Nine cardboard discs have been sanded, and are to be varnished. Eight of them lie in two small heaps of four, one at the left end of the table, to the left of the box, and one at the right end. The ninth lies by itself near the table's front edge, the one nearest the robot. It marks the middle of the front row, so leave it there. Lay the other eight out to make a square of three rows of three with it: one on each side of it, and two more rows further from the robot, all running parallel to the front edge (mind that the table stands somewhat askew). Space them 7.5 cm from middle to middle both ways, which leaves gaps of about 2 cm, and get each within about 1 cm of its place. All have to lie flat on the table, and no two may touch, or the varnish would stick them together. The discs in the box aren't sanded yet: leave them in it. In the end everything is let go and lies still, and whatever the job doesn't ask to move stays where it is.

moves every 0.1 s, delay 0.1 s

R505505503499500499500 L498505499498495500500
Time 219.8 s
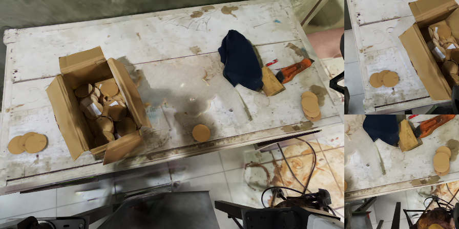C570 R588580293494588547600503506098 L412577286501588547600497502098

R510510506497501498500 L495509498497489500500
R524523514493500498500 L489522495493475499500
R537534522490500498500 L483531493490464499500
R550547529486499499471 L476542491487450497471
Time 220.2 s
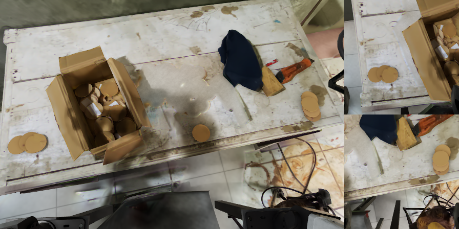C570 R594585296496591542600503503098 L411583284496592539598497518098

R554553533485497499471 L471548490486439495471
R553557533486496499485 L468559490486433492484
R552555533488495498500 L468566489487431491500
R546551529492495497500 L471565490491438491500
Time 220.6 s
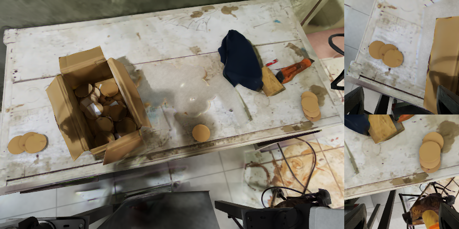C570 R608604304494597524600506501069 L405599282487597519577498563070

R541549526494496496500 L475562492495446493500
R533543519495497496500 L482551496498458495500
R527537515496497496500 L487543498500467495500
R521527511497498497500 L491530501501476496500
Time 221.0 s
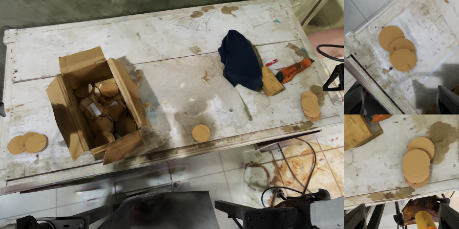C570 R618620312494599516600506503069 L398618279489599504536501593070

R517519507498498498500 L494522501501482497500
R512510503498498498500 L498513501501489497500
R509504501 L500508499500493498500
R507501500 L501505497499496498500
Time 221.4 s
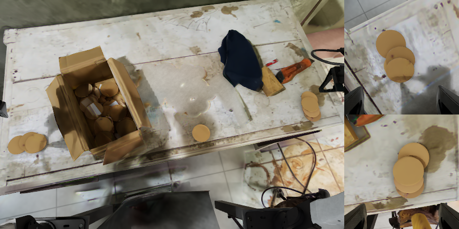C570 R622627314495599515600504504069 L396625280489599505520498598070

R506501500 L502504495498497498500
R506501500 L502504494498498497500
R505501500 L502504493497498497500
R504501498 L502503494497498498500
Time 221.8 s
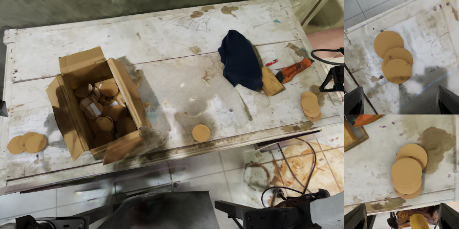C570 R622627315496599515600504505069 L396625280489599505519497598070

R503501497 L502502495
R501500498 L502501496
L502501496
L502500496
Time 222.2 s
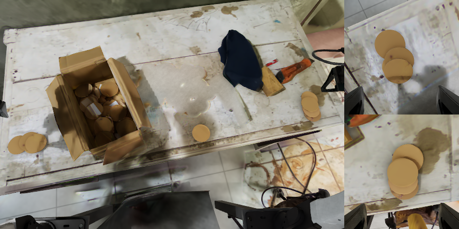C570 R624627315497599514600503505069 L396625280490599504517498598070

R498500498 L502500497
R498500498 L501499498
R498500498
R498500498
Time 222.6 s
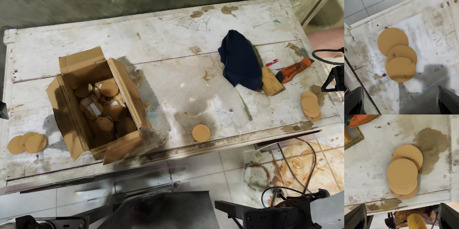C570 R624627315497599515600503505069 L396626279491600502517499599070

R498500499
R499500498
R499500499
R499500499
hold
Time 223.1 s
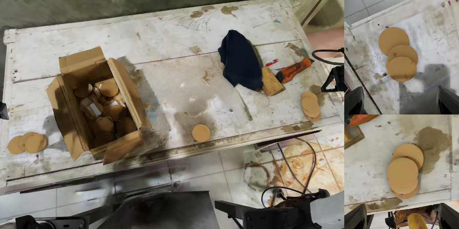C570 R623627315496599514600503505069 L396626279491600502517499599070

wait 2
R500508500499500500500 L504506500501499499500
R500515500498500500500 L507514499500497498500
R501533499494500500500 L517532495500493494500
R501549499492500500500 L524547495500489492500
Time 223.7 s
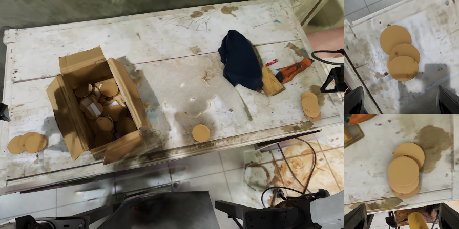C570 R623628314496599512600503505069 L397628278493600500515501599070

R501556499492500500500 L524552498502489492500
R502554500494501499500 L519549505504490494500
R503538503 L510536510506493497500
R502526505501501497500 L504526513507495499500
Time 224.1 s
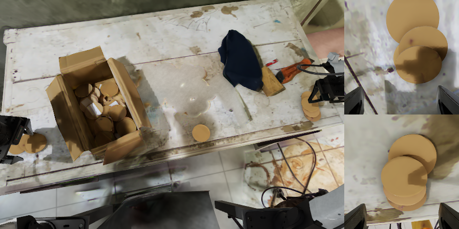C570 R624643312494600502600506504069 L404643273501600495506505600070

R501515505503501497500 L501515513507497500500
R500510504502501498500 L501509511505499500500
R499508503 L501505507503500500500
R499506503 L501504505
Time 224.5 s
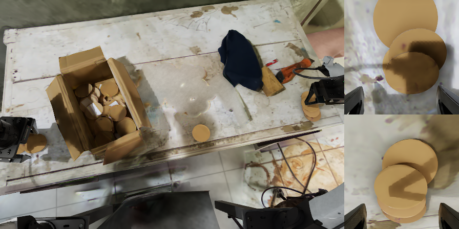C570 R624647313495600503600505505069 L405647275501600499503501600070

R499506502 L502504504
R499506502 L502503504
R498506501 L502503502
R498505500 L501502501
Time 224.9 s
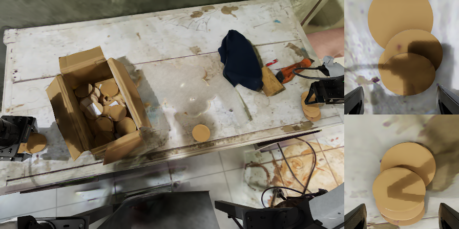C570 R625648313496600503600504504069 L405647276501600500503500600070

R498503500 L501502499
R499502500
hold
hold
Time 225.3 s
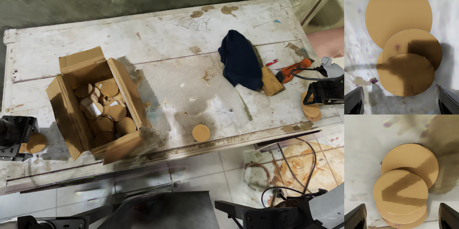C570 R624649313496600504600504504069 L405648276501600501503499600070

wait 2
R498502501
R497505502
R497506503
R497506503
R499507502
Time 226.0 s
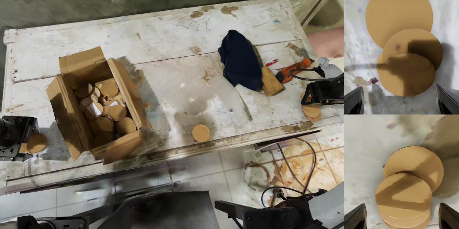C570 R623650314496600503600504504069 L405648276501600501503499600070

R500509502
R501509501
R501508502
R501504502
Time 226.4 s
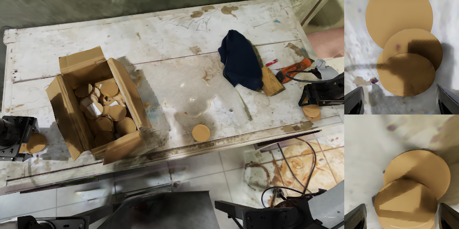C570 R623653314496600502600504504069 L405648276501600501503499600070

R501501502
hold
hold
hold
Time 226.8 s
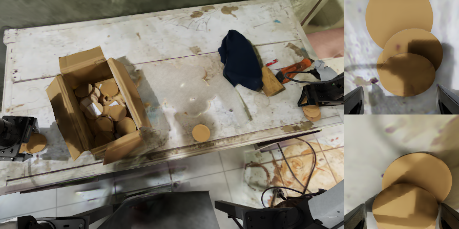C570 R623654314496600503600504504069 L405648276501600501503499600070

R500499500501500500472
R500499500501500500472
R500499500501500500485
R500498500500500500487
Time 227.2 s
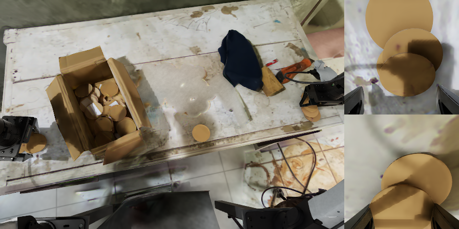C570 R623654314496600503600503504055 L405648276501600501503499600070

R500498500500500500487
R500498500500500500487
R500498501
R500498500
R500498500
R500498500
R500498500
R500498500
R500498500
R500498500
R500498501
R500498501
R500498500
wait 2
R499490500
R498482500
R484465496501499500490
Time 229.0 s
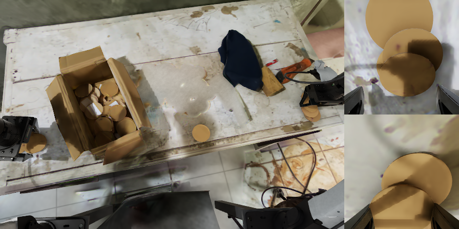C570 R623654314496600503600504504055 L405648276501600501503499600070

R471450493501498500490
R449441487502496499490
R433442480502495499490
R421460471500493500490
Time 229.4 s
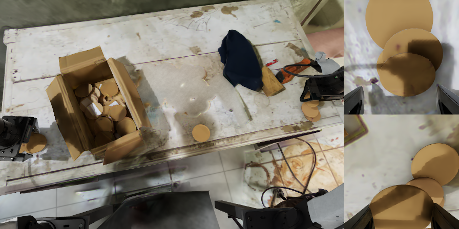C570 R613641313497600505600503508055 L405648276501600501503499600070

R417477466497493501490
R417492466497494501490
R419499468497494501490
R420504470499495500490
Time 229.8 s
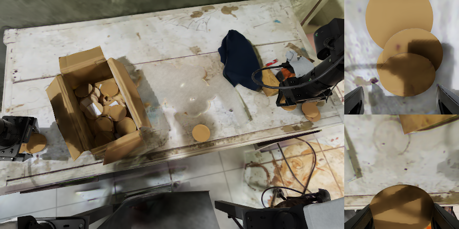C570 R585632304496600503598503521055 L405648276501600501503499600070

R421507473501496500490
R429516477502498500490
R436524483504501501490
R451529492505503501490
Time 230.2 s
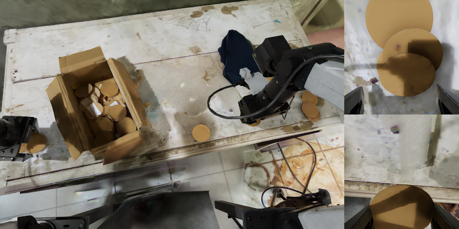C570 R559636292498600498595503532055 L405648276501600501503499600070

R461531497505504502490
R476528504505505502490
R487528505503505501490
R495521506502504501490
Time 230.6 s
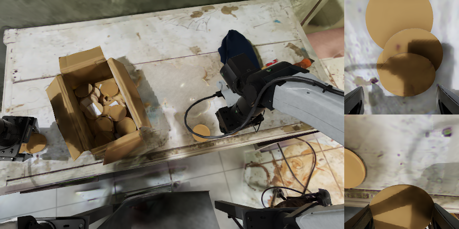C570 R547643288497600500595502532055 L405648276501600501503499600070

R497514506502502501490
R498510504
R499509503
R499509502
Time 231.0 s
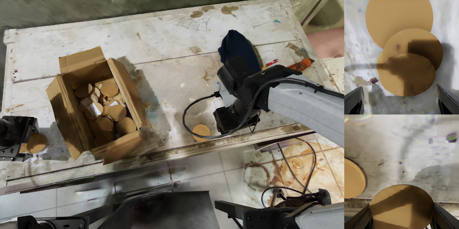C570 R546645289497600502595502530055 L405648276501600501503499600070

R500509501
R500508501
R500505500
R500502501
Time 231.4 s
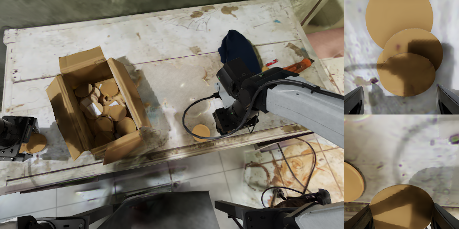C570 R546647290497600502595503530055 L405648276501600501503499600070

hold
hold
hold
hold
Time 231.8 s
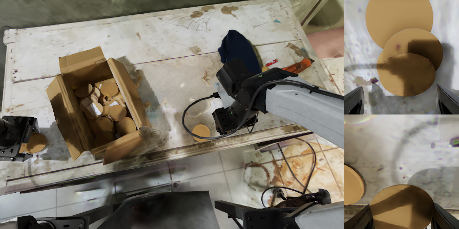C570 R546647290496600502595503530055 L405648276501600501503499600070

R501506501 L499501501
R502512502 L499503502
R502517503 L498505504
R501518502 L497507506
R500513503 L496507507
R499509504 L496505509
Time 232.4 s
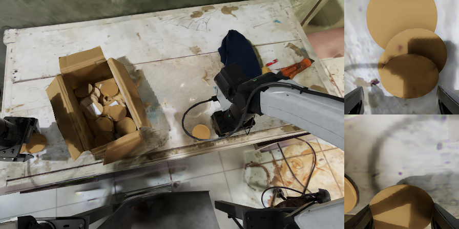C570 R547652289497600501595502530055 L405649276501600498503502600070

R499504505 L495506510503499501500
R500502504 L495508510504499501500
R501501502 L495508510504500501500
L496508508504500501500
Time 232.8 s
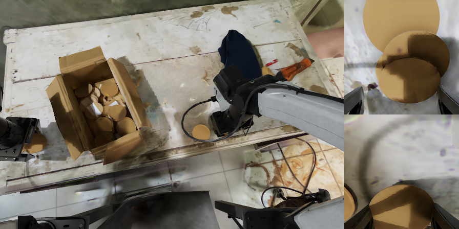C570 R546654290497600502595503530055 L405651276502600498503502600070

L496506508503500501500
L496504508503500501500
L496504507503500501500
L496504507503499501500
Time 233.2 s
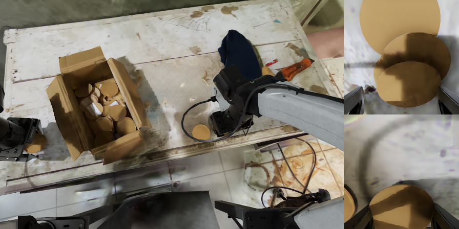C570 R546654290497600502595503530055 L405652276502600498503501600070

L496504507503499501500
L496503507
L497503506
L498501504
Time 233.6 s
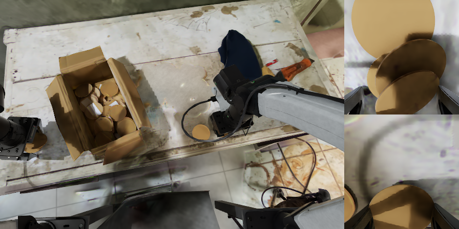C570 R546654290497600502595503530055 L405653278501600500503500600070

hold
L500499499
L500498498
L500498498
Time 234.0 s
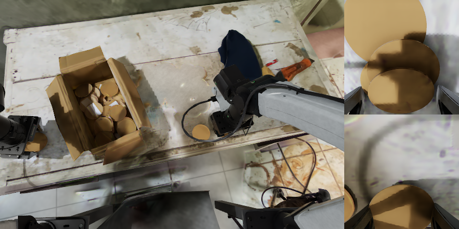C570 R546654290497600502595503530055 L404653279501600502503498600070

L500499498
L500499498
L500499498
L500499498
L500499498
L500499498
L500499498
hold
R500500500500500500514 L500499500500500500472
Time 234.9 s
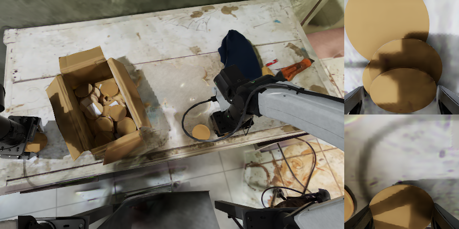C570 R546654290497600502595503530055 L405653278501600501503499600070

R500500500500500500512 L500499500500500500472
R500500500500500500509 L500499500500500500484
L499499501500500500487
L499499501501500500487
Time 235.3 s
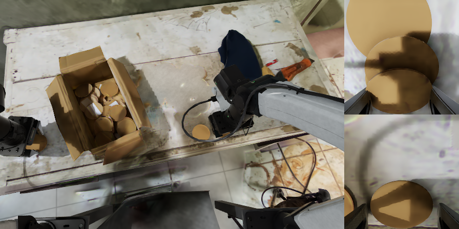C570 R546654290497600502595503530067 L405653278501600501503499600055

L499499501501500500487
L500499502
L500499502
L500499502
L500499502
L500499502
L500499502
L500499502
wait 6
R500496500 L500491501
R500491500 L501483501500501501490
R504482501 L507463501500506501490
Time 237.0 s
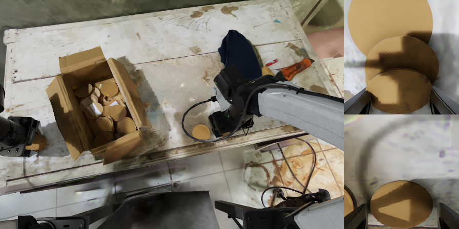C570 R546654290497600502595503530067 L404652278501600501503499600055

R509472502 L514447501500510500490
R519459505500500500504 L524432497499517500490
R527447508 L532425492496522500490
R537443510 L549433487494533500490
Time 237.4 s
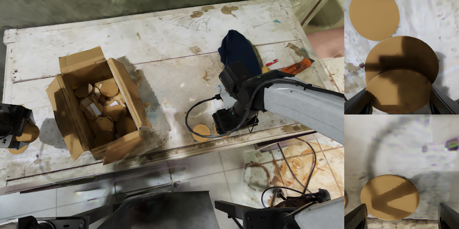C570 R550650291497600500596502529069 L408635282500600507512493599055

R545445507502499501500 L561443483492542500490
R552456505 L573461480490551501490
R555465503499497500500 L576471482491556502490
R556472505499496500500 L578482485493560502490
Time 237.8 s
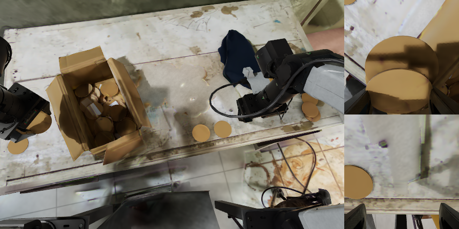C570 R566638297496600503597503525070 L429617283502600507555493583055

R556476507500495500500 L578491490494561503490
R555481508500495500500 L579501494494562504490
R555488508499495500500 L579505497495563504490
R555495509498495500500 L580508499496564504490
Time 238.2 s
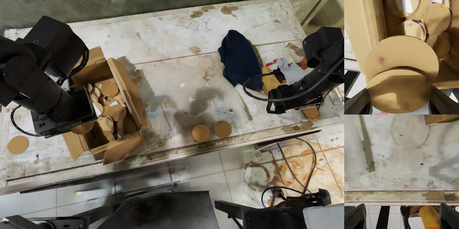C570 R586633302496600505597503523070 L456612281504600503594495533055

R555499509498495500500 L580510500497564503490
R554502510499495500500 L579517500498565503490
R552505511499495500500 L578524499498565504490
R546511511499495500500 L572538499498561504490
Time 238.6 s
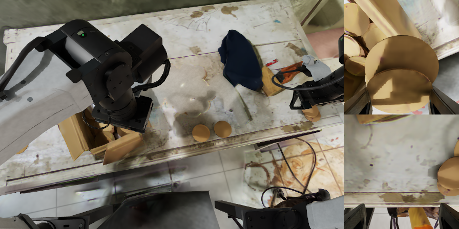C570 R605636305496600503597503522070 L483614281504600500595496469055

R541516511500495500500 L568549500499558504490
R533518510501495500500 L551561501499546503490
R530517513502496499500 L542566504500536501490
R524514514504496498500 L531561506501526500490
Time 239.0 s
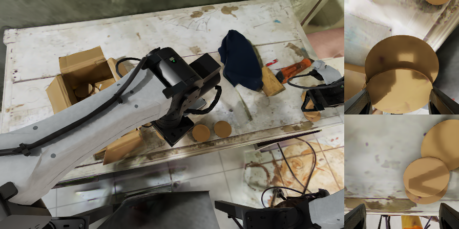C570 R618643306494600499597506523070 L502627280500600496566497425055

R520512515504497497500 L525558505501521500490
R512507512504497498500 L517549502501514500490
R508506510503498498500 L512541501501510501490
R505501509503499498500 L507529500501506501490
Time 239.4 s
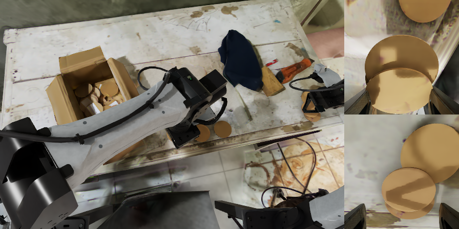C570 R623649308495600500597505526070 L508640282500600497551497414055

R504499507 L505523500500504501490
R503498505 L503520498499503502490
R502498504 L501520497499503503490
R502498503 L500520497499502503490
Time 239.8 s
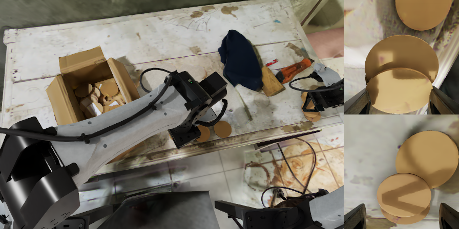C570 R623649309495600502596504526070 L509641283502600498549497413055

R502498503 L500520497499502503490
R502498503 L500518497499502503490
R501498503 L500511497
R501498503 L500504499
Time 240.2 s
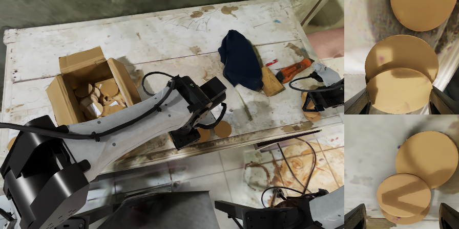C570 R623649309495600502596504526070 L509646282500600497547497412055

R501498503
R501498503 L500498501
R500499502 L499498501
L499498501
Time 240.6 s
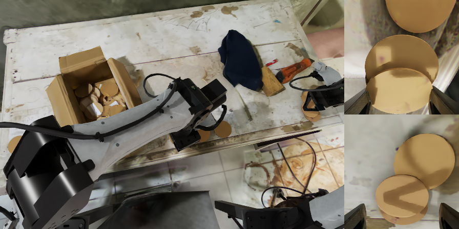C570 R624649310496600503596503526070 L509647282500600496547497412055

L499498501
L499498501
L499498501
L499498501
L499498501
L499498501
R500503499 L497503500
R500507498 L496508500
R500509497 L496512500
R498510495 L500512501
R497514493 L503509503
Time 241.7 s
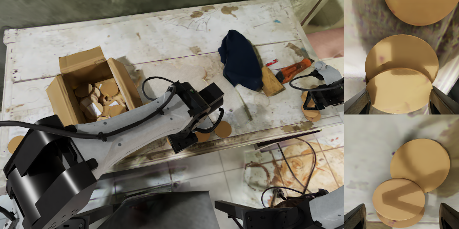C570 R624649311497600505596502526070 L508650280498600495547497412055

R497516492 L504508503
R498516493 L503505503
R498514494 L502504502
R498510494 L501504501
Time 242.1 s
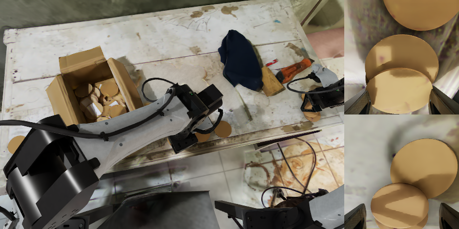C570 R624652311496600504596502526070 L508651281499600497546497411055

R498507494 L501504501
R498506493 L500503501
R497505493 L500503501
R497505493 L500503500
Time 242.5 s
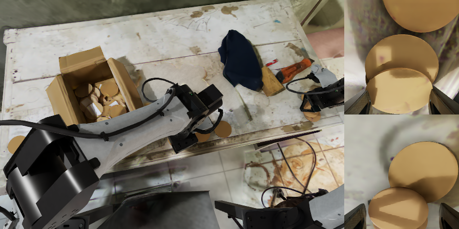C570 R624653311497600505596502526070 L509651281500600497546497411055

R498504494 L500503500
R499502496
R500501497
R500501498
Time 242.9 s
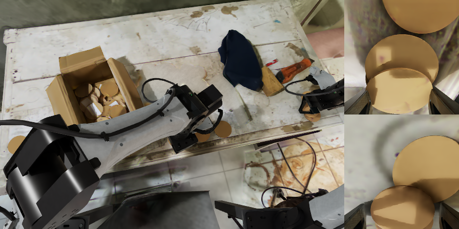C570 R623654310496600503596503526070 L509652281500600497546497411055

hold
hold
hold
R501499500500500500470 L500501500499500501517
R501499500500500500470 L500501500499500501517
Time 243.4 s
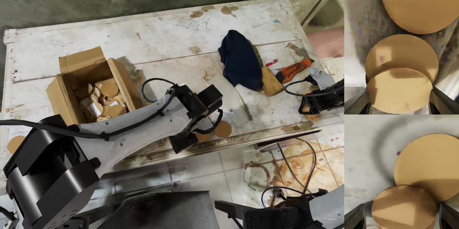C570 R623655309496600503596503526063 L509652281500600497546497411056

R500499500500500500484 L500500500500500500513
R500499500500500500486 L500498500
R500499500500500500486 L501496501
R499499500500500500486 L501496501
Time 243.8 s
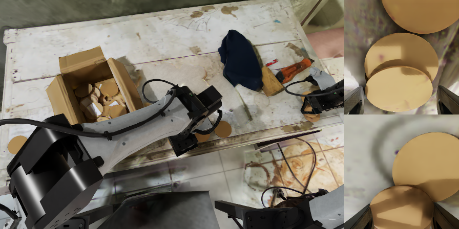C570 R624655309496600503596503526056 L508653281499600497546497411070

L501496501
L501496501
L501497501
L501496501
L501496501
L501497501
L501497501
L501497501
L501497500
L501497500
L500497501
L501497500
L501497500
L500496500
L500495500
L500495500
L500495500
L499496500
L499496500
L499497500
hold
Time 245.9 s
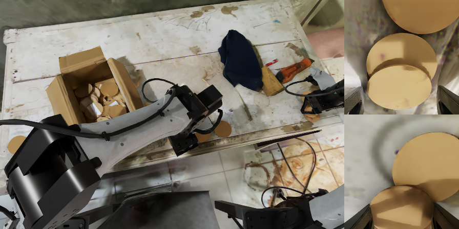C570 R624655309496600503596503526056 L509652281500600497546497411070

hold
L498501499
L498501499
L498501499
L498501499
L498501499
L498501499
L499501499
hold
L498503499
L498504499
L498504499
L499503499
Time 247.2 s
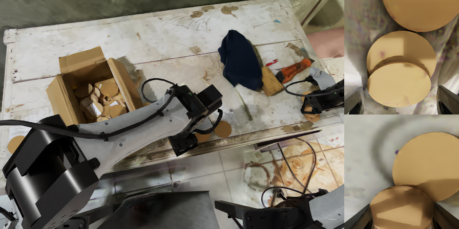C570 R624655309496600503596503526056 L508652281499600497546497411070

hold
hold
hold
hold
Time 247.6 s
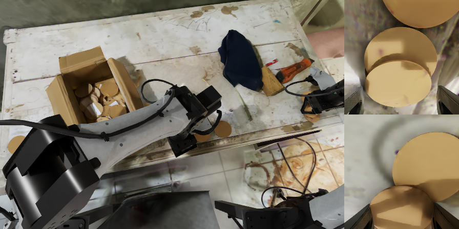C570 R624655309496600503596503526056 L508652280499600496546497411070

L502500502
L502500502
L502500502
hold
hold
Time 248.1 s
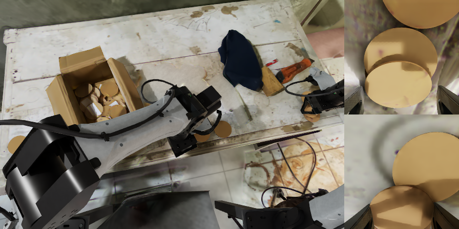C570 R624655309496600503596503526056 L508652281499600496546497411070

hold
hold
hold
L500500500500500500471
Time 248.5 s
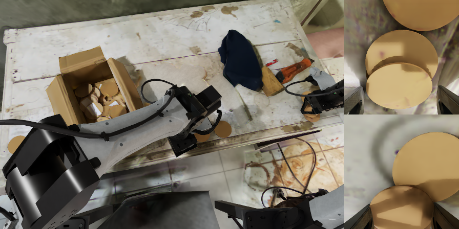C570 R624655309496600503596503526056 L508652281500600497546497411070

L500500499499500501471
L500500500500500501484
L500500500500500500487
L500500500500500500487
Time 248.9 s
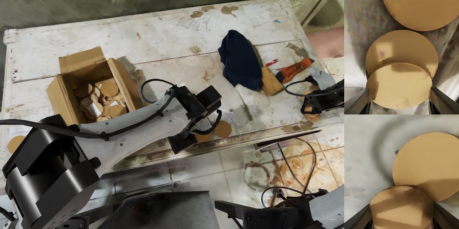C570 R624655309496600503596503526056 L508652281500600497546497411055

L500500500500500500487
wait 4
L500493500
L500487500
L504470505500499500490
L508454511500498499490
L522451528504491493490
L528462539505485490490
L528491541504482491490
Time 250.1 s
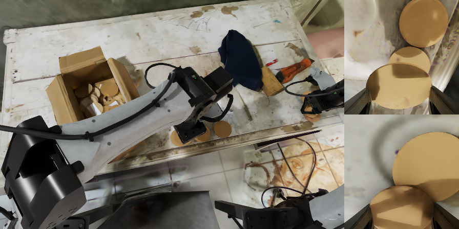C570 R624655309496600503596503526056 L516634290511599506550500413055

L529519540502481492490
L521546528498485497490
L519554521498488499490
L516544515499492499490
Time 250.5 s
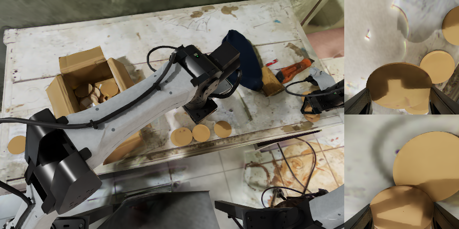C570 R624655309496600503596503526056 L521636300515598510561499421055

L514533512500495497490
L511522509501496497490
L509519508501497498490
L506520504499497500490
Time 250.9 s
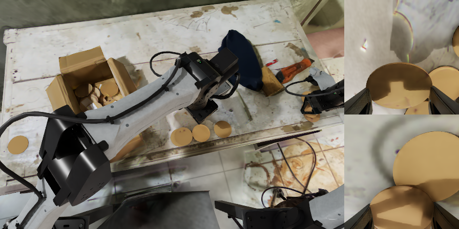C570 R624655309496600503596503526056 L524641302517598511564498423055

L504520503499497500490
L504520503499497501490
L503521502
L502520501
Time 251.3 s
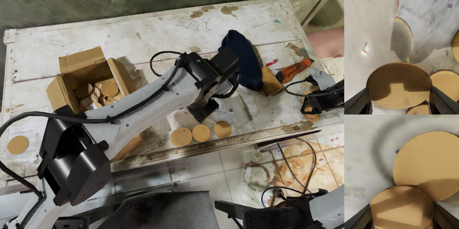C570 R624655309496600503596503526056 L524642303518598512565498424055

L501516501
L501507500
hold
L501498500
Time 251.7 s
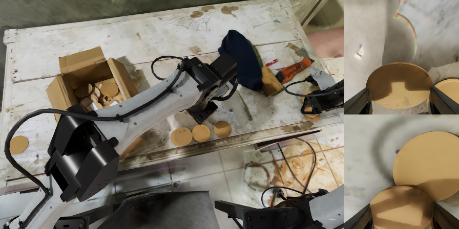C570 R624655309496600503596503526056 L525646303516598511566498425055

hold
hold
L501498499
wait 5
L500503501
L499508503
L499512502
L499516501
L498517500
L498516500
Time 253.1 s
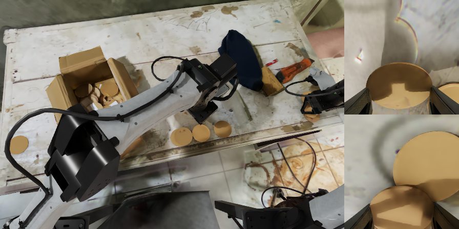C570 R624655309496600503596503526056 L525648304517598512566498425055

L498513500
L497513499
L496513498
L496512498
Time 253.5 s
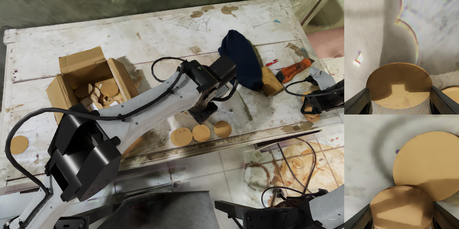C570 R624655309496600503596503526056 L526648304518598513566498425055

L496511498
L496509498
L497506499
L499503500
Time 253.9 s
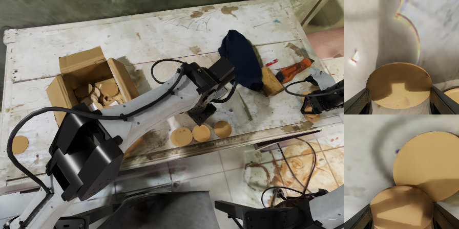C570 R624655309496600503596503526056 L525651303516598512566498425055

hold
hold
L500499501500501499514
L500498501500501499512
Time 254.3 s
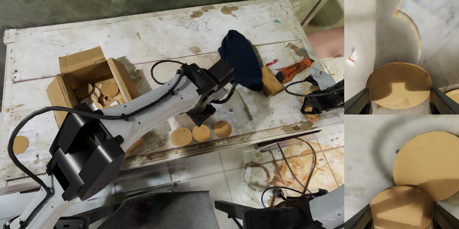C570 R624655309496600503596503526056 L525651303516598511566498425056

L500499501500501500509
hold
hold
hold
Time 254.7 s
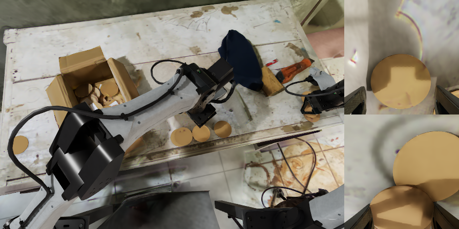C570 R624655309496600503596503526056 L524652304516598512566498425066

hold
hold
hold
hold
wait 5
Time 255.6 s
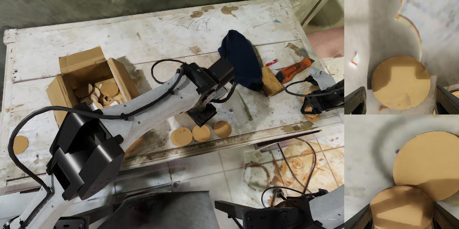C570 R624655309496600503596503526056 L525651304517598512565498424066

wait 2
L499493499
L499485499
L494472487497507502500
L487463475495514505500
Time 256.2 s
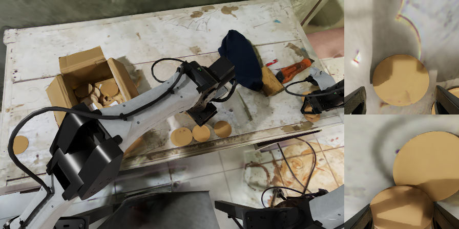C570 R624655309496600503596503526056 L525649304516598512565498424066

L478470457492527512505
L474474443491538516505
L477483447493536512500
L483492451495530508500
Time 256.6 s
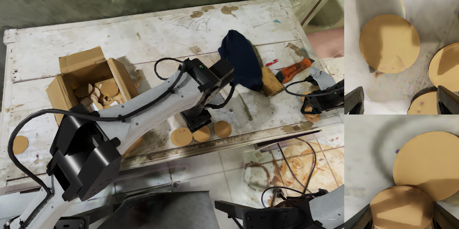C570 R624655309496600503596503526056 L518648296504600501547499412070

L488497466497519504500
L494498483500511501500
L501491494502506497500
L504486498503503496500
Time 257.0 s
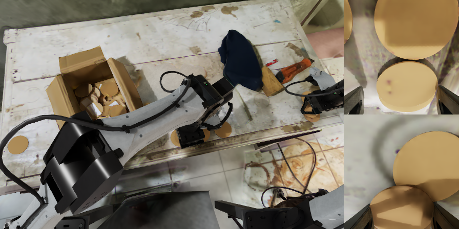C570 R624655309496600503596503526056 L513652285495600494529496405070

L504484499503502496500
L504484498503502496500
L503483498503501496500
L503483498503501496500
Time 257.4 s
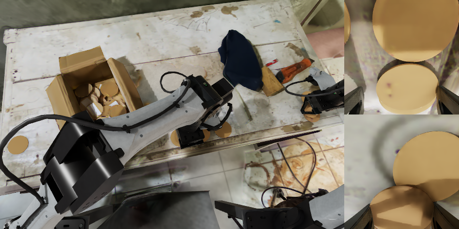C570 R624655309496600503596503526056 L514652285495600494528496404070

L503484498502501497500
L504487498502501497500
L503493498
L501499498
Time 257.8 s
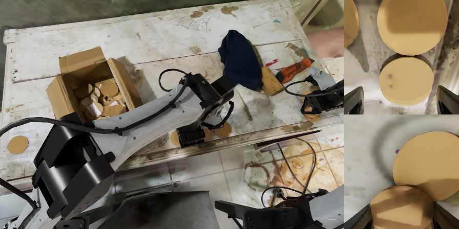C570 R624655309496600503596503526056 L514648285498600497528497404070

L500502498
L499503499
L499502500
L499502500
L499502500
L499502500
L499502500
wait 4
L500504499
L502507497
L502509496
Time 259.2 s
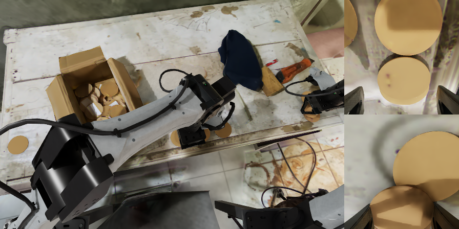C570 R624654309496600503596503526056 L514648285498600497527497404070

L504509496
L504511497
L504512498
L502513499
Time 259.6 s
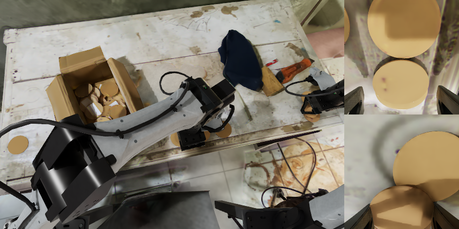C570 R624654309496600503596503526056 L515650284499600497526497404070

L502512499
L502509499
L502508499
L501508499
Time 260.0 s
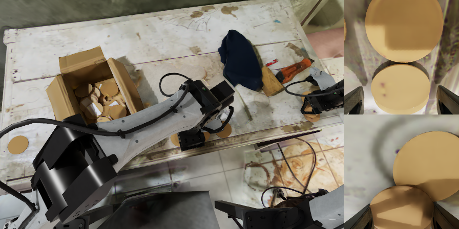C570 R624654309496600503596503526056 L515651284499600497526498404070

L501507499
L501507498
L501507498
L500507499
L500507499
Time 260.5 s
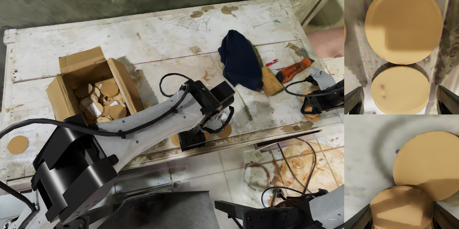C570 R624654309496600503596503526056 L515651284500600498526498403070

L499506499
L499505499
L500503500
hold
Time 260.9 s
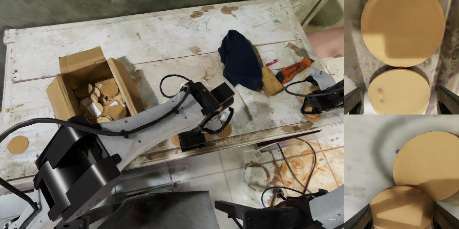C570 R624654309496600503596503526056 L515653284499600497527497404070

hold
hold
hold
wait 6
L501498500500500500471
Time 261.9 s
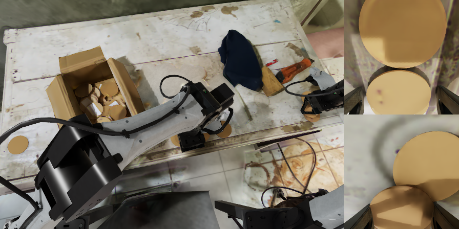C570 R624654309496600503596503526056 L515653284498600497527497404070

L501499500500500500471
L500499500500500500484
L499500499500500500487
L499500499500500500487
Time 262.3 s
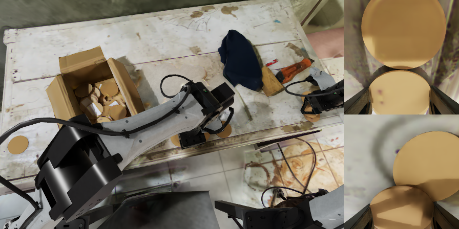C570 R624654309496600503596503526056 L515653284499600497527497404056

L499500499500500500487
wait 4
L499493500
L499485500
L495468509500495500490
L491452519500490500490
L485456538500474500490
L473472551499461501490
L466503546496462504490
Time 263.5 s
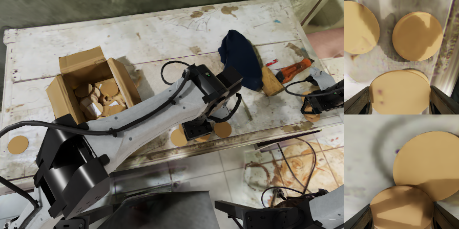C570 R624654309496600503596503526056 L517640291504600501538499407056

L466527534494469506490
L478530513494482506490
L491522504497491503490
L497511500499496501490
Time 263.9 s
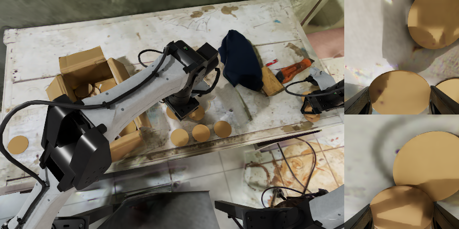C570 R624654309496600503596503526056 L508645302500600498564498423056

L499507501
L500503502
L500501503
L500501502
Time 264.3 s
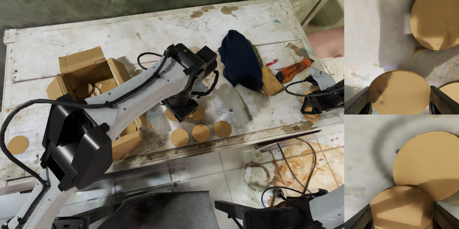C570 R624654309496600503596503526056 L508647302500600497566498424056

L499501502
L499501502
L499501501
hold
hold
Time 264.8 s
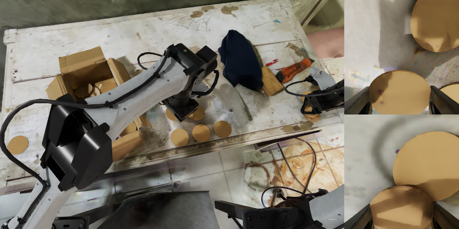C570 R624654309496600503596503526056 L508647302500600497566498425056

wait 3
L500505500
L499510499
L500512499
L501511500
L503507503
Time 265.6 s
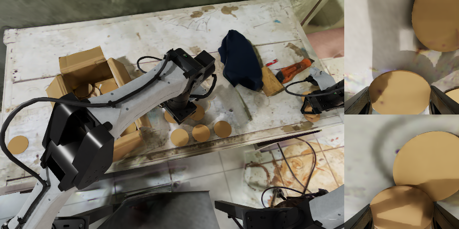C570 R624654309496600503596503526056 L507651301499600496566498425056

L502506503
L502503502
L501502501
hold
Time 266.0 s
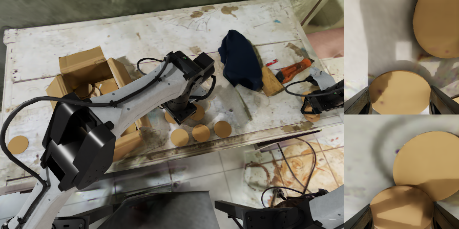C570 R624654309496600503596503526056 L508652302500600497566498425056

hold
hold
hold
L501499501500500500514
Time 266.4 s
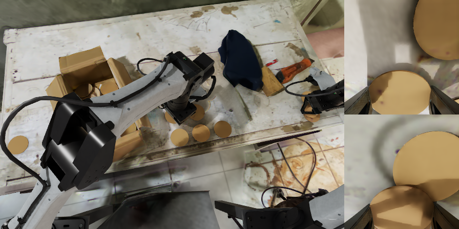C570 R624654309496600503596503526056 L508653302500600497566498425056

L501499501500500500512
L501499501500500500509
hold
hold
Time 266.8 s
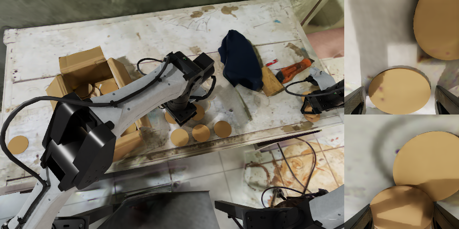C570 R624654309496600503596503526056 L508653302500600497566498425067

hold
hold
hold
L498501499
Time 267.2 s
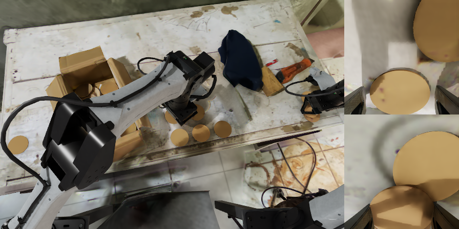C570 R624654309496600503596503526056 L508652302501600498566498425067

L498501498
L498500498
L498500498
L498500498
hold
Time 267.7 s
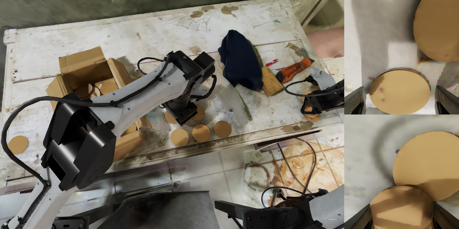C570 R624654309496600503596503526056 L508652302500600497566498425067

hold
R500497500 L499491499
R500493500 L498483499
R497484500 L494461499500499500500
R493475500 L490441499501498499500
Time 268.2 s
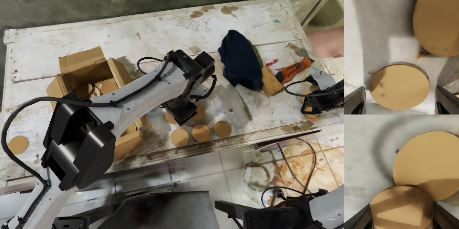C570 R623654309496600503596503526056 L507650301499600496566498425067

R483464501 L481422496501496499505
R475457502 L471407494502494498505
R461456501 L449405491502491498500
R454458499 L432409487502488498500
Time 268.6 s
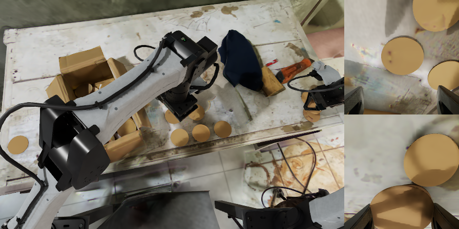C570 R620645310497600505596502527056 L504636301498600495568498427071

R447466497497502501490 L416429482502486499500
R445473496497503501490 L410450479501486499500
R442481496497503501490 L410469479501487499500
R442487495497504501490 L415478484503488498500
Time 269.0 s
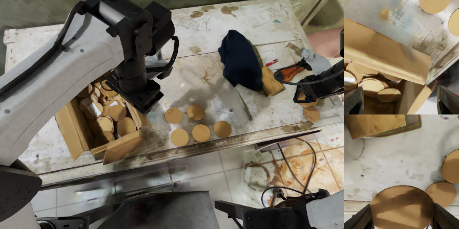C570 R603635311497600505595502530056 L478616294498600493579498438071

R441493494497505501490 L418483487505490497500
R441497493497505501490 L419486489507491496500
R442501492496505501490 L419489489508492496500
R443503492496506501490 L418492489508493497500
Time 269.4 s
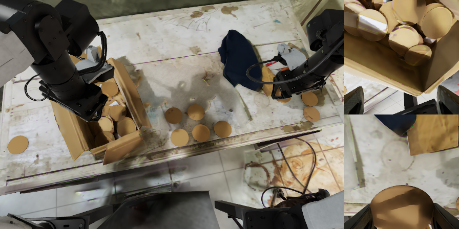C570 R584632312496600506595502531056 L449613287499599490589497454071

R443506492497506501490 L419497489508494498500
R443509493497506500490 L419501488508495499500
R445515494497505500490 L420509488508496499500
R448521497497505500490 L420515489508496500500
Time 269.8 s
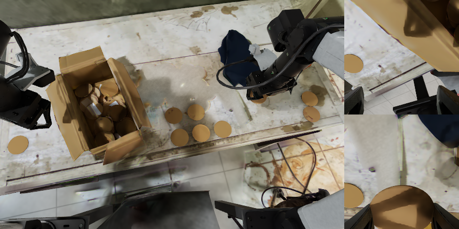C570 R564632310496600505595502531056 L421614281502600491595495470071

R455529500497506500490 L428530491508497501500
R460537503497506500490 L435543494508499502500
R467538505498505500490 L454556500508502503500
R471537505498504500490 L466563507509503503500
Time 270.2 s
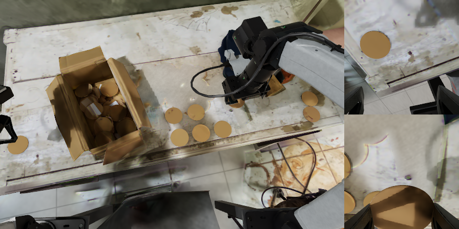C570 R549637308496600504596503529056 L397627273506599491598493483071

R478534504498504500490 L476560512508503504500
R483534502498503500490 L479552514508502504500
R489530501498503500490 L481536515509502505500
R493527499 L485525514509502505500
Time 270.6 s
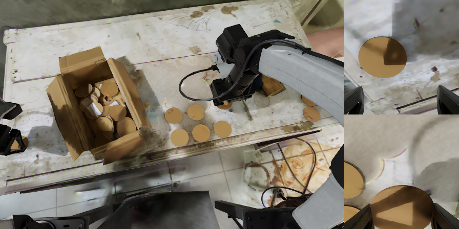C570 R544642309496600504596503528056 L393644272507599491598492483071

R495523499 L489514511508502504500
R496520498 L492506508506502503500
R496519498497500499490 L494503506505502503500
R496519497497500499490 L496502503503502502500
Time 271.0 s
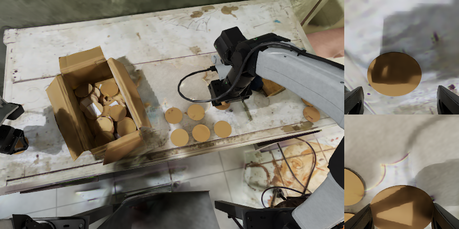C570 R543644310496600505596503526056 L391649274504600495598495482071

R497519496496500499490 L497502502503502502500
R497519496496500499490 L497502501502502501500
R498516496496500499490 L497501501
R498509497 L497499502
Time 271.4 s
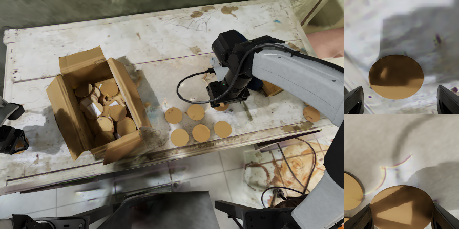C570 R543647309496600503596503526056 L390649274504600496598496481071

R499502500 L498499501
hold
hold
hold
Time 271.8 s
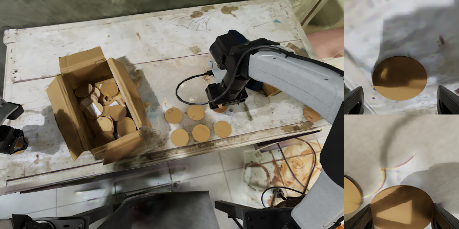C570 R543649309497600502596502526056 L390649275503600497598497480071

R500503499 L500502500
R499508499 L500505500
R499511499 L500506500
R499513499 L499507501
R499512500 L499509501
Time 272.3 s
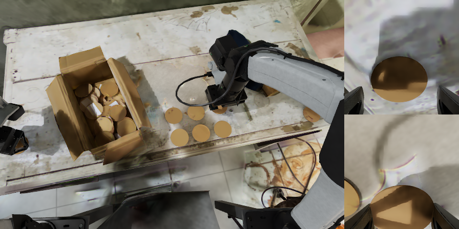C570 R543651309497600502596502526056 L390650275503600498598497480071

R499509501 L499512501
R499506501 L500512500
R499503501 L500511500
R500503500 L500507500
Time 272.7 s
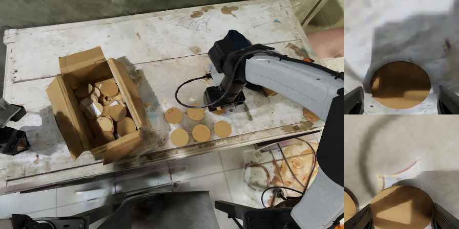C570 R543653309497600502596502526056 L390653275502600498598497480071

R500502499 L500505500
R500502499 L500504499
R500502499 L500504499
R500502499 L501504499
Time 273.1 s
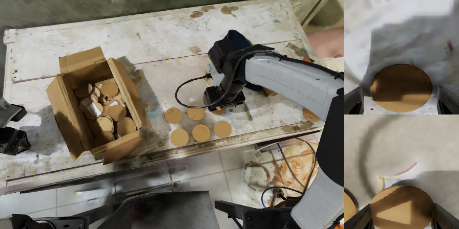C570 R543653309497600503596502526056 L390653275502600499598498480071

L501504499
L501502499
hold
hold
R500500500501500500514 L501501500500500500471
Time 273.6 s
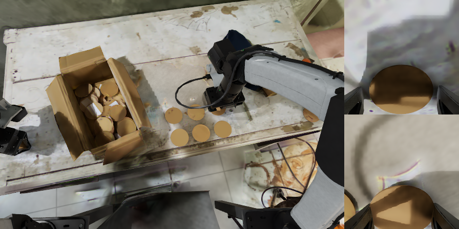C570 R543654309497600502596502526056 L390654275503600498598497480071

R500500500501500500511 L501501500500500500471
R500499500500500500508 L501501499500500500483
R500497501 L501501499499500500487
R500497501 L501501499499500500487
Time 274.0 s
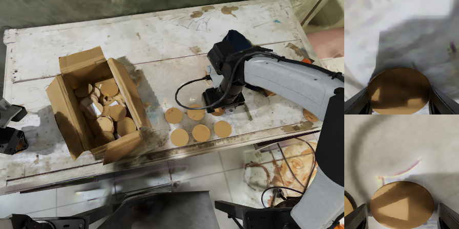C570 R543654308497600502596502526066 L389654275502600498598497480056

R500497502 L501501499500500500487
R500497502
R500497502
R500497501 L501501499
R500497501
R500498501 L501501499
R500497502 L501501499
R500498501 L501501499
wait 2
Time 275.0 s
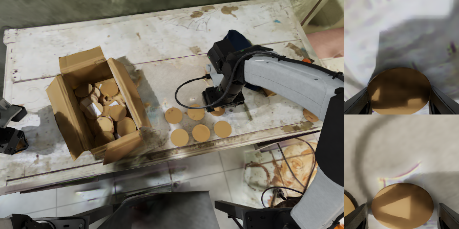C570 R542654309497600503596502526066 L389654275502600498598497480056

hold
L501501499
L501501499
hold
L501501499
R501496499 L502493499
R501492499 L502485499
R505483499 L509465502500501500490
R508474501501501500500 L515445504500502499490
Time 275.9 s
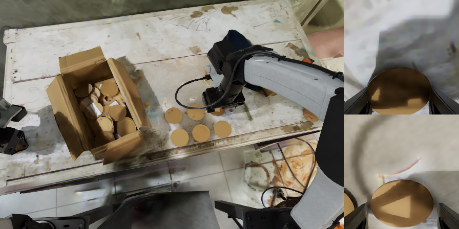C570 R543654308497600501596502526066 L390653275503600497598497480056

R518464501502502501504 L523421510502503500490
R526454501503503501500 L529406514504504501490
R540450501503504501500 L546412513503505500490
R547452500503504501500 L560424509501506498490
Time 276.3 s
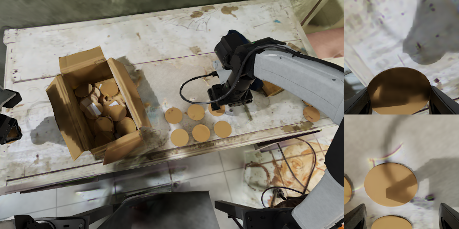C570 R547646308498600501597502523070 L395635281501600500597499474056

R553462496502504500500 L573443509499507497490
R556470494501505500500 L578453511500506497490
R557478493500505500500 L580463515502506497490
R558484492500506500500 L580471518502505496490
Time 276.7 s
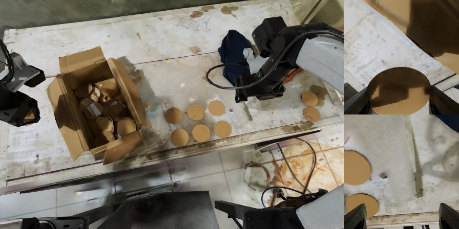C570 R564636309497600503599503513070 L417619288501600502591500459056

R558489491500506500500 L579481521501505496490
R558491491501506500500 L579486524501505496490
R558494490501506500500 L580488525503505496490
R558497490501506500500 L581489526504506496490
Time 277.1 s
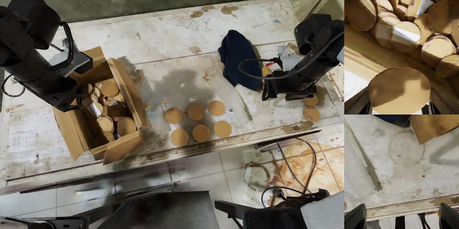C570 R583633309497600503600503501070 L443616297503600503585499448056

R557501490501506500500 L580492526504506496490
R557504491501506500500 L580495527503507496490
R555510493501505500500 L578501526503507496490
R553516497501504500500 L577506524502508496490
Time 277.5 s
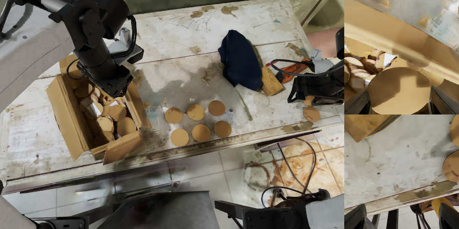C570 R602633306497600503599503488070 L470618308506600506578499438056

R547525501 L572519521502508496490
R542530506502500499500 L568529519501508496490
R536529509503498498500 L552540513501506497490
R532528509504498498500 L542546512501504496490
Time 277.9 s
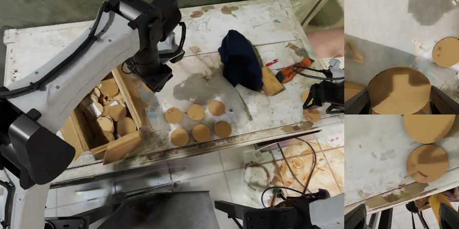C570 R616639304496600500598504482070 L492629316508600506571499429056

R527526509504498498500 L531539510502502496490
R523524508504498498500 L528534513504501495490
R516521507503498498500 L522526510504501495490
R510519505502498498500 L517519507503500495490
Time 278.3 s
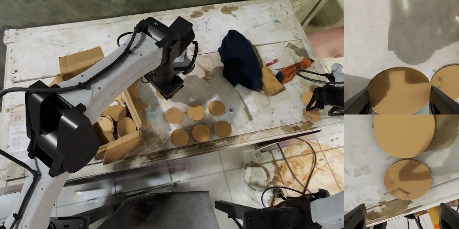C570 R623645305497600502598504481070 L499644318507600504568498427056

R506515503502498499500 L514508506503500495490
R505514501 L513500506503500495490
R504512500 L511497504503500496490
R505512500 L509497502502500497490
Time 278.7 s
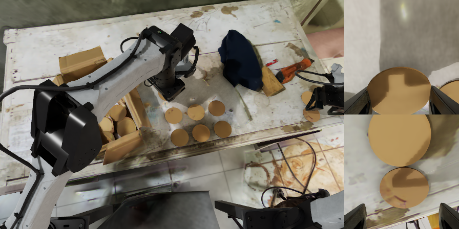C570 R624647306498600504598503481070 L501648319509599506568499426056

R504511500 L508497501501499497490
R504511500 L509495501501500497490
R503510499 L508496501501500497490
R502507500 L507496502
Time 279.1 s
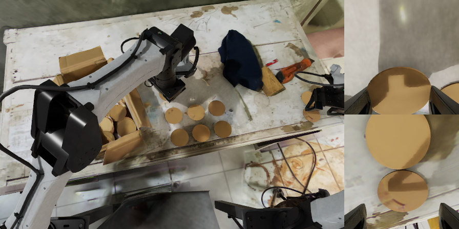C570 R624648306498600504598503482070 L502648319509599506568498426056

R501503501 L505496502
L503496503
L502496503
L501497502
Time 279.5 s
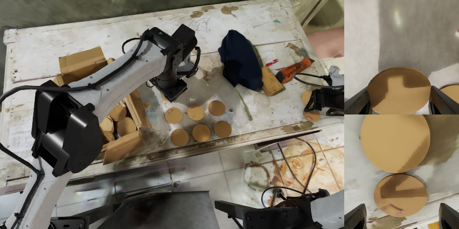C570 R625650306498600504598503483070 L503647319511599507568497426056

hold
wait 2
R499502499 L499505499
R497506499 L499510499
R497508499 L499514498
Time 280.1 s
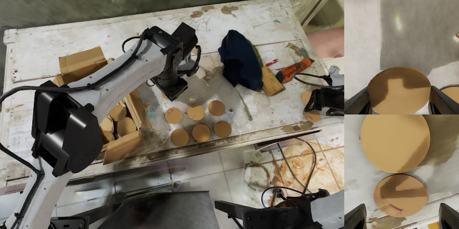C570 R625650306498600504598503483070 L504647320512599508568498426056

R496509500 L497517497
R497509502 L498515497
R498510502 L498512498
R499508502 L498509498
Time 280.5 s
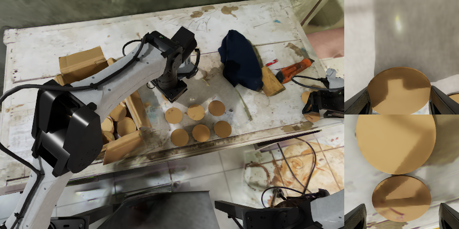C570 R624653305498600504598503483070 L504650320512599508568498426056

R499507502 L497508497
R498504503 L497507496
R498502502 L496507496
R498501501 L496507495
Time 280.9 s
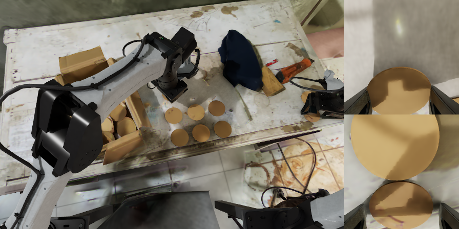C570 R624654305498600504598503483070 L504651320513599509568498426056

R498501501 L496507495
R497501501 L497505496
R497501501 L499501498
R498501501 L500500500
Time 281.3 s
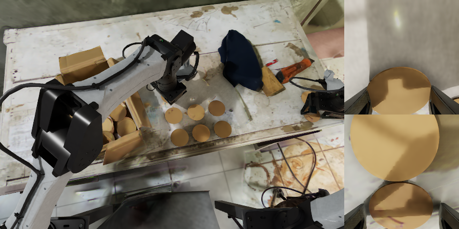C570 R624655306498600504598503483070 L503653319511599507568498426056

hold
hold
R499500500500500500471 L500500500500500500514
R499500500500500500471 L500500500500500500512
R499500500500500500484 L500500500500500500509
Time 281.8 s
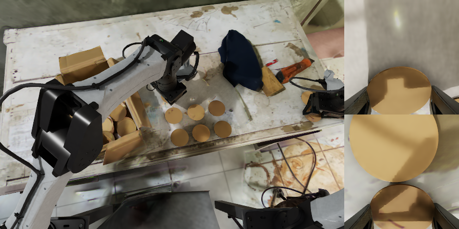C570 R625655306498600504598503483056 L503653319511599507568498426062

R499500500499500500486
R499500500499500500486
R499500500499500500486
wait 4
R498492500 L500494500
R498485500 L500489500
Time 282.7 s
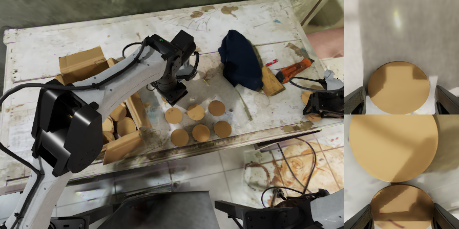C570 R624655306498600504598503482056 L503653319511599507568498426067

R485469503500498500490 L497475497
R475454508501497500490 L496461494
R457442514501494499490 L491442488501500499505
R444431518503492499490 L488423484502500498505
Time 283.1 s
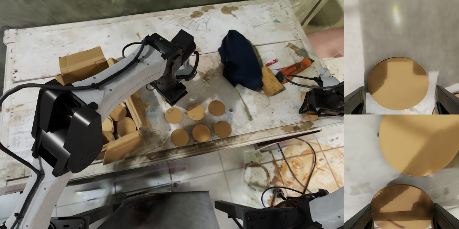C570 R617650307496600500599504487056 L502651318510599505568497426068

R433436519504490498490 L483408477504500497500
R428447517503488499490 L478403470505501496500
R425463514502487500490 L469417458504501496500
R425473515502486500490 L462436447502501498500
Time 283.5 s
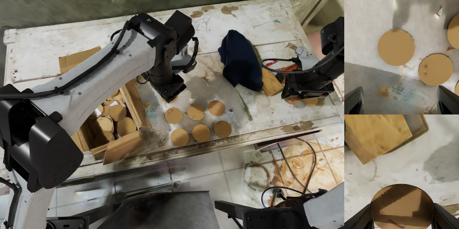C570 R595638314497600502600503502056 L498631313513599509568498426071

R425481517502485500490 L457457440501502499500
R425487520501485500490 L459466441502502497500
R426499521500486500490 L461472445504502496500
R428508519499487500490 L466473451506502494500
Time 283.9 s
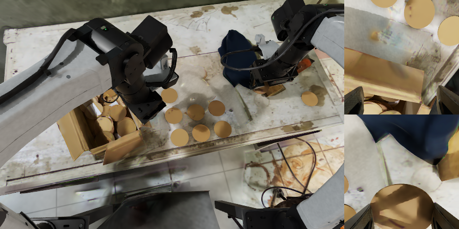C570 R568634321497600504597502523056 L484620292511599506567497426071

R438516515499490500490 L472476459507502493500
R446521515500493500490 L475480463506502494500
R460521513500496500490 L480483471506502494500
R469520514502498501490 L483485475505502495500
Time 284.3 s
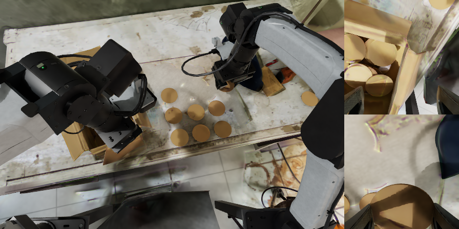C570 R545642324497600500593502537056 L474616277514599508566497425071

R482514513503500501490 L489487482504502496500
R491509513505501502490 L493488487504502496500
R496501514506501502490 L496490492503502497500
R498497513506501502490 L497491495503501497500
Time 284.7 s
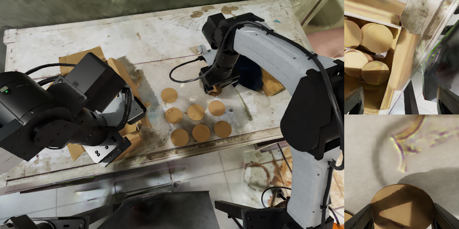C570 R539649324498600498592502539056 L470614272516598510566497425071

R499496510504501502490 L499491497503501498500
R500496508503501501490 L499491497503501498500
R500496508503501501490 L499491497503501498500
R500496508503501501490 L498491498503501498500
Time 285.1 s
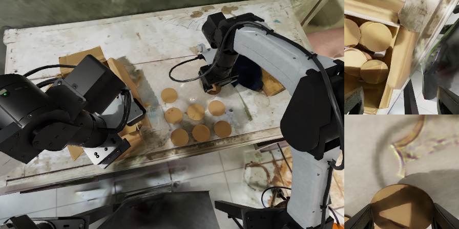C570 R539650325498600499592502538056 L470614271516598510566497425071

R500496508503500501490 L498492498503501498500
R500496507503500501490 L498495498
R500497506 L499499499
R501498503
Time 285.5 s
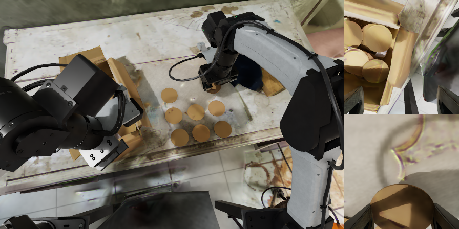C570 R539649326497600501592502538056 L470612271518597513565498424071

R501498502
hold
hold
hold
R500503500
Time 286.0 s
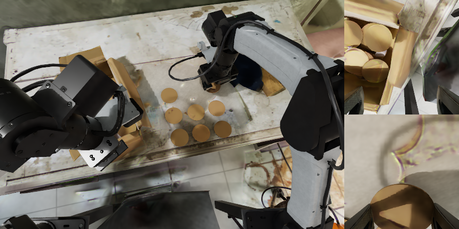C570 R538649327497600502592502538056 L470612271518598513565498424071

R500508500
R500511500
R501515498
R502517495
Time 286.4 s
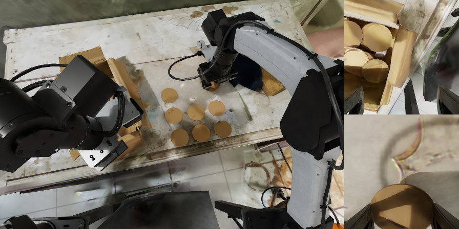C570 R538649328496600504592502538056 L470612271518598513565498424071

R502518493497500499490
R502515492497500499490
R503513492497500499490
R503512492497500499490
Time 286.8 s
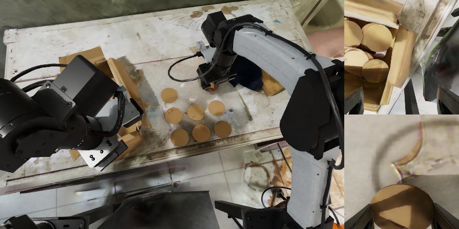C570 R538651329495600505592502538056 L470612271518598513565498424071

R503510493497500499490
R503509493497500499490
R503508494497500499490
R502506495
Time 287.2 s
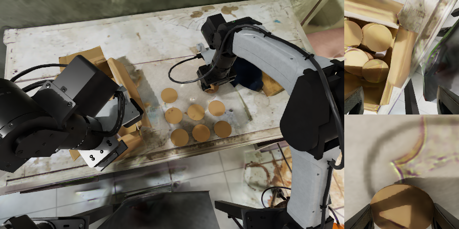C570 R538652328496600504592502538056 L470612271518598513565498424071

R501504497
R501502498
hold
hold
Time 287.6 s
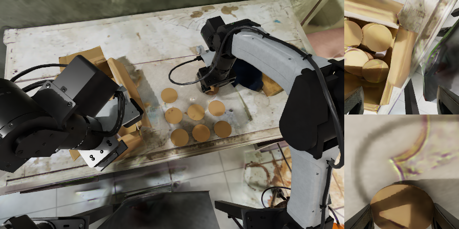C570 R538654327497600502592502538056 L470612271518598513565498424071

R500500500500500500514
R500500500500500500511
R500500500500500500508
hold
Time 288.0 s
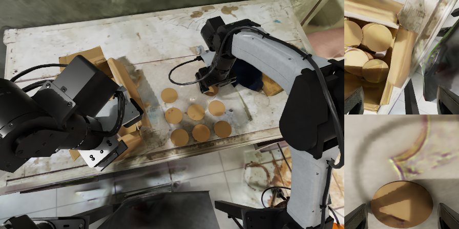C570 R538654327497600502592502538067 L470612271518598513565498424071

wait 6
R501492500
R501485500
R515470498500501500500
R528454497500502500500
R550441496501505500504
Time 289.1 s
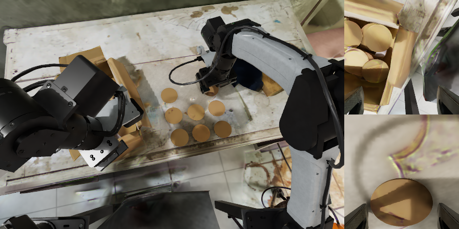C570 R540653326497600500593502538066 L470612271518598513565498424071

R566429496503507501500
R577431494505509501500
R582443488503509501500
R583463482500510500500
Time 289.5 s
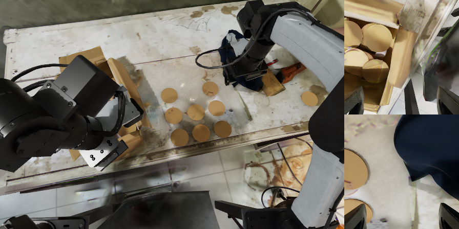C570 R560640328497600503596502527070 L470612271518598513565498424071

R582477480499510500500
R581484480499510500500
R580484482501509500500
R579487486503509500500
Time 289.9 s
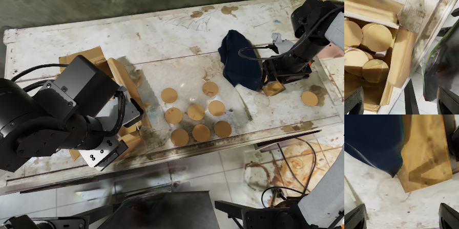C570 R589638325497600500599503511070 L470612271518598513565498424071

R577493487503508500500
R567505490503505499500
R559517494503503499500
R544526500
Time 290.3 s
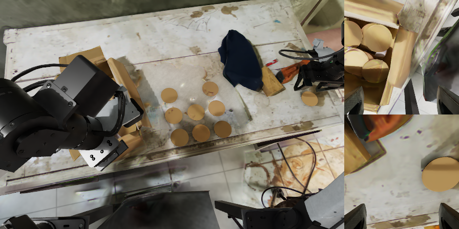C570 R614639321497600501600503497070 L470612271518598513565498424071

R535530501502499499500
R522524502
R514517504503498499500
R508507505503498499500
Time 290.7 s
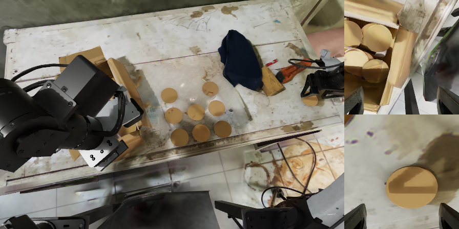C570 R624649320496600501600504495070 L470612271518598513565498424071

R505502504502498499500
R504500503
R503499501
R503499501
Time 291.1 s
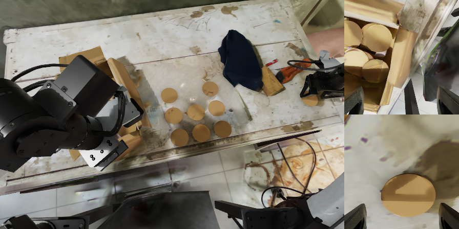C570 R624650320497600502600503496070 L470612271518598513565498424071

R503498501
R503498501
R503498501
R502498501
R502498501
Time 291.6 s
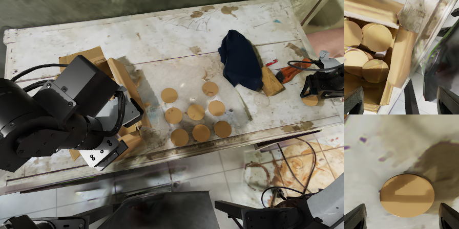C570 R625650320497600502600503497070 L470612271518598513565498424071

R501498501
R501498502
R501499502
R501499502
R501498502
R501498502
R501499501
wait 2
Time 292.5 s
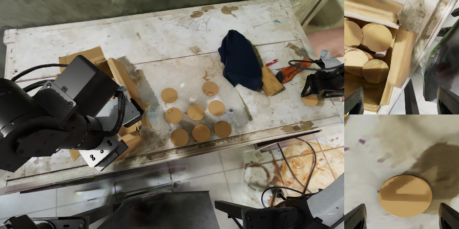C570 R625650321497600503600503497070 L470612271518598513565498424071

hold
R501503499
R502506498
R502508498
R502510496
R500513495
R498516494
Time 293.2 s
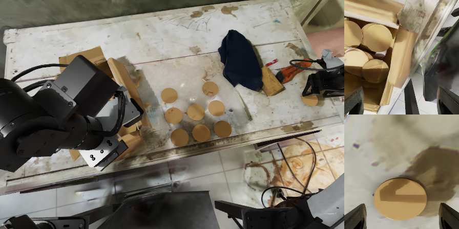C570 R627650322498600505600502497070 L470612271518598513565498424071

R497516494
R496515494
R497511495
R497509495
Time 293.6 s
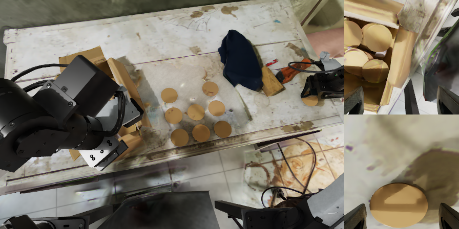C570 R627653321498600505600502497070 L470612271518598513565498424071

R497508495
R496507494
R496507494
R497506495
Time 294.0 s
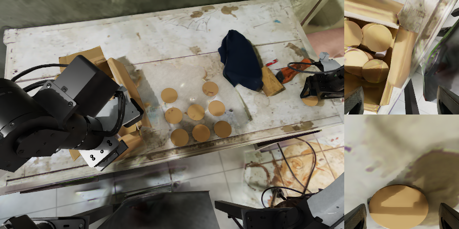C570 R627654321498600505600502497070 L470612271518598513565498424071

R498503497
R499502499
hold
hold
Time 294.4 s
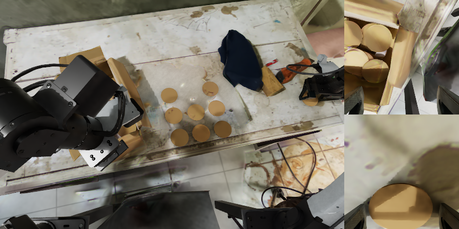C570 R626655320497600503600503497070 L470612271518598513565498424071

hold
R499500499500500500471
R499500499500500500471
R498500499500500500484
R499500499500500500486
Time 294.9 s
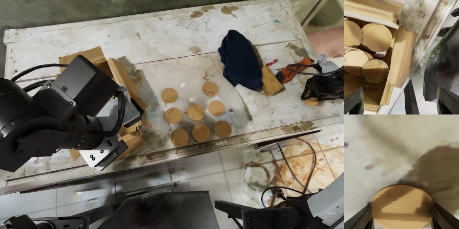C570 R627655320498600504600503497056 L470612271518598513565498424071

R499500499500500500486
R498500499500500500486
R499500499
hold
hold
hold
R499500499
R499500499
R499500499
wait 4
R498500499
hold
R498492499
R496485499
R481470500500498500490
R467455501500497500490
R445441501500495500490
R428430504501493500490
R417435505502491499490
R414447501501490500490
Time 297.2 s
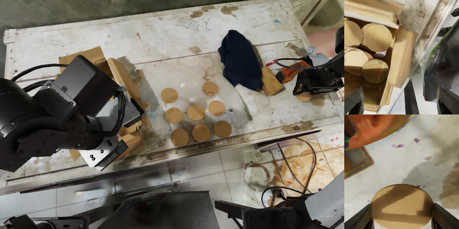C570 R611645322497600502600503507056 L470612271518598513565498424071

R414461499501490500490
R414470498500490500490
R414475497500489500490
R414477498501489500490
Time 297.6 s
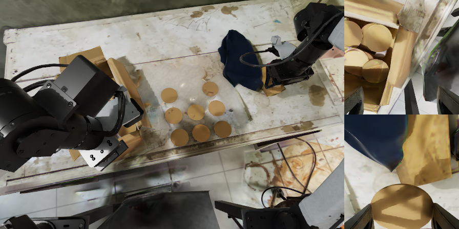C570 R582638323497600501597503524056 L470612271518598513565498424071

R415479501502489500490
R415482505503489501490
R416493506501490500490
R417505503499491500490
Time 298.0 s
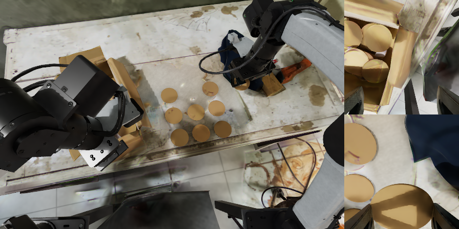C570 R550635324496600504590502544056 L470612271518598513565498424071

R426516500497494499490
R434520499498497499490
R449519499499499500490
R459517500
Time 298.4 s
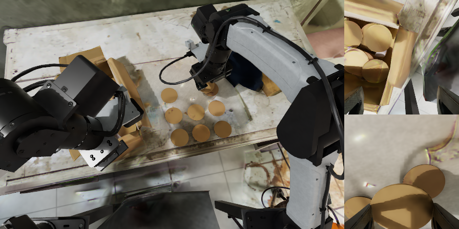C570 R530643323496600501585502553056 L470612271518598513565498424071

R474511502
R482507505502503501490
R489500506503503502490
R490496506503503502490
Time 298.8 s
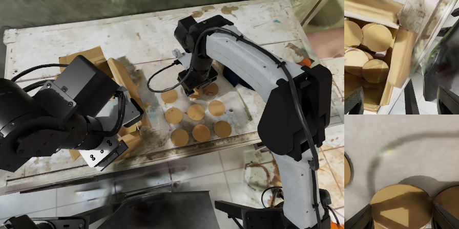C570 R523650322498600499584502554056 L470612271518598513565498424071

R491494505503502502490
R492494504502502502490
R492494504502502501490
R492494504502502501490
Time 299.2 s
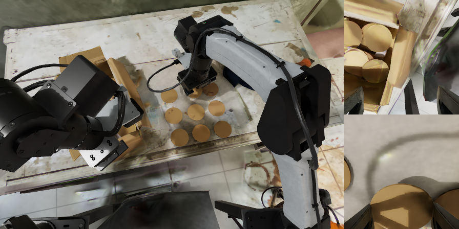C570 R523650322498600500585502553056 L470612271518598513565498424071

R492494503
R495496500
R498498498
hold
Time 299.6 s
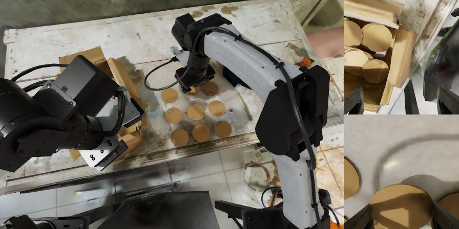C570 R521649324496600502585502552056 L470612271518598513565498424071

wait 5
R501504498
R501509498
R501512498
R501516498
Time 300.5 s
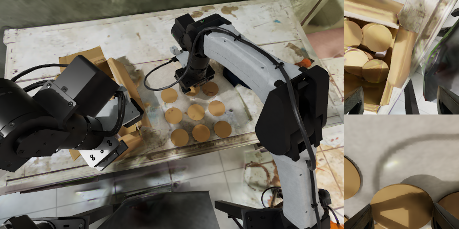C570 R521649323497600501586502552056 L470612271518598513565498424071

R500516500
R499515502
R498512503
R499511502
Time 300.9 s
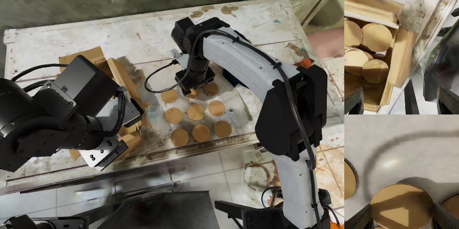C570 R521651323497600501586502552056 L470612271518598513565498424071

R499510501
R499509501
R499509501
R499509500
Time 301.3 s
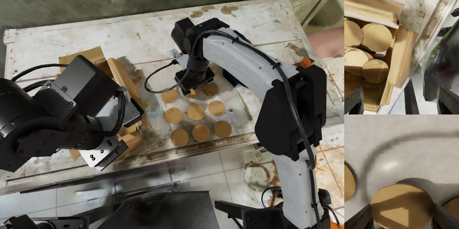C570 R521652323497600501586502552056 L470612271518598513565498424071

R500508500
R500505500
R499502502
hold
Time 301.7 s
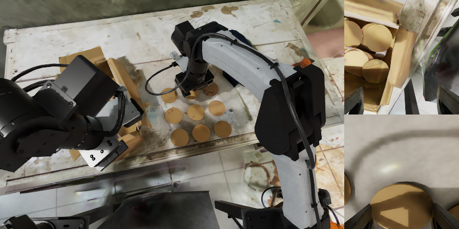C570 R521654323497600501586502552056 L470612271518598513565498424071

hold
hold
hold
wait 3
R500499500500500500514
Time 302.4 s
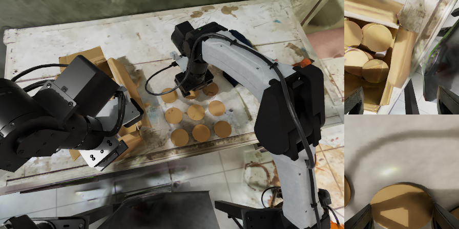C570 R521654323497600501586502552056 L470612271518598513565498424071

R500498500500500500511
R500499500500500500508
hold
hold
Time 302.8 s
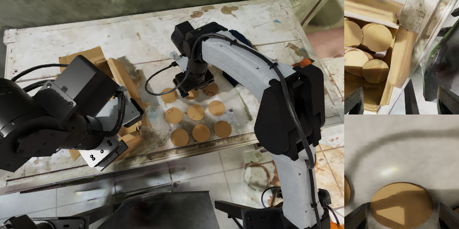C570 R521654323497600501586502552066 L470612271518598513565498424071

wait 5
R500490500
R501482500
R512463496501503500500
R524448490500506500500
R546435483500511500504
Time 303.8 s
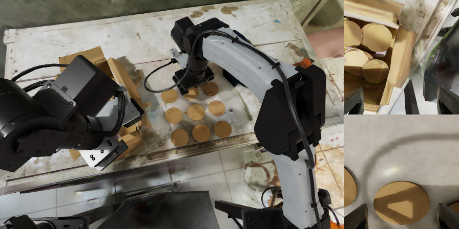C570 R521650323497600501586502552066 L470612271518598513565498424071

R562420480503516501500
R582428476504522502500
R590443474504525502500
R592465470502525501500
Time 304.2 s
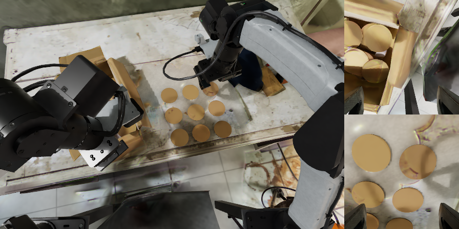C570 R538632319496600505592502538070 L470612271518598513565498424071

R589478471503525501500
R581484474504523501500
R575483479507521501500
R562483486509517500500
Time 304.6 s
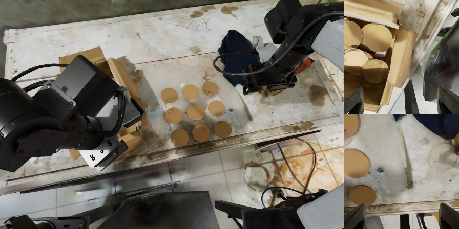C570 R567626311497600503599502512070 L470612271518598513565498424071

R552485488508514500500
R536488492507509500500
R526490494506505500500
R515491496506501500500
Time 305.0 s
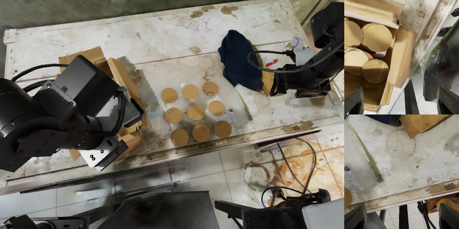C570 R583624308498600507600502495070 L470612271518598513565498424071

R508491497506500499500
R504491498506499499500
R504491499505499500500
R504491499505499500500
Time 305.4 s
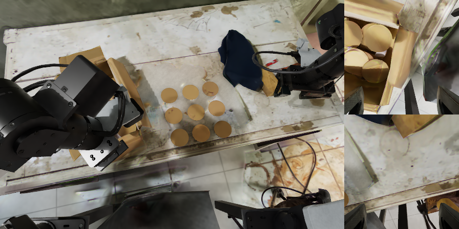C570 R585624308498600508600502493070 L470612271518598513565498424071

R504491499505499500500
R503492499504499500500
R502494500503500500500
hold
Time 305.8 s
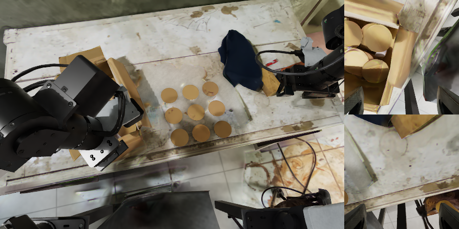C570 R586622307498599511600502494070 L470612271518598513565498424071

hold
hold
hold
hold
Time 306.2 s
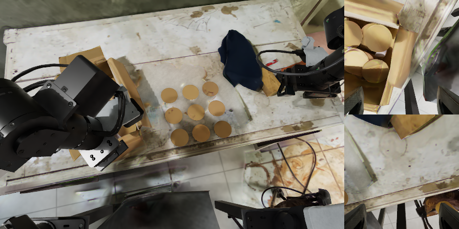C570 R586622307498599512600502494070 L470612271518598513565498424071

hold
hold
hold
hold
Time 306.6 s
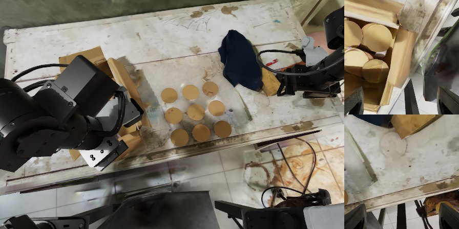C570 R586622307498599512600502494070 L470612271518598513565498424071

hold
hold
hold
hold
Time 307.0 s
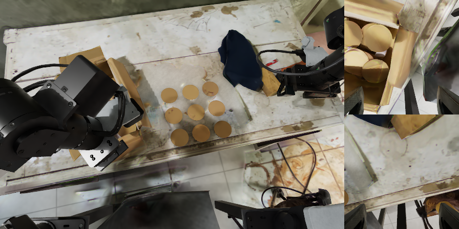C570 R586622307498599512600502494070 L470612271518598513565498424071

hold
hold
hold
hold
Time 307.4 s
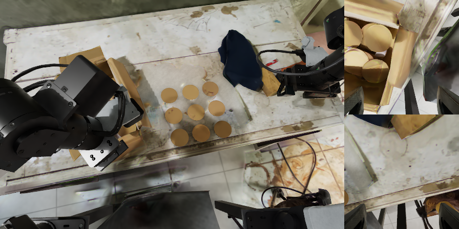C570 R586622307498599512600502494070 L470612271518598513565498424071

done
